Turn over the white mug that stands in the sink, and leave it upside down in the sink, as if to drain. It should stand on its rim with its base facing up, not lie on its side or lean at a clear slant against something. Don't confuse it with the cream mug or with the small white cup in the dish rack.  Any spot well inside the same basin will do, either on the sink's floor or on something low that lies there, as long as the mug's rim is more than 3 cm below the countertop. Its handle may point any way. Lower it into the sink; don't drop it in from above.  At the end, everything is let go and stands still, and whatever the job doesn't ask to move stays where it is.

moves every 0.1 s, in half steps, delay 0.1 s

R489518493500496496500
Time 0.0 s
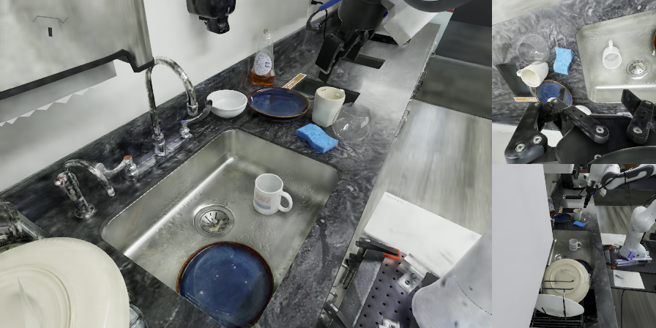C540 R548561395499594535429524434088e630493284

R477534483497492490500
R463556475495488484500
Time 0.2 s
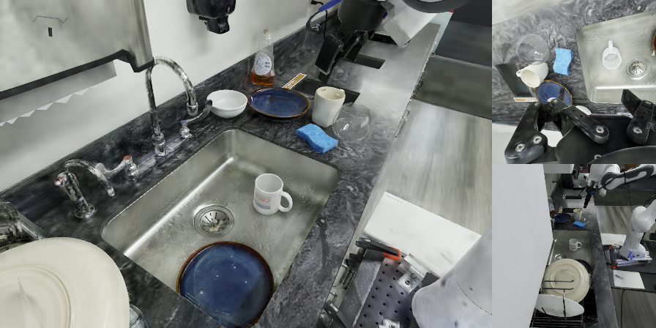C540 R547562395500594535429524434088e630493285

R453568470495484480500
R449574472494482478500
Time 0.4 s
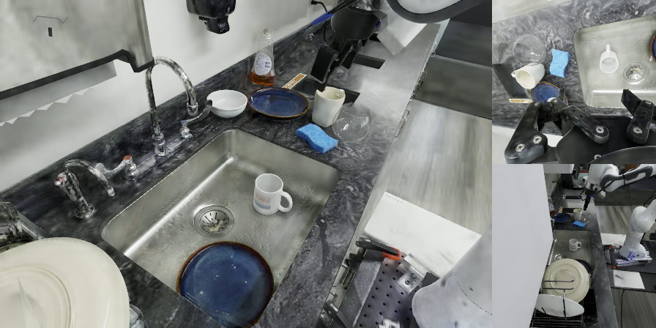C540 R545566392502594533432526431088e628492286

R448576474496482477500
R449576476495482475500
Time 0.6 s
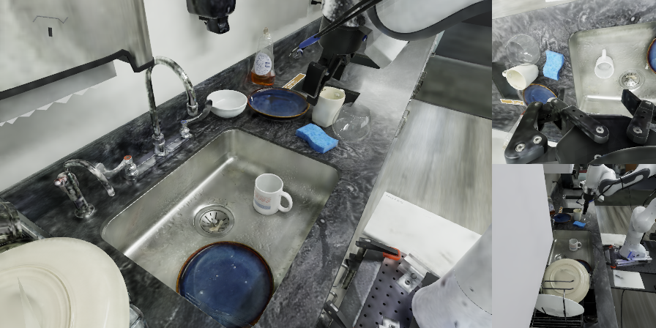C540 R542570390504595532436527428088e626491288

R450576478495482475500
R461556488498486480500
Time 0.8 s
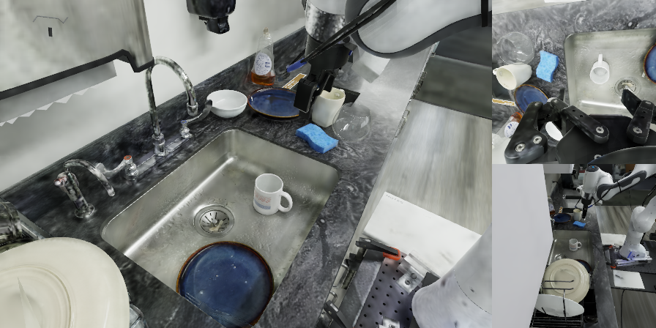C540 R538578386509595529443529423088e622489292

R458554492498486480500
R454556492497484479500
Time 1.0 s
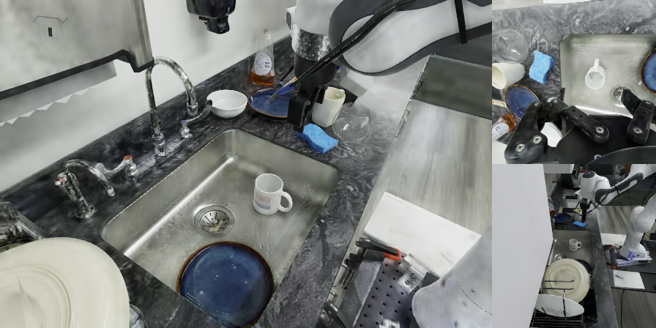C540 R535582385512595528447530421088e619488295

R449564488498482476500
R458548494498486480500
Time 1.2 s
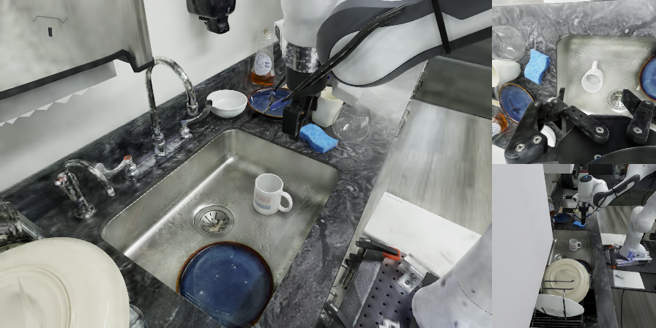C540 R533588383517595527453532418088e614486299

R454554496497484479500
R452558497496482477500
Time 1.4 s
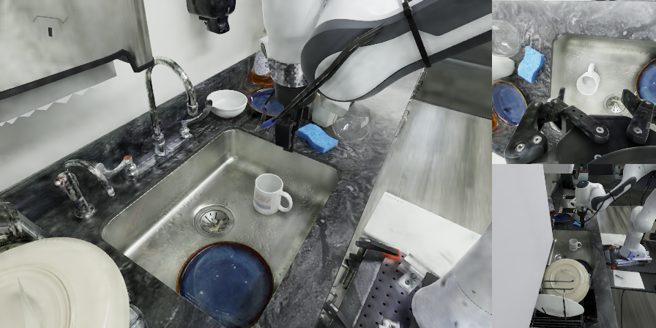C540 R530592381520594527458533416088e611486301

R452562497497480474500
R450570497494478469500
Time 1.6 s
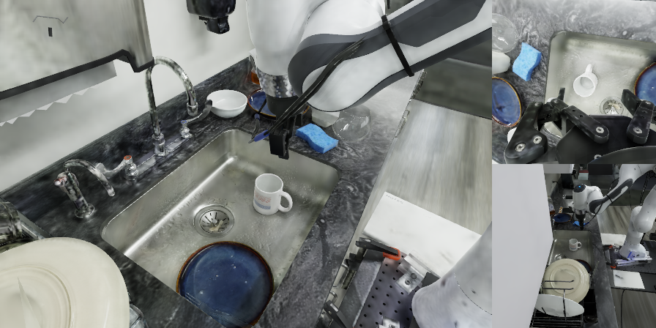C540 R527597380524593527464534413088e605485306

R450576497492476466500
R456564500494480469500
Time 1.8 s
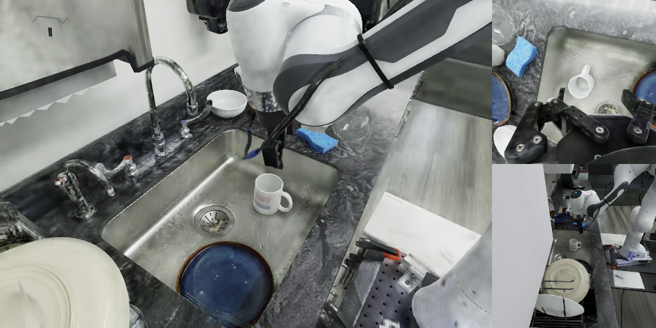C540 R525601379527593527470534411088e601485309

R456568504492476466500
R457570509491474464500
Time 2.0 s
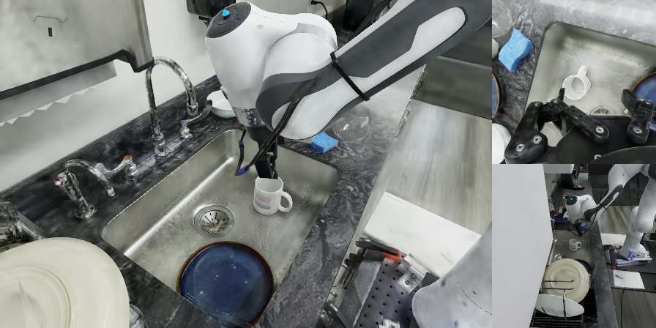C540 R521609378533591526479534408088e592487316

R464552509494478469500
R464558514492476466500
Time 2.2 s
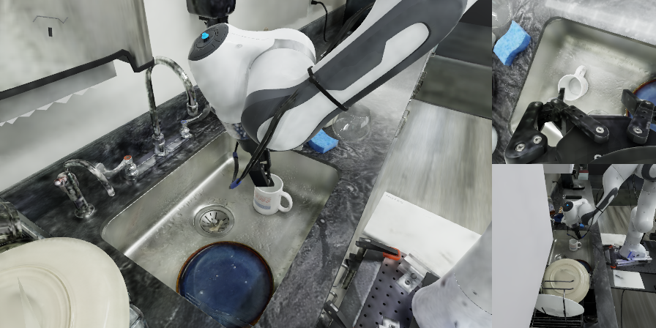C540 R520613378537589527486534407088e587488319

R464562518490470462500
R464568525489466458500
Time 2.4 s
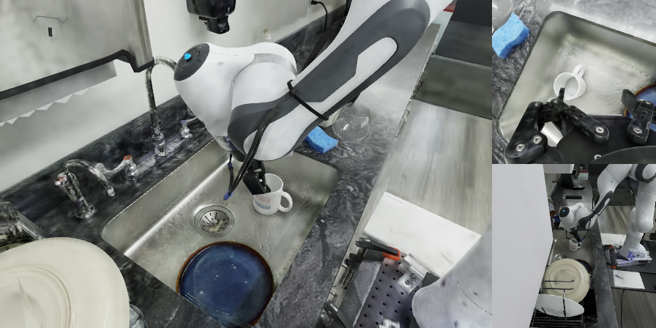C540 R518618378542587527493532406088e581490324

R463574528488466456500
R467572535487466454500
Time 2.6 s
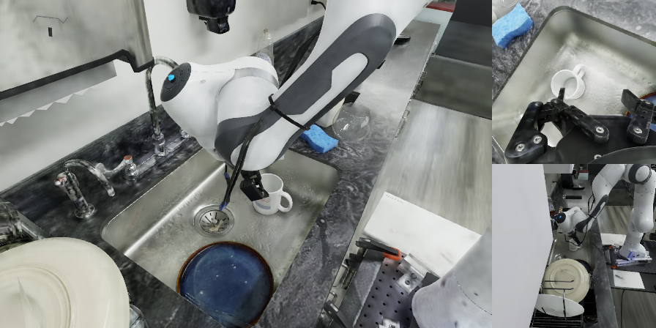C540 R516623378548583528504530405088e574494328

R470570540487466454500
R475562549487466454500
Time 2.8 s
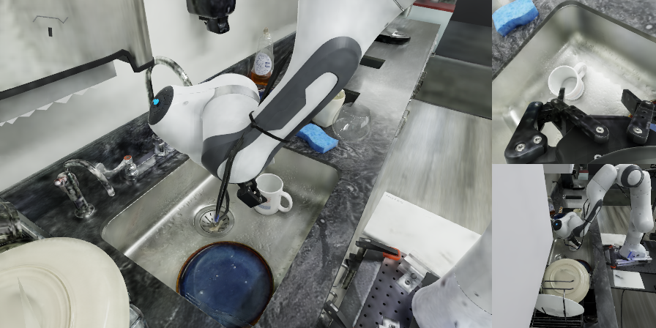C540 R514630380555578530518525405088e565500334

R480554553489468458500
R484534544493476467500
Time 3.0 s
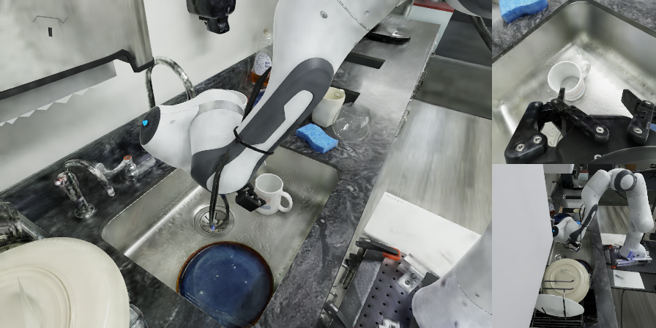C540 R513636383560573533528519406088e559506337

R487524542494480473500
R491514540495480475500
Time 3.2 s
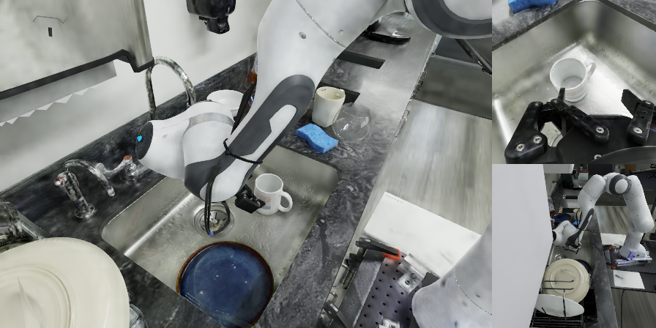C540 R513640385564569534535514407088e555511340

R492508539496482477500
R493506536498484480500
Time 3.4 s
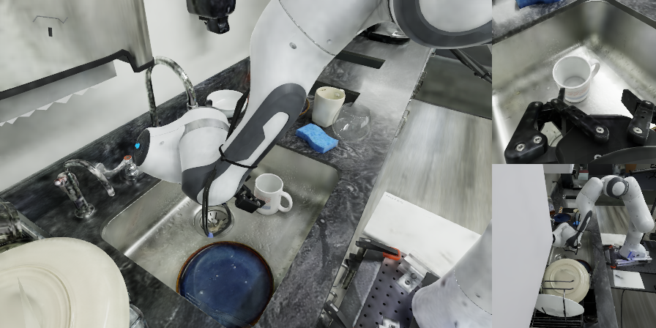C540 R513642387566566536540510409088e553514341

R494504534499486482500
R495502531498488485500
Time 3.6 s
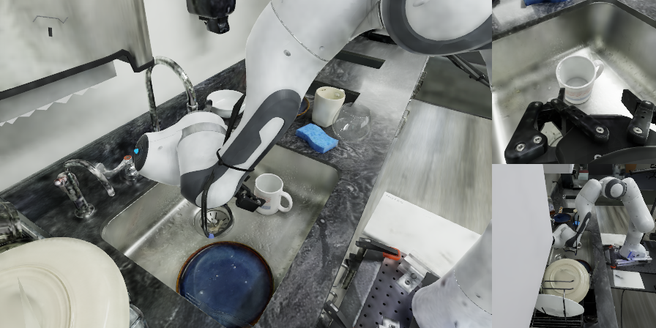C540 R513643389567564538543507410088e551516342

R495500528498490485500
R497498527499490487500
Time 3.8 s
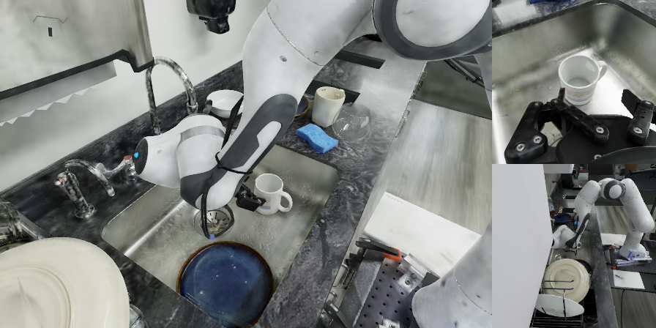C540 R513644390568563539546505411088e550517342

R497498527501490486500
R495496524500492488500
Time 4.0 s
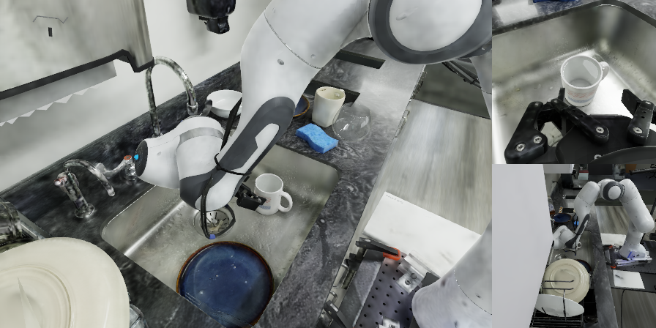C540 R513645392568561539547503412088e549518343

R495494519501494490500
R493490516502496492500
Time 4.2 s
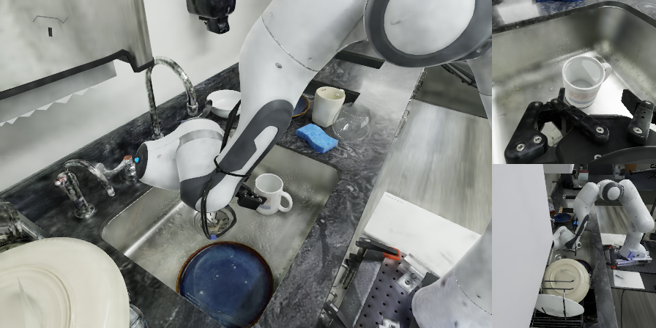C540 R514645392569560540549502413088e549519343

R495488515503496494500
R494488513502496496500
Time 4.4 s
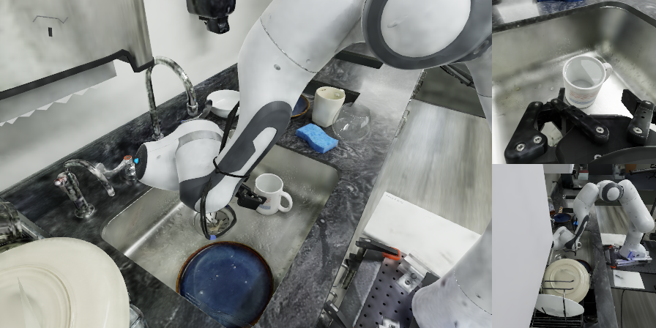C540 R513645393569560540549501413088e548520343

R495488512502496496500
R496490509
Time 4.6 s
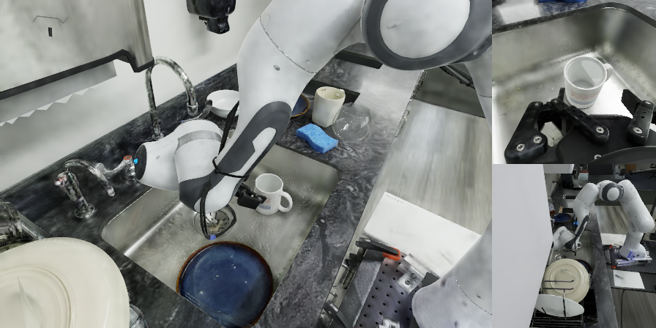C540 R513645393569559541550502413088e548520343

R497494506
R498498504
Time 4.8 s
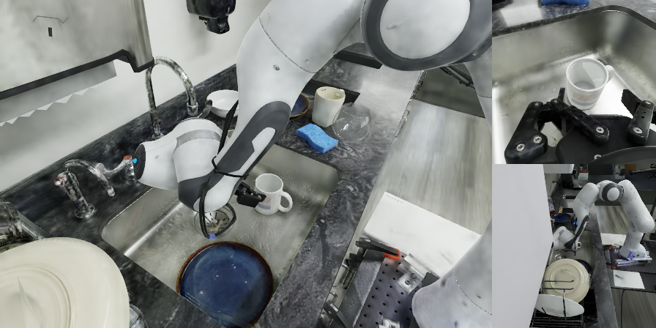C540 R513644394570559542550502414088e548520343

hold
hold
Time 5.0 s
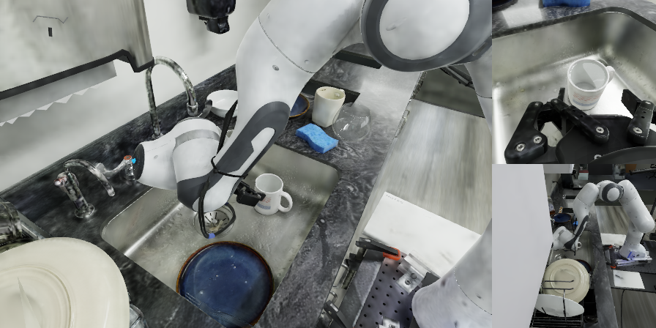C540 R513644394570558542551502414088e548520343

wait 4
R513512511
R525524523498496501500
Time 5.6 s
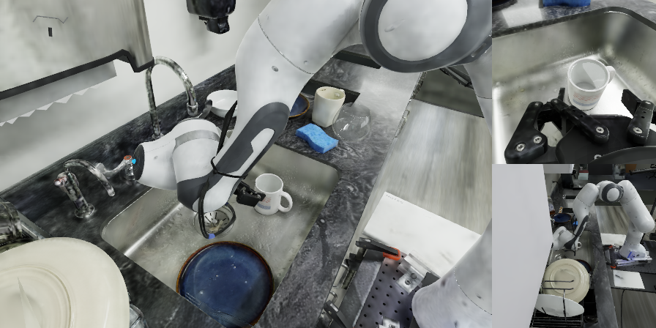C540 R513644394570558542551502414088e548520343

R538536529
R543542526
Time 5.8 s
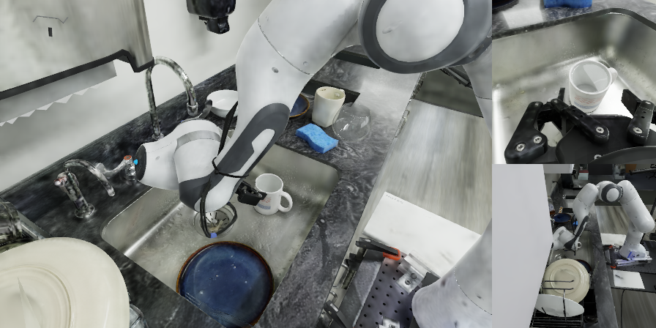C540 R514645396570557543551502414088e548521343

R542542522
R534534515496500505500
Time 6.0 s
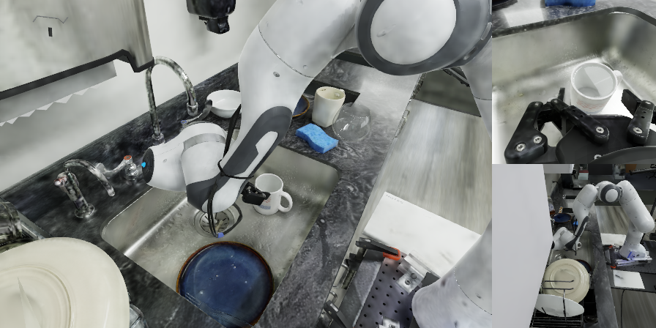C540 R517647399570556543552501415088e548521344

R527528510497500506500
R522524506497500506500
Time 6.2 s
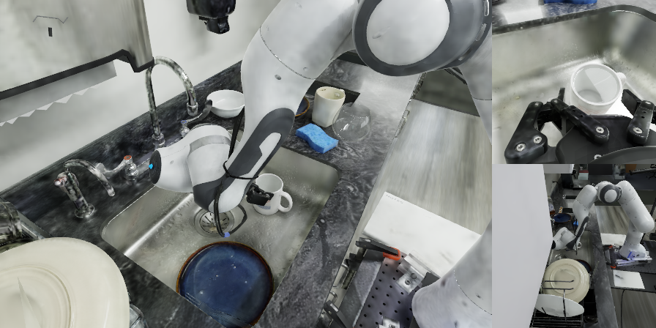C540 R519649400570556543552501415088e548522345

R521522504497500506500
R521522504497500506500
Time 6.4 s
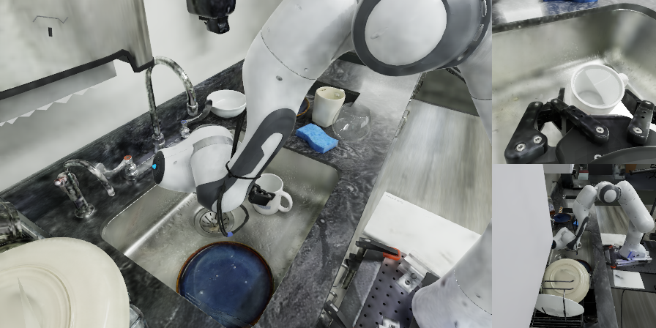C540 R521651401570556543552500415088e548522346

R519522505499500505500
R519522505500500507500
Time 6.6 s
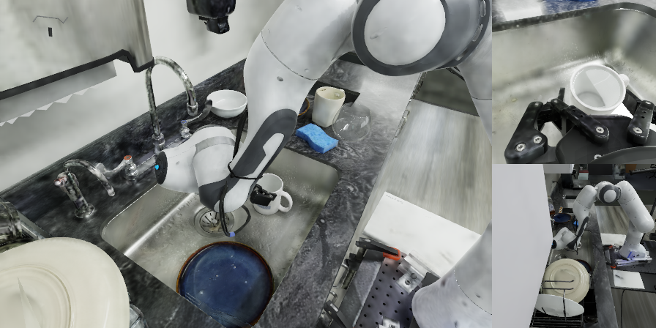C540 R522651402570556543552500415088e548522346

R516520504500500507500
R512518500498502508500
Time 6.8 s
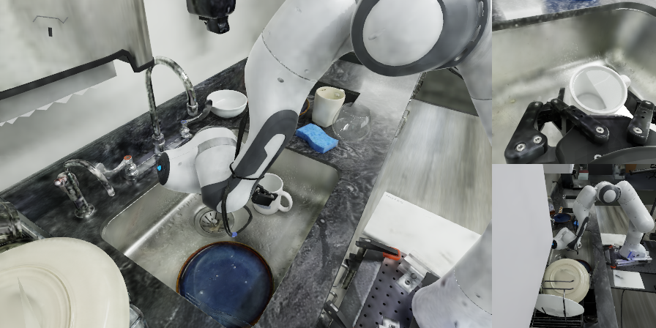C540 R522652402570556543553500415088e548522346

R511514498498502508500
R507512496500502507500
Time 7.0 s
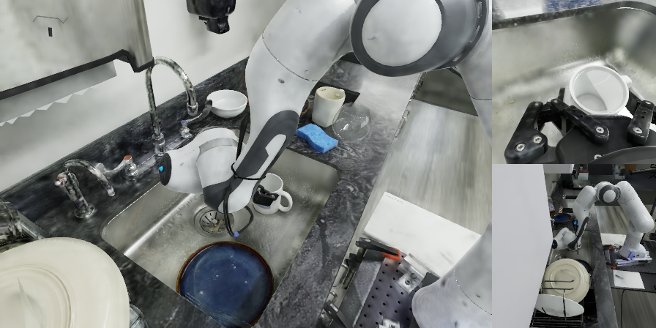C540 R523653403570556543553500415088e548523347

R507512496500502507500
R507510496500502507500
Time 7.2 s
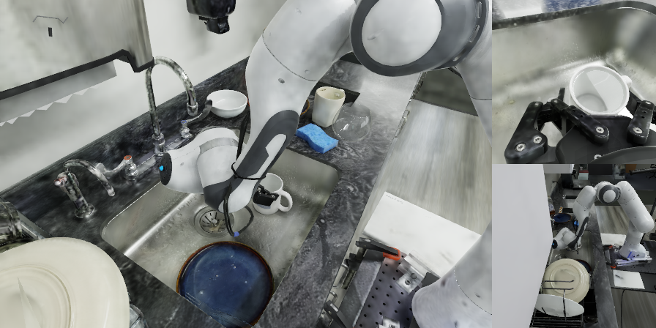C540 R523653403570557543553500415088e548523347

R507508496500502507500
R507504496500502504460
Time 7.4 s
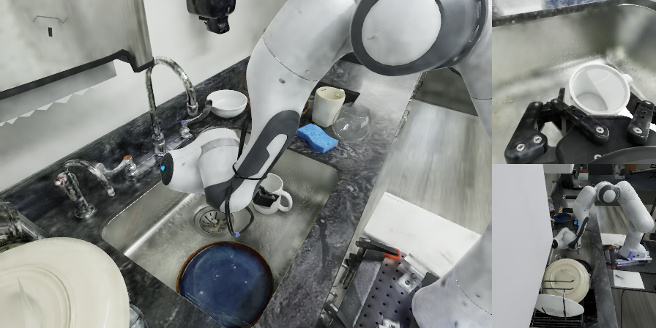C540 R523654403570558543552500415088e549523347

R502498496499500503460
R500494496501500502460
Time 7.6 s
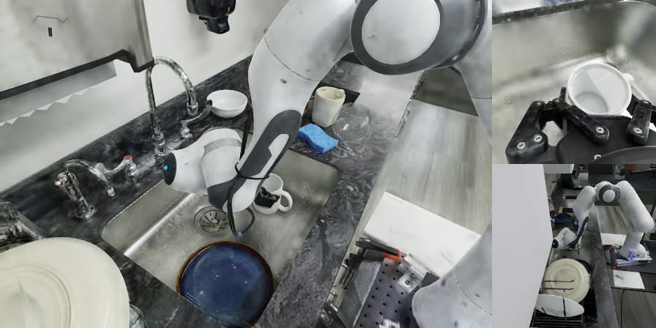C540 R524655403569558543552501415083e549523348

R499494494501500502460
R499494494501500502460
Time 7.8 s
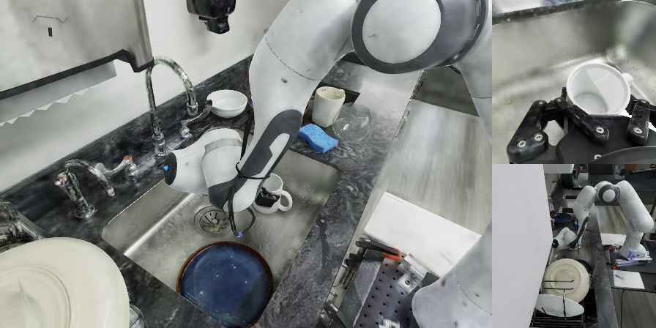C540 R524655403569558543552501415081e549522348

R498494497500500500460
R499494498
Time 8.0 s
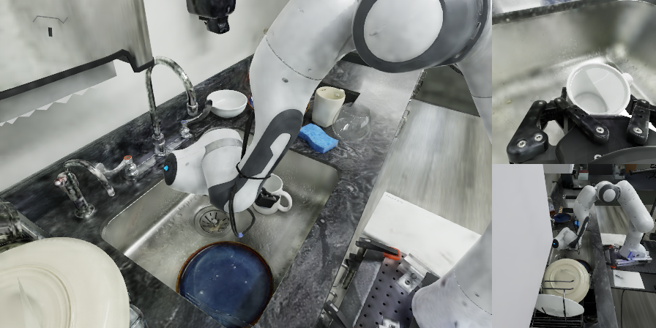C540 R524655402569559543552501415081e549522348

R501494502
R501494502
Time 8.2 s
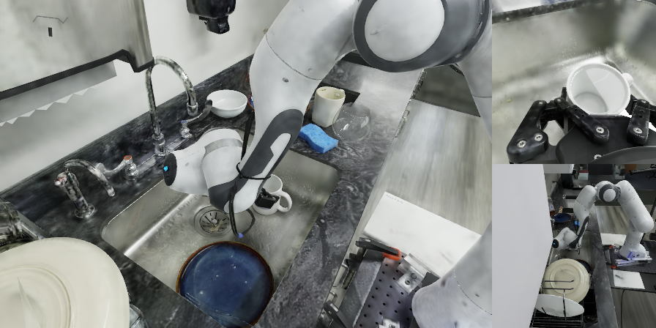C540 R524655402568559543552501415081e549522348

R502494503
R501494502
R501494502
R501494502
R503494501
R503496501
R503496501
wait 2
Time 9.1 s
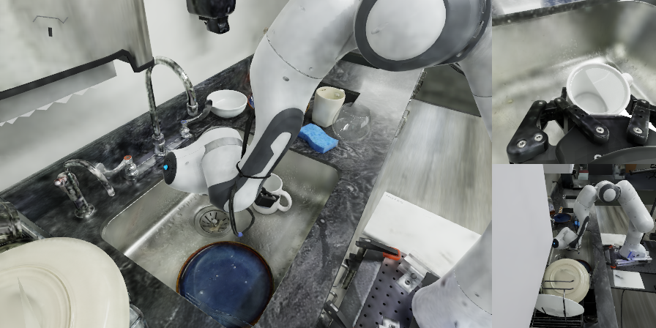C540 R524654402569559543552502415081e550522348

hold
hold
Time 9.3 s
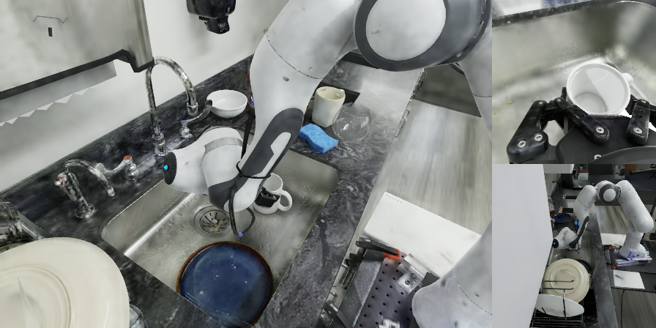C540 R524654402569559543552502415081e550522348

hold
R499488498497500502490
R500476496494498506490
R499472491488498511490
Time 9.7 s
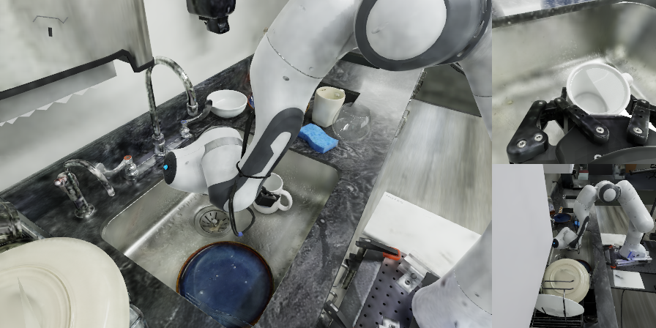C540 R524654402569559543552501415081e550522348

R501474486482496517490
R500482477476494526490
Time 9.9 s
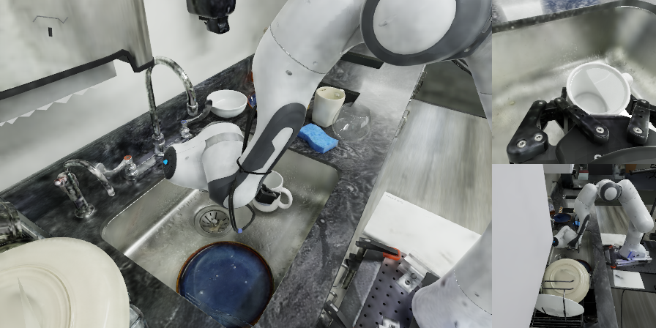C540 R524651402568560542552500415081e551519347

R503488473470494531490
R503492466465492536490
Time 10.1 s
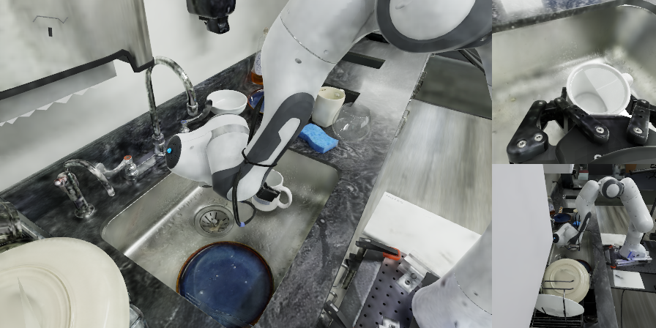C540 R523650402565564540553499415081e554516347

R504494463463492540490
R503496461462490543490
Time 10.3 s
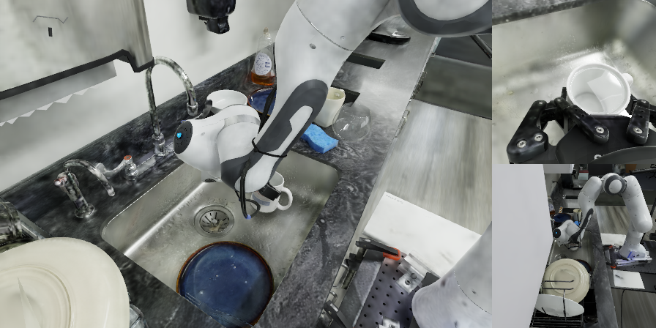C540 R523650399558575534555496416081e560511347

R502496460460490544490
R499498459461490545490
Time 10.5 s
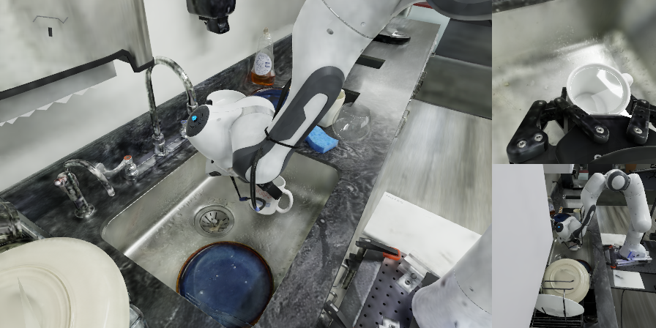C540 R523650397549583527557493418081e565507347

R497498458461490545490
R495498459461490545490
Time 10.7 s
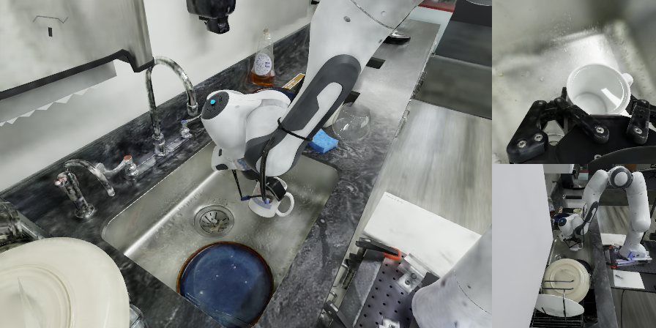C540 R524650395540590519559490420081e571503347

R493498460461490545490
R490500462463490544490
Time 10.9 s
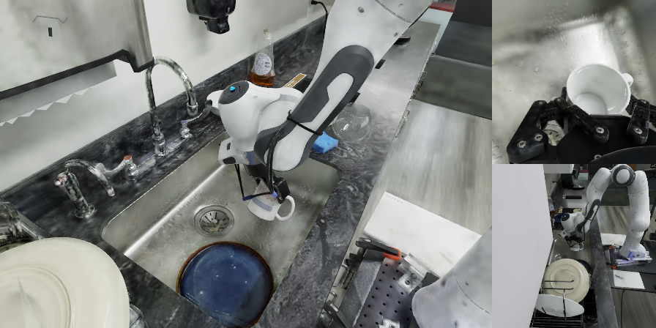C540 R524650392530595509562488422081e575501347

R489500465464490546490
R487502466466490545490
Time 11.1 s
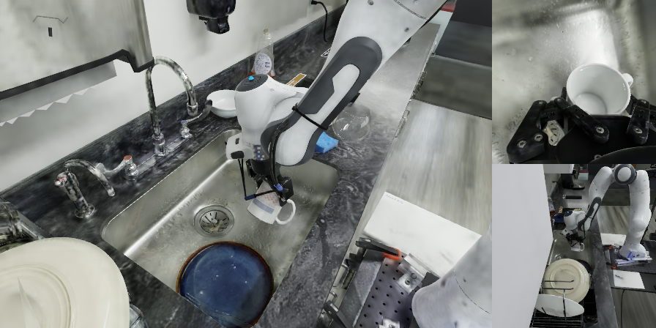C540 R524651389520598499565486425081e579500348

R486502469466492545490
R485504470466492545490
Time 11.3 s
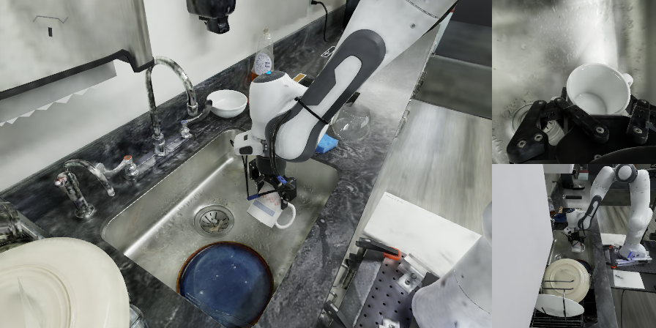C540 R523651386512599491567486427081e582499349

R481506472467492547490
R479512475469494546490
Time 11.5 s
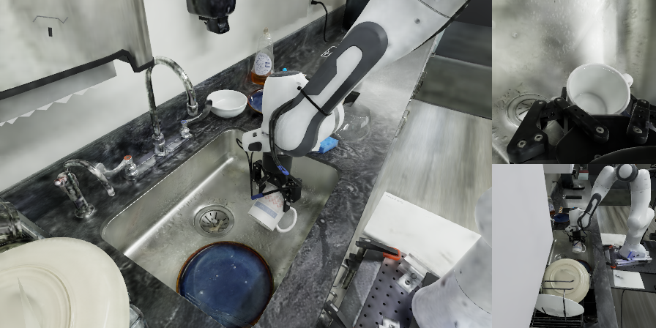C540 R524651382500598479571485431081e587499351

R474518478468494544490
R470520480468496541490
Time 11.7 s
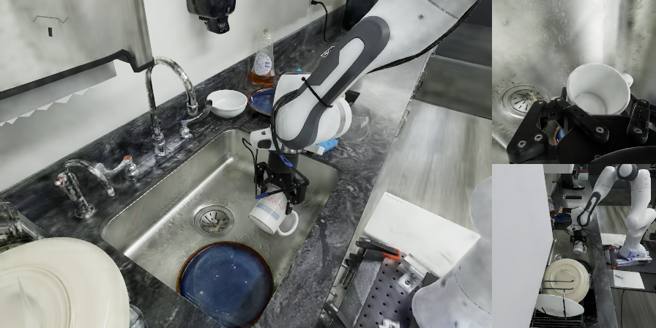C540 R524651380494596473573486434081e591499353

R467520482470498540490
R466520485473498537490
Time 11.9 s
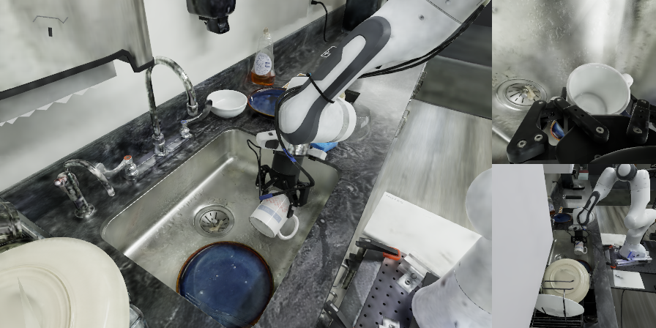C540 R525652378486593465576488436081e595501358

R465516488475500533490
R464514493479500528490
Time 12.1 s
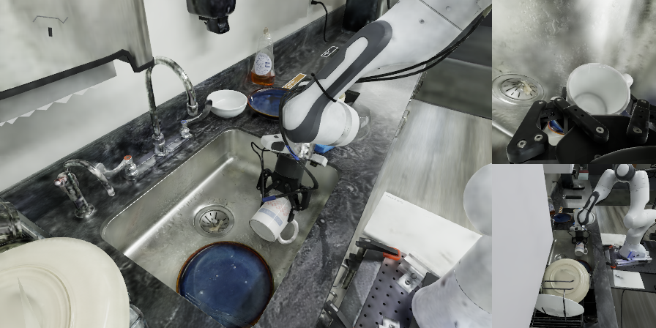C540 R525654376480589459578489438081e599504362

R463512496482500524490
R464516502485502518490
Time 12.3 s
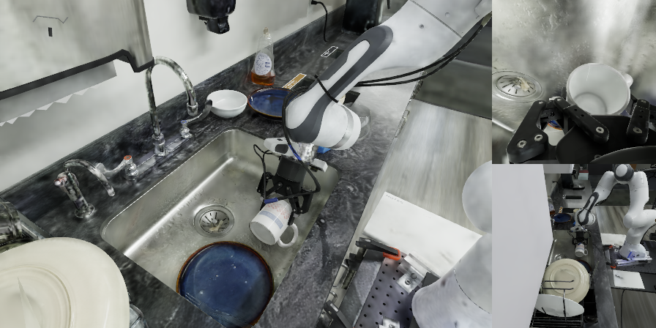C540 R524656374475586455579491439081e603508366

R466518506487502514490
R470516508491504512490
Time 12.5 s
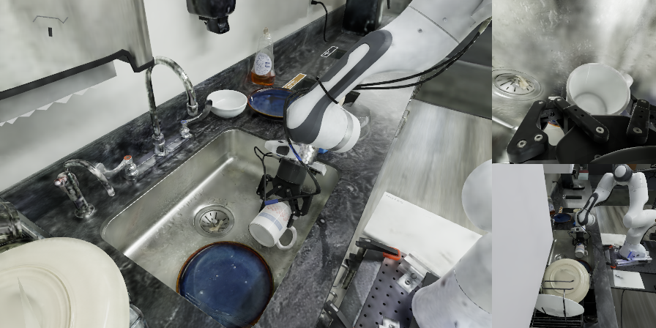C540 R524657374472583452580492440081e605510369

R475518510493504508490
R480520514495504507490
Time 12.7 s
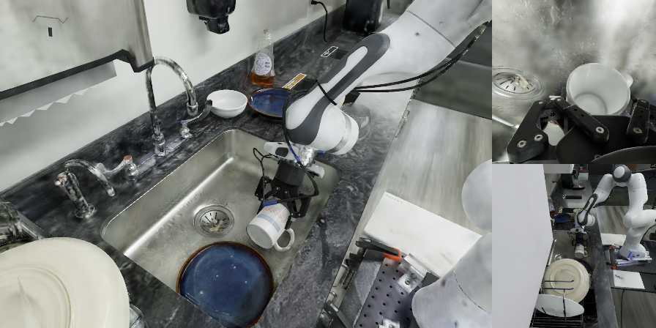C540 R522658373470581450580492440081e606513371

R483520514497504506490
R481522515
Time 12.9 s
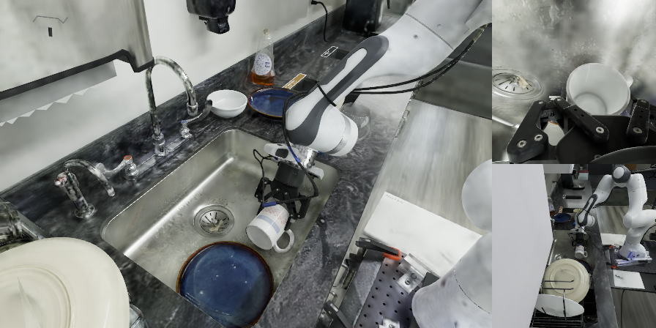C540 R522659373470581449580492440081e606514372

R481524515
R481524515
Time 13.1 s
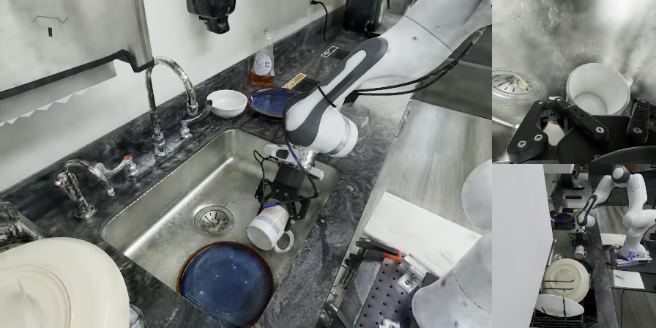C540 R522660373469580449580492440081e606515373

R481522515
R481518515
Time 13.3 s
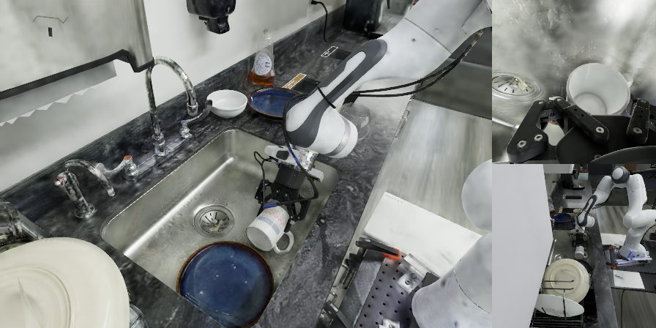C540 R522661372469580448580492440081e606516374

R481516515
R482514517
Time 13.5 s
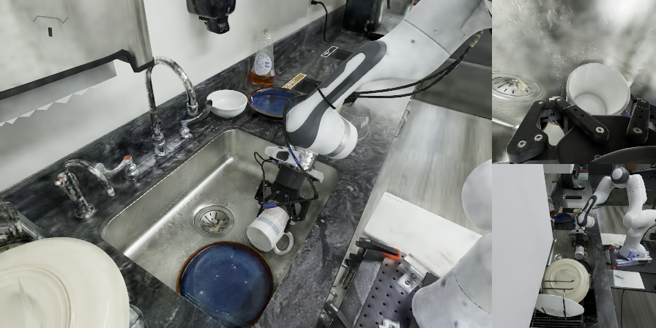C540 R522661372468579448580492440081e607516374

R482514517
R485512513
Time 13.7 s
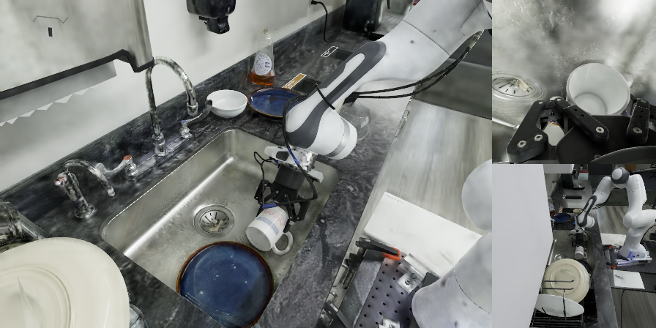C540 R522662373468579448579493440081e606517375

R489510509
R495506503
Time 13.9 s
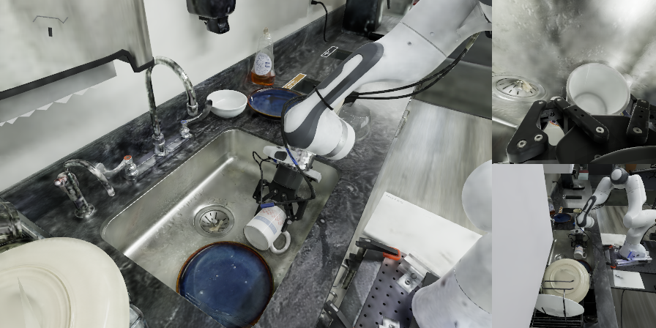C540 R520662374467579449579494439081e606518375

hold
hold
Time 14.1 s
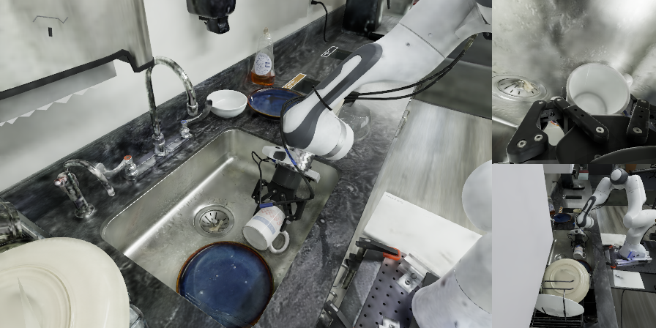C540 R520663374467579449579494439081e606518376

hold
R500502500500500500514
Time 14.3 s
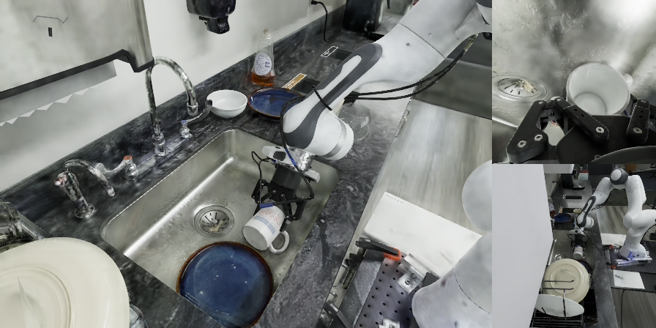C540 R520663375467579449579494439081e606518376

R500500500500500500506
R500500500500500500506
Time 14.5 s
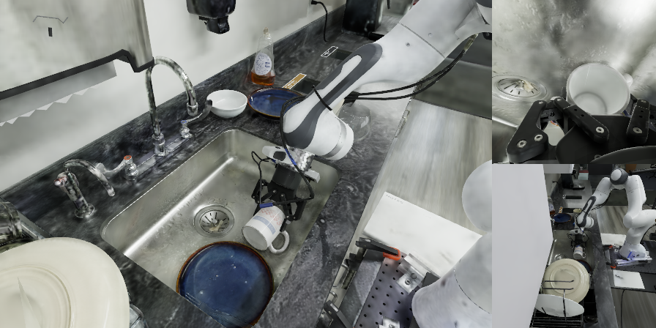C540 R520663375467579449579494440083e606518376

hold
R502500499502500496500
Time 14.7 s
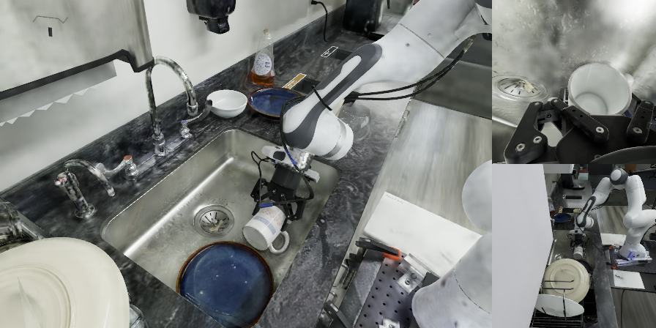C540 R520663375467579449580494440087e606519376

R502498499504500495500
R503498498508500491500
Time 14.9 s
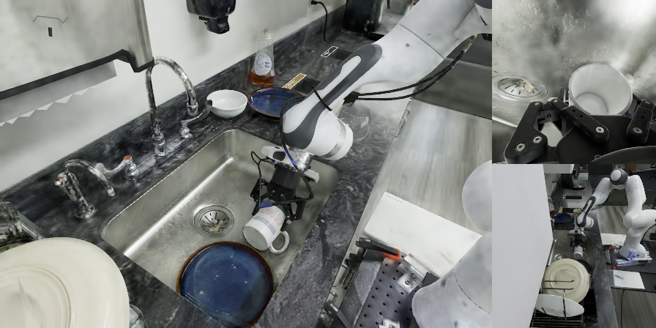C540 R519663375467579449580495440087e606519376

R503498498511500487500
R505496497517500481500
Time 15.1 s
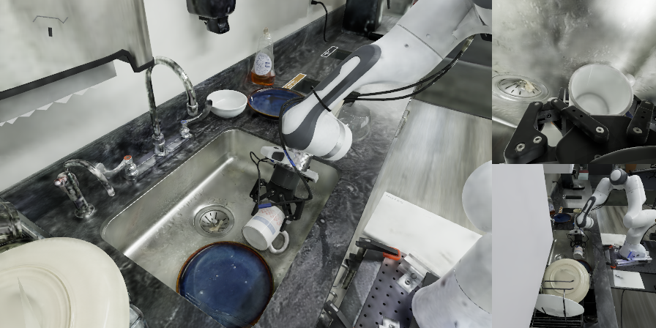C540 R519663375467580450580495440087e605519376

R509494495520500479500
R511490496524498474500
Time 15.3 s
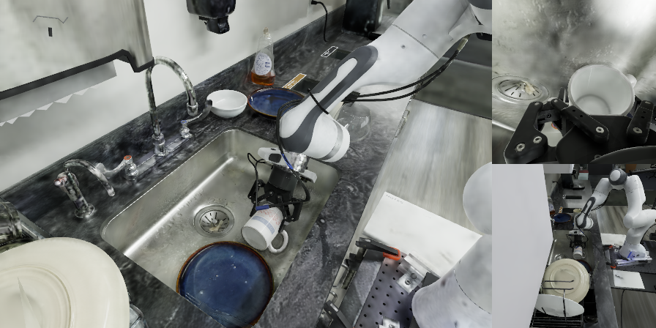C540 R518664375470582452580494440087e602518376

R515488494528498472500
R517488493532498468500
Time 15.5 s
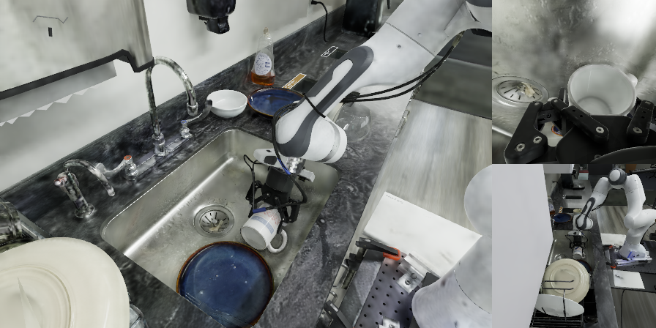C540 R517665374474586456580493440087e598516373

R516488491536498466500
R516490488538498462500
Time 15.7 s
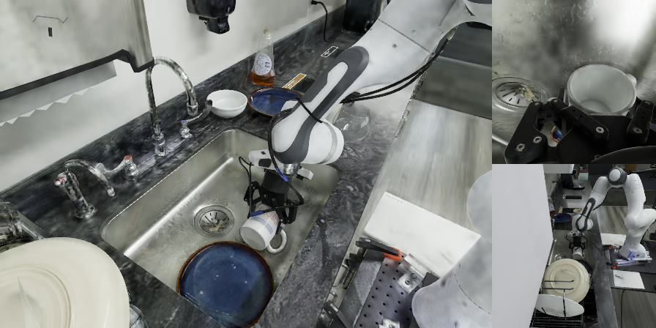C540 R517665374481590462580492440087e592513370

R515490487540498461500
R516488491543498462500
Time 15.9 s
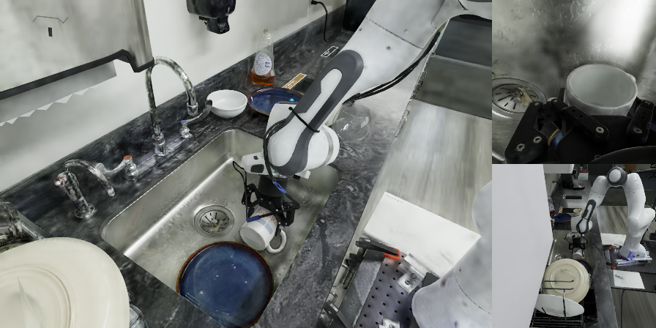C540 R517666373490595470580490441087e584510364

R515486494543498462500
R514482496543498462500
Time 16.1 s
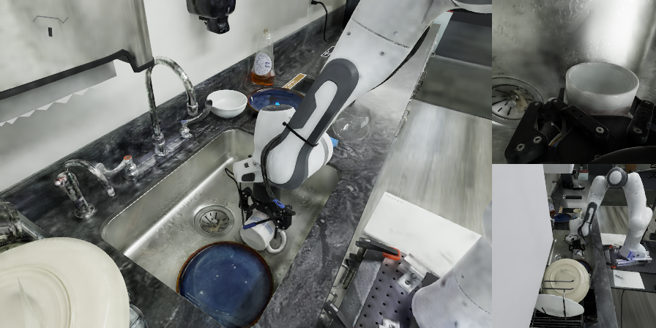C540 R517667372497597477580488441087e578508360

R514480496543498462500
R513474499543496462500
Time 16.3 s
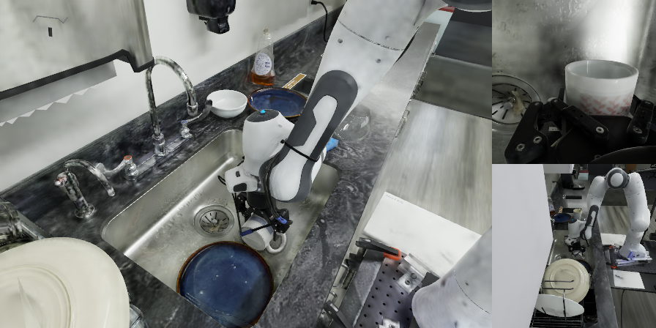C540 R517667371509599490580487442087e569507351

R508470502543496462500
R506470503543498462500
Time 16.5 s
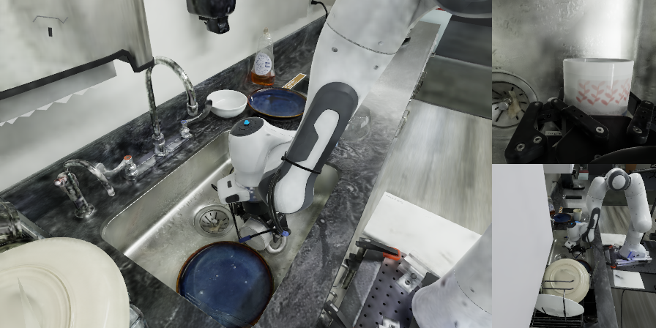C540 R517667370519598501580485442087e564506345

R506472503541498463500
R506476503537498465500
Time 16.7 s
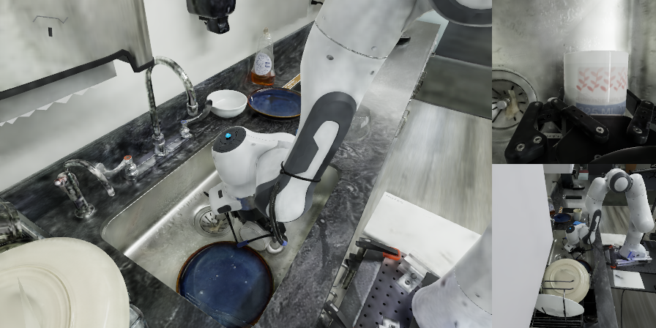C540 R517665370528595512580484443087e560506339

R505484504537498467500
R506494506533498469500
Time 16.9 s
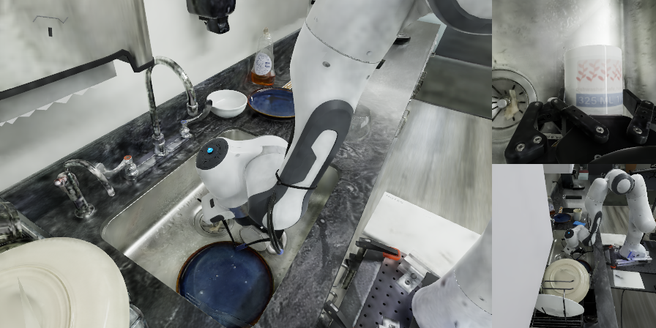C540 R516663369535591521580482443087e557506335

R507502505530498471500
R508504507527500475500
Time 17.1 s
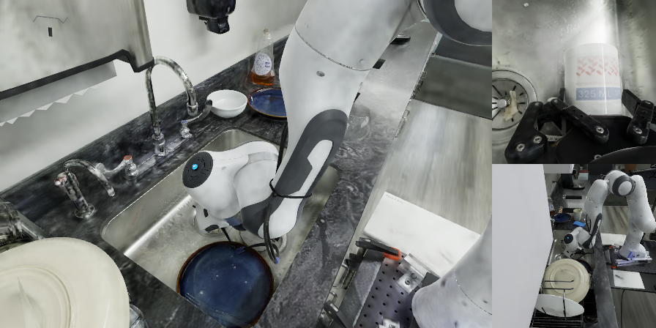C540 R516662369541586529580481443087e554508332

R508506507524500477500
R508504507520500479500
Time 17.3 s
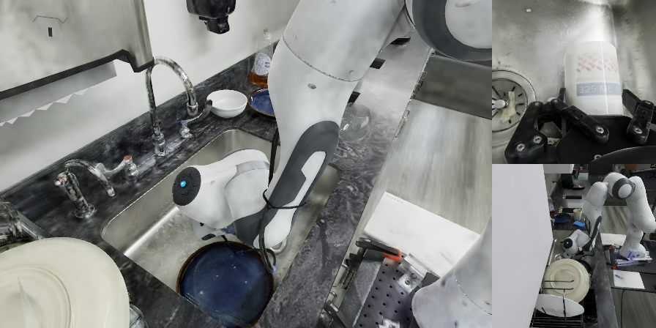C540 R516663369546582535579480442087e551510330

R508502507518500483500
R507500508514500485500
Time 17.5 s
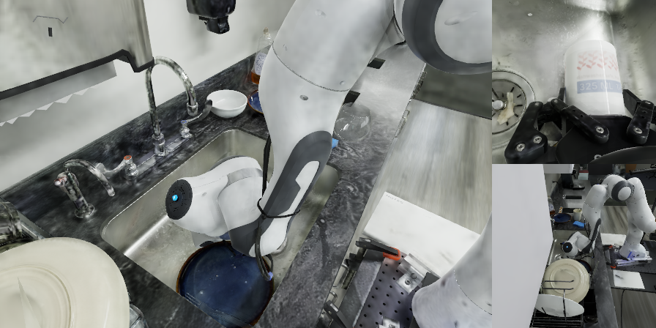C540 R516663369549578540579480442087e549512329

R508500507514502488500
R508498507510502490500
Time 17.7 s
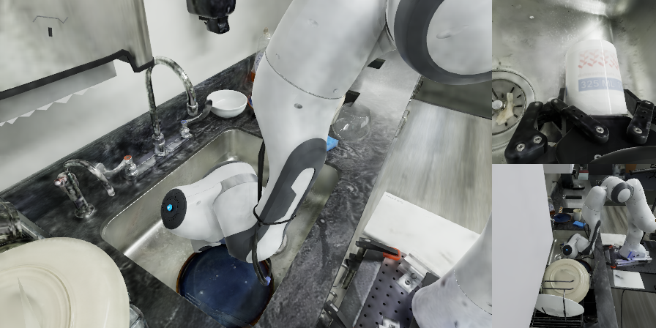C540 R516663369550575542579479443087e547513328

R509498504508504493500
R511498503504504495500
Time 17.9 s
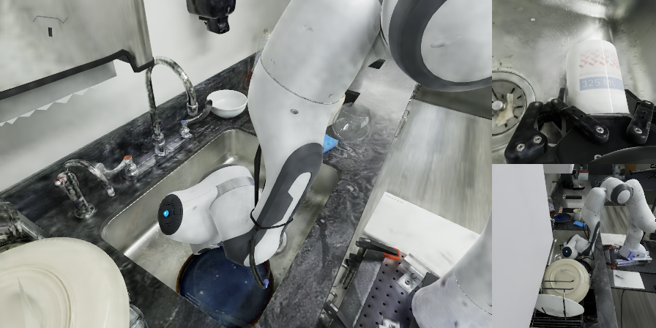C540 R516663370552573544579479442087e546515327

R511498503
R511496503
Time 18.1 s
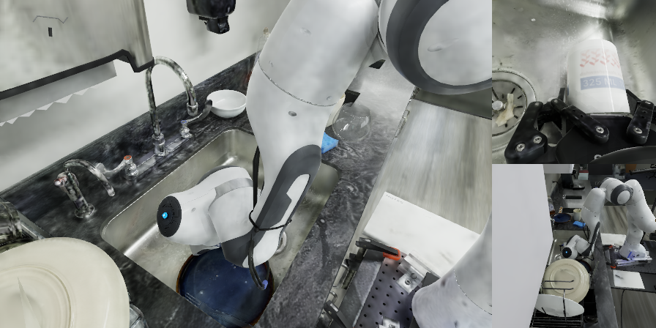C540 R516663370552573545579479442087e546515327

R510498501
R506498499502502499460
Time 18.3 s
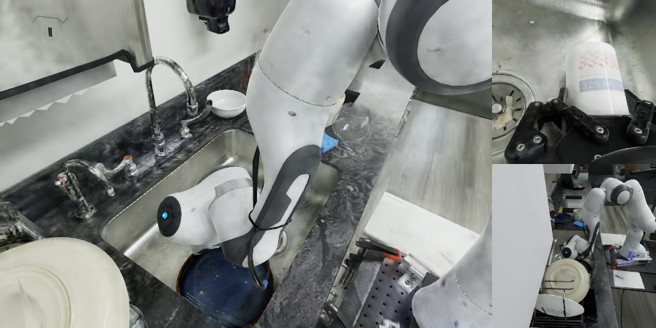C540 R517663370553572545578479441087e545515327

R503500498500502500460
R502500496500500500460
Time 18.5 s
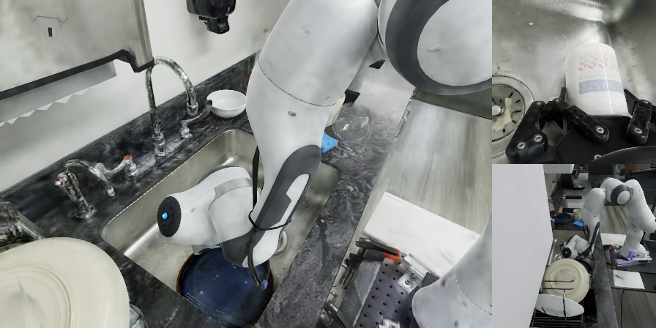C540 R517663370554571545578479441083e545515327

R502500496500500500460
R502500496500500500460
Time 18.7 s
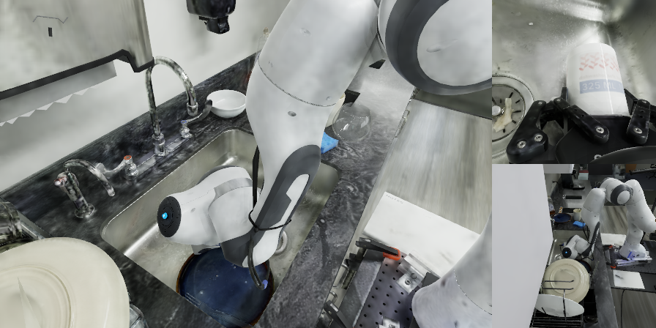C540 R517663370554571545578479441082e545515327

R502500496500500500460
hold
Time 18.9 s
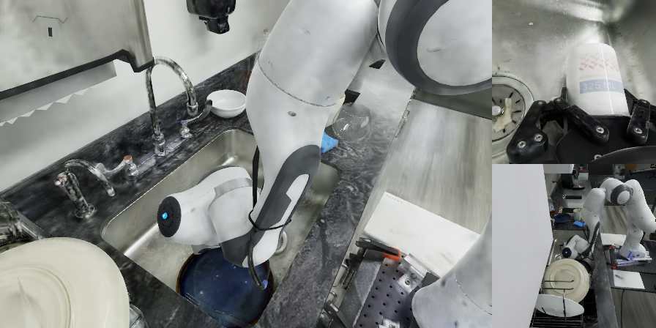C540 R517663370554571545578479441082e545515327

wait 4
R501488497497500502490
R501474497493500504490
R499466498487500510490
R496460498481502515490
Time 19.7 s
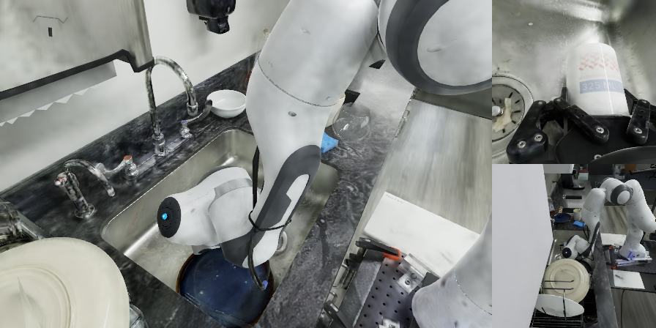C540 R517663370554571545578479441082e545515327

R495454499474502522490
R496452500465502527490
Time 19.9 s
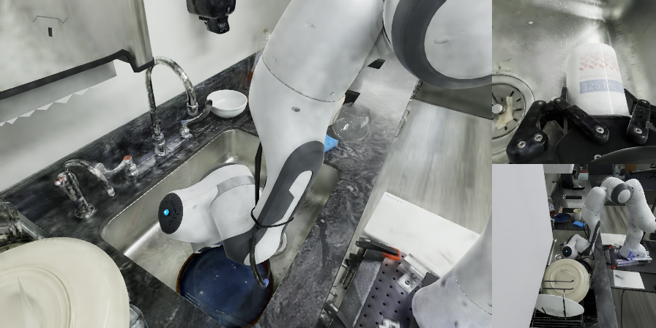C540 R516662370552574543578480441082e547513328

R496450500458502531490
R497450499455502535490
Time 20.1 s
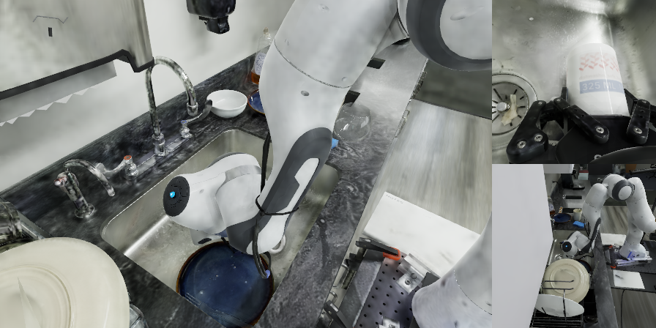C540 R516661370548580537579480442082e551510330

R496452500455500538490
R495454499454500540490
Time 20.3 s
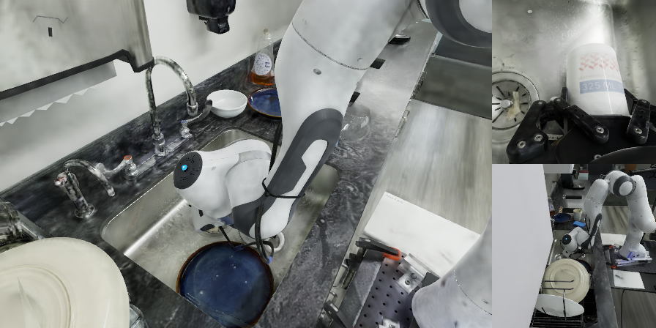C540 R515659370542587527579480443082e556506332

R492456498455500542490
R491458501455500542490
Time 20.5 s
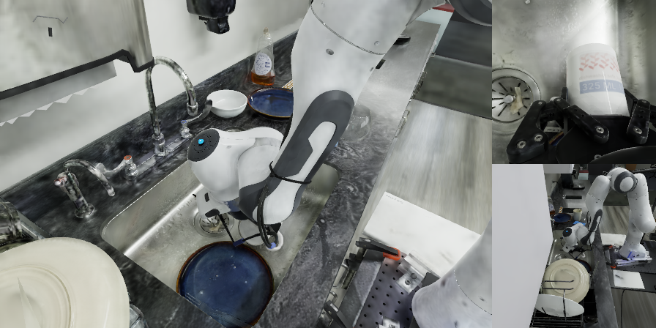C540 R515658369536591519580480444082e560504334

R490458503458498543490
R490460506460498544490
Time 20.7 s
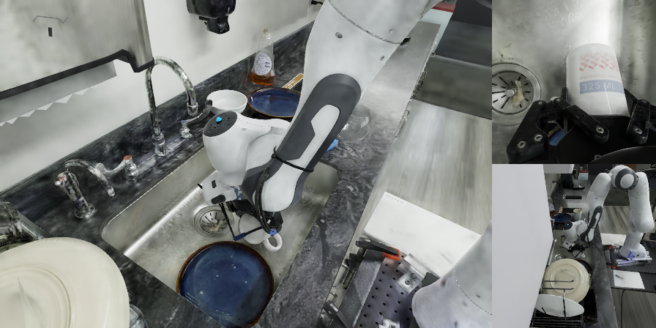C540 R514657368526597504581481445082e565502337

R489460509461498545490
R488462511463500544490
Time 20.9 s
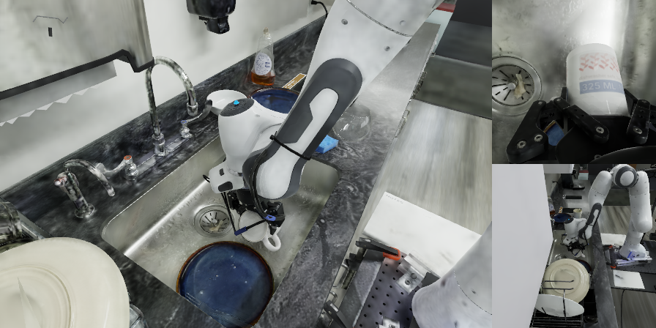C540 R514656368517598492582482446082e569500340

R488462516465500543490
R489464520465500543490
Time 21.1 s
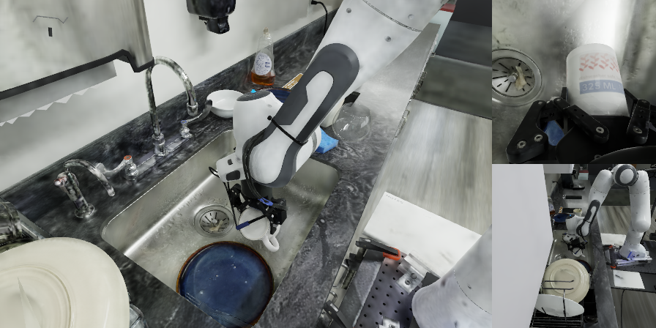C540 R513655367507598481583484447082e573500343

R488468523466500545490
R490474522465500543490
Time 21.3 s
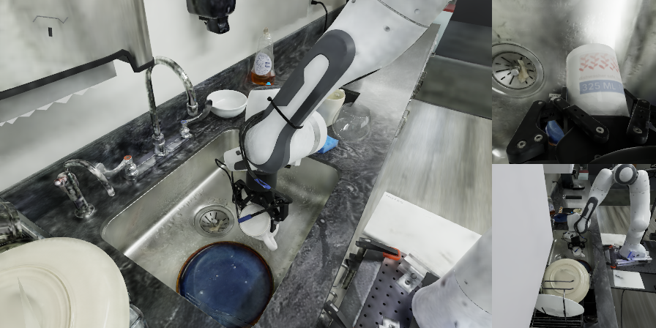C540 R513653367497596471584487448082e577500346

R489482520466500541490
R484486521466500541490
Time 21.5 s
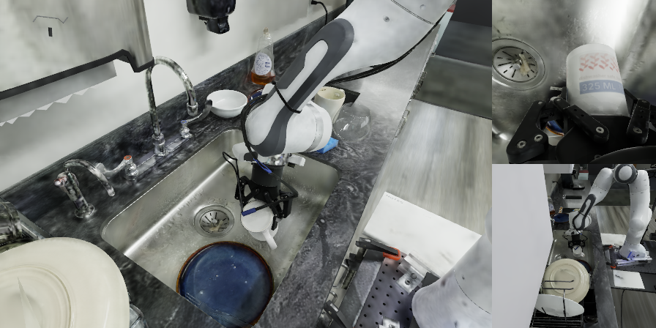C540 R513652367489592463585489448082e580500349

R476490523468500537490
R474490527470502536490
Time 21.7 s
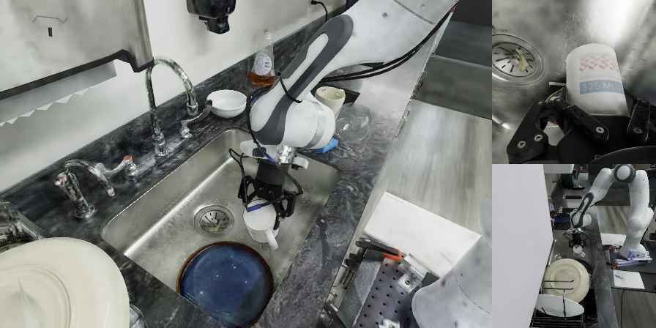C540 R514652367482587454586491449082e583501353

R474492527473502534490
R476494526477502532490
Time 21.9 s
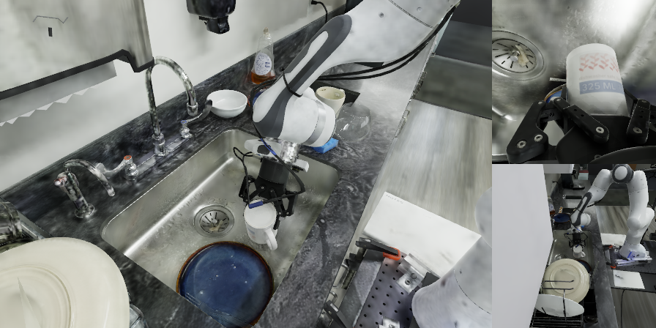C540 R513652367478583449586492449082e585503356

R477496525482502529490
R477498525484504525490
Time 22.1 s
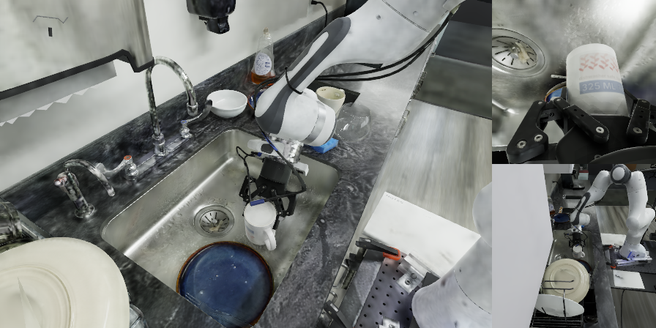C540 R513652367472577443586494449082e587506361

R479504524489504520490
R481508523492502518490
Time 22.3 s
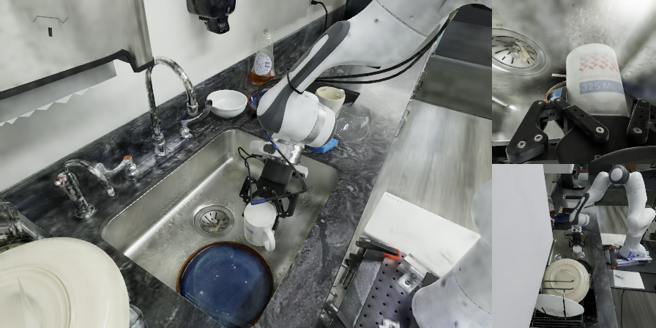C540 R512654367469574440586495449082e588509365

R482506522495502515490
R485504522498502513490
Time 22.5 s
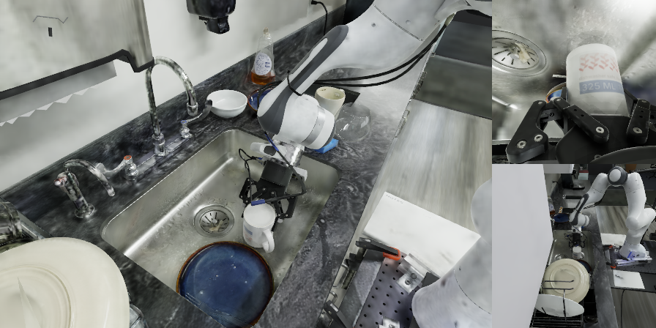C540 R512655367468572439586495449082e588511367

R486504524500502512490
R490502527502502511490
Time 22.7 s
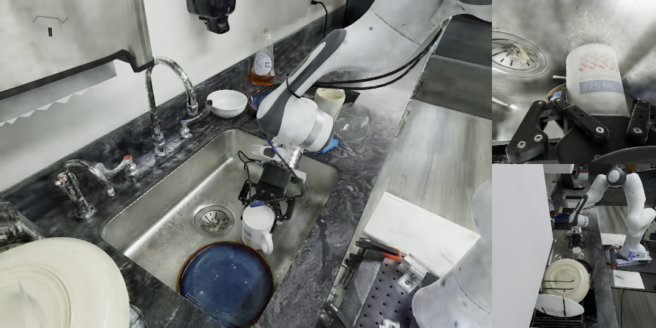C540 R511656367467571438586495449082e588512368

R493506527503502510490
R493510527503502510490
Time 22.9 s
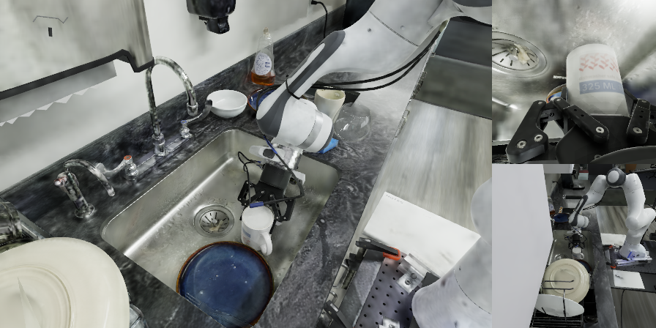C540 R511657367467570437586496449082e588513369

R493512527503502510490e514518520
R494512526503502510490e514518520
R494512526503502510490
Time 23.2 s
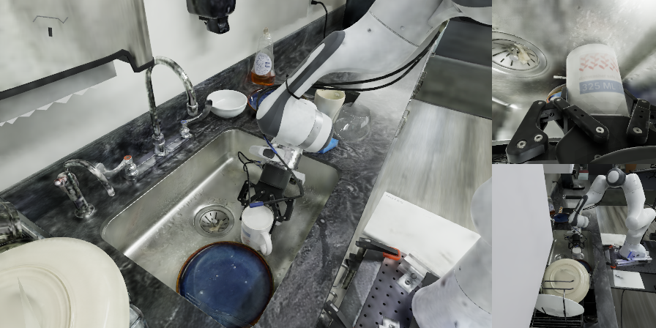C540 R511657367466570437586496449082e589513369

R494512526505502509490
R494512526507500508490
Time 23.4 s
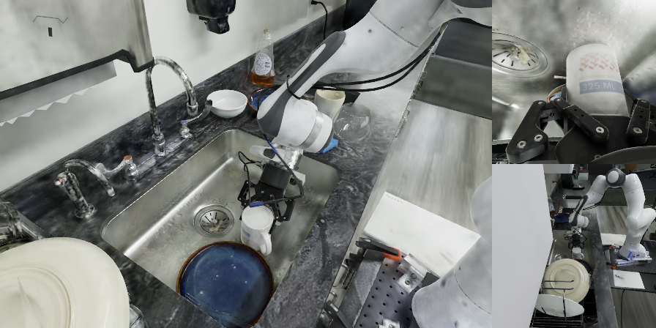C540 R511657367465569437586496448082e589514370

R494512526507500508490
R494512526507500508490
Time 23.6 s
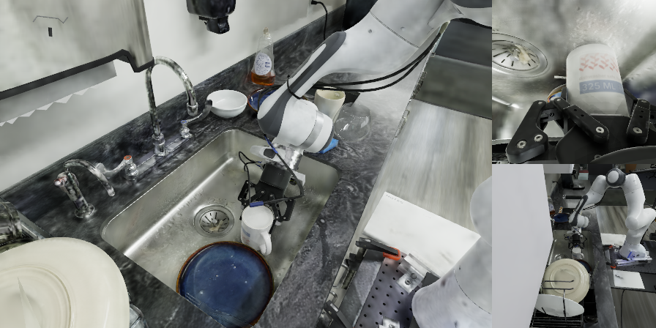C540 R511657367465569437586496448082e589514370

R495512524506500506490
R496512521505500504490
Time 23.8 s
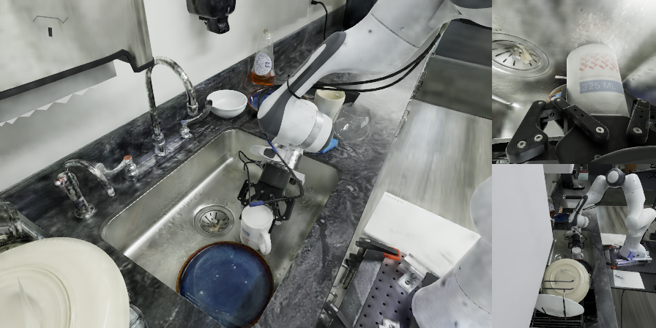C540 R510657368465569437586497449082e590514370

R498510520505500504490
R499510519505500504490
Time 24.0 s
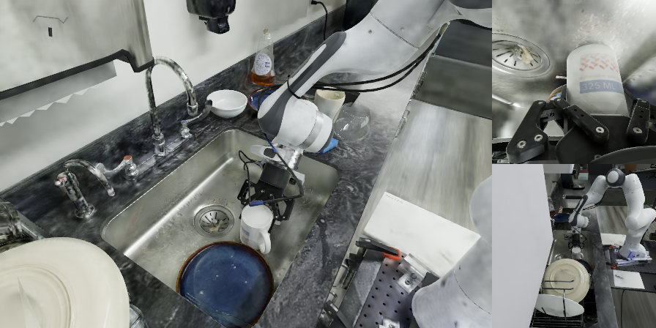C540 R510657368464569437586497448082e590514370

R498510517505500504490
R498510517505500504490
R501506509503500501514
R500500500500500500506
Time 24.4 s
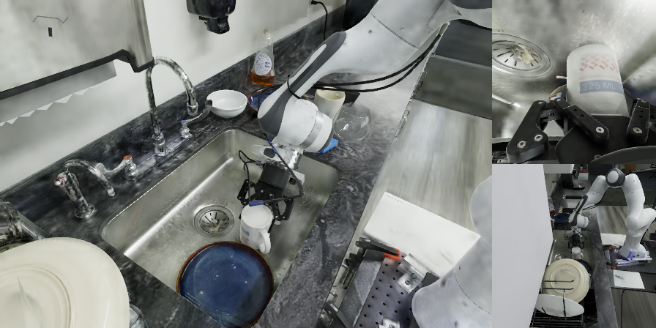C540 R510657368464569437586497448082e590514371

R500500500500500500506
hold
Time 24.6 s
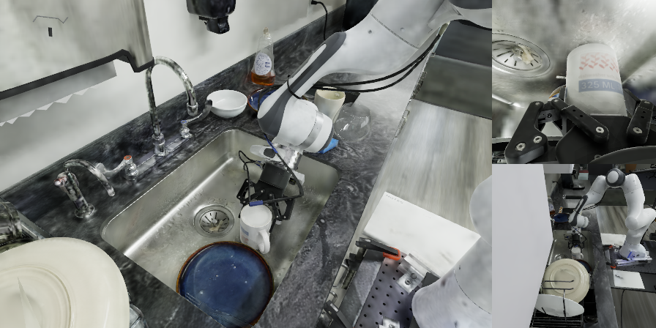C540 R510657368464569437586497448087e590515371

R508480518
R517460534
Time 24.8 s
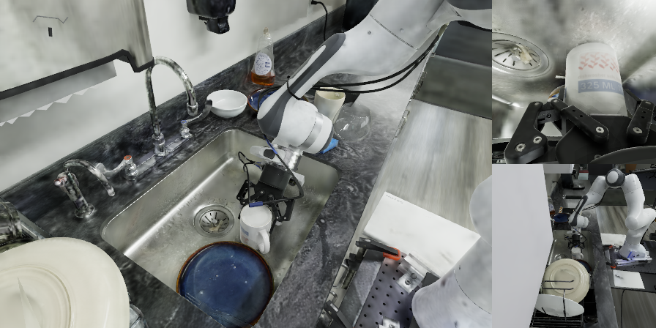C540 R510657367464569437586497449088e590515371

R529426550
R541396559
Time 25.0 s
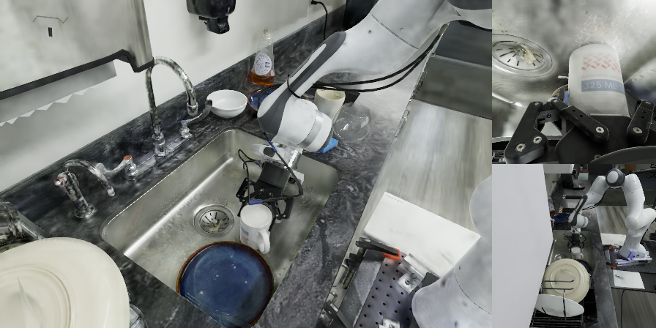C540 R510656370464569437585498448088e590514371

R546368559
R545350555
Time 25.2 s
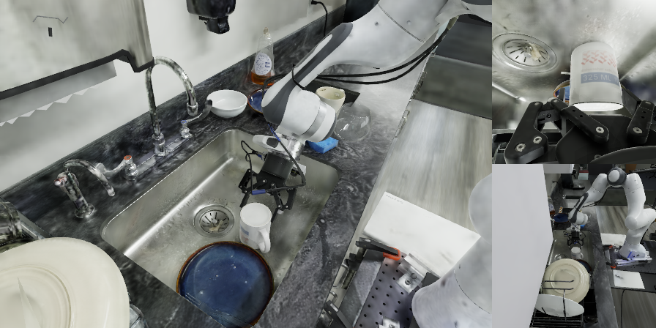C540 R512650374463568437586499448088e593512369

R542342541501500495500
R538340529502500492500
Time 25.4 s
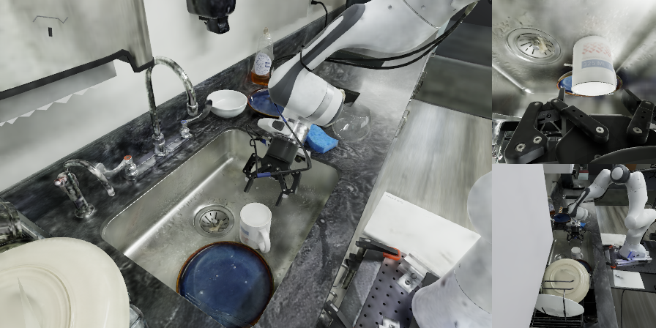C540 R513643378462567437586500448088e595508366

R529382514502500492500
R522426501502500492500
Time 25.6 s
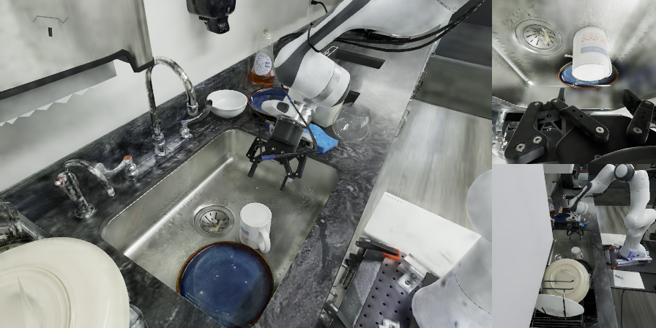C540 R516630382463568437586500449088e596502359

R514462492500502493500
R511482487
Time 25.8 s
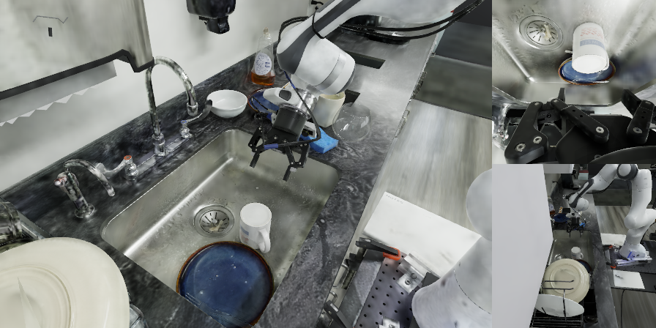C540 R516625384463569437586500449088e597499355

R513490486
R512488489
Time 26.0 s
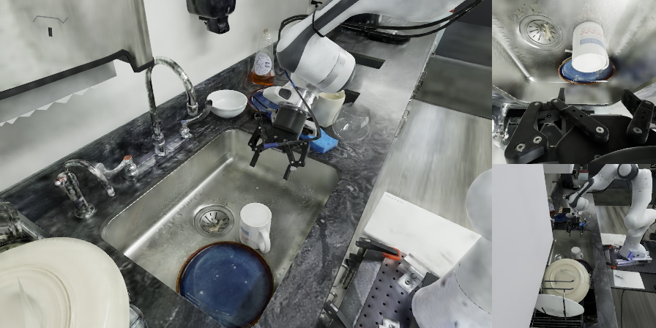C540 R517625383464569437586499449088e596499354

R511488491
R509486495
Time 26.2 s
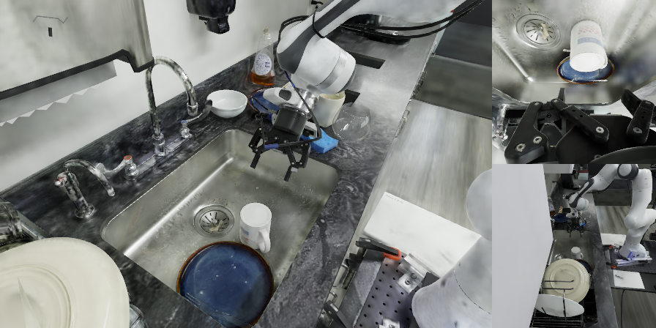C540 R517625382464569437586498449088e596499354

R506490499
R502492499
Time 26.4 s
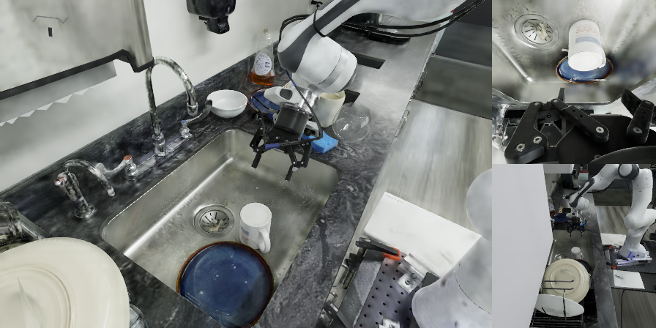C540 R518624382465569437586497449088e596498353

hold
hold
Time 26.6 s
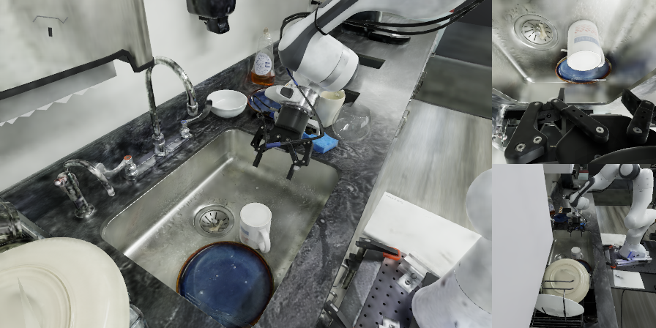C540 R518623382465570437586497449088e596497352

R496502500
R496502500
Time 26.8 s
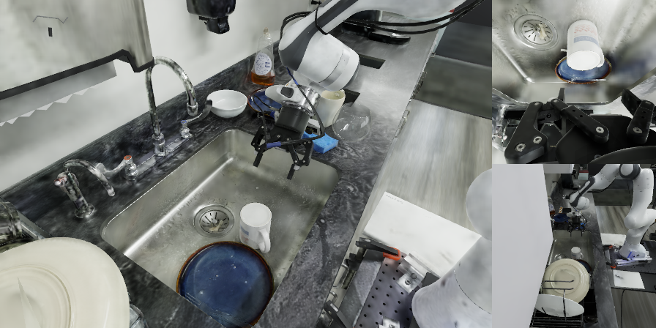C540 R518623382465570437586496448088e596497352

R497502502
R497502502
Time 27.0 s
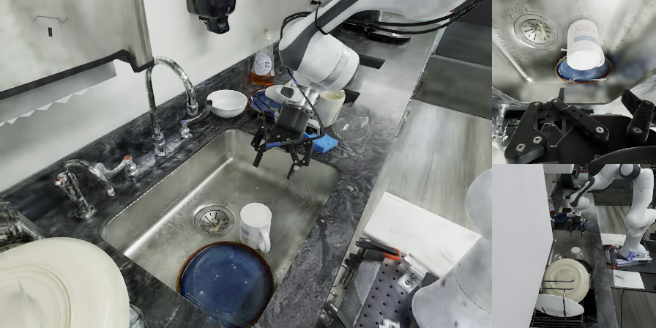C540 R518623382465570437585496448088e596497352

R497502502
R497502502
R497502502
R497502502
R497502502
R497502502
R497502502
R497502502
R497502502
R498502504
R498502504
hold
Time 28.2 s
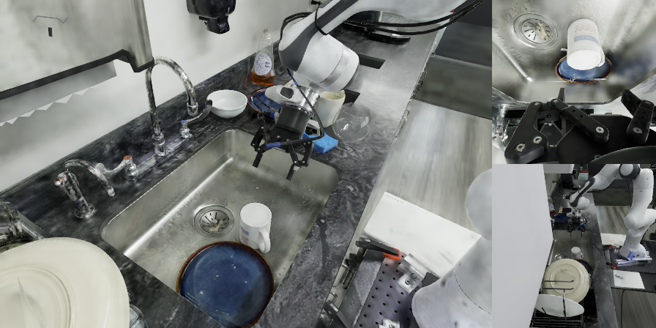C540 R518623382465569437585496448088e596497352

hold
hold
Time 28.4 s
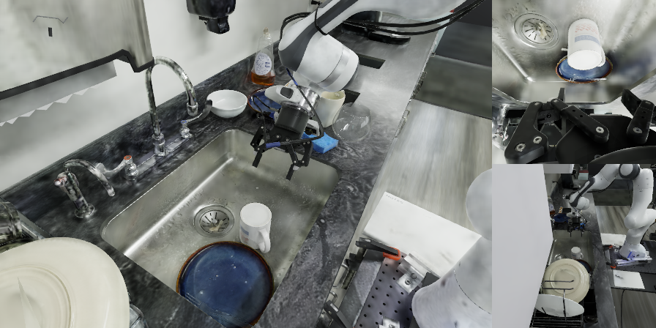C540 R518623382464569437585497448088e596497352

hold
hold
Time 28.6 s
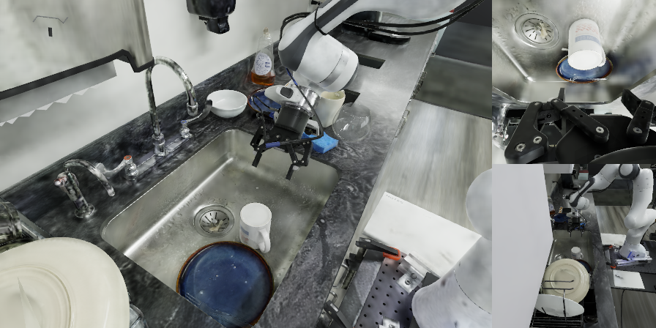C540 R518623382464569437585497448088e596498352

hold
hold
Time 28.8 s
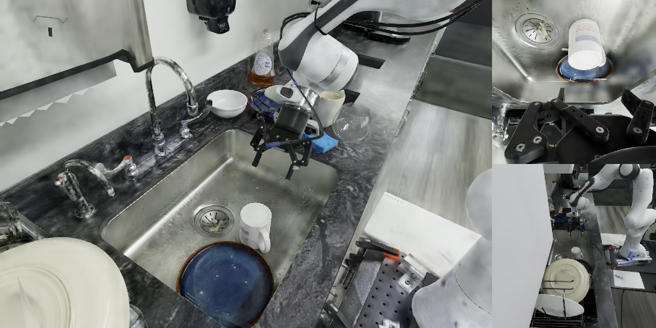C540 R518623382464569437585497448088e596498352

hold
hold
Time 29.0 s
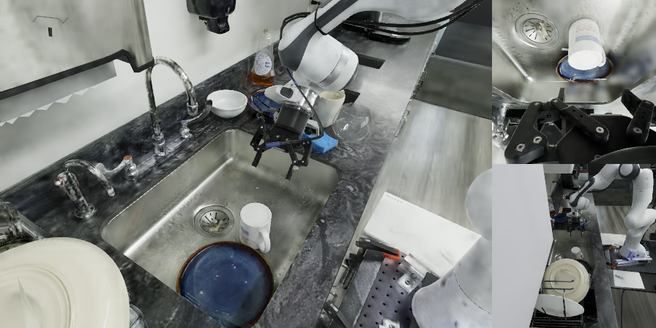C540 R518623382464569437585497448088e596498352

hold
hold
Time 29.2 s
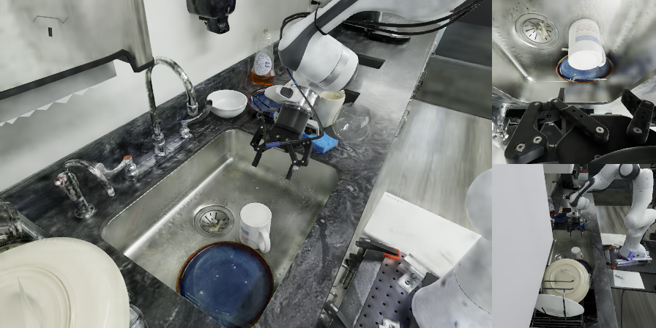C540 R518623382464569437585497448088e596498352

hold
hold
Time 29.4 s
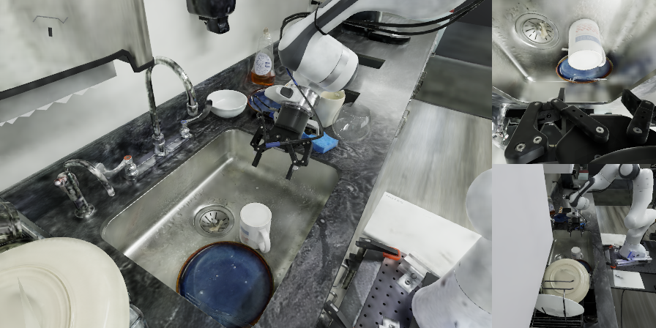C540 R518623382464569437585497448088e596498352

hold
hold
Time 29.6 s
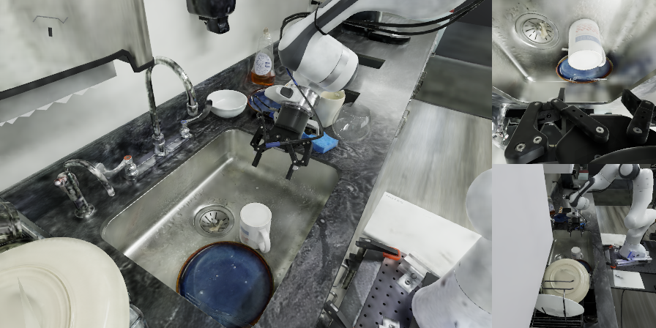C540 R518623382464569437585497448088e596498352

done
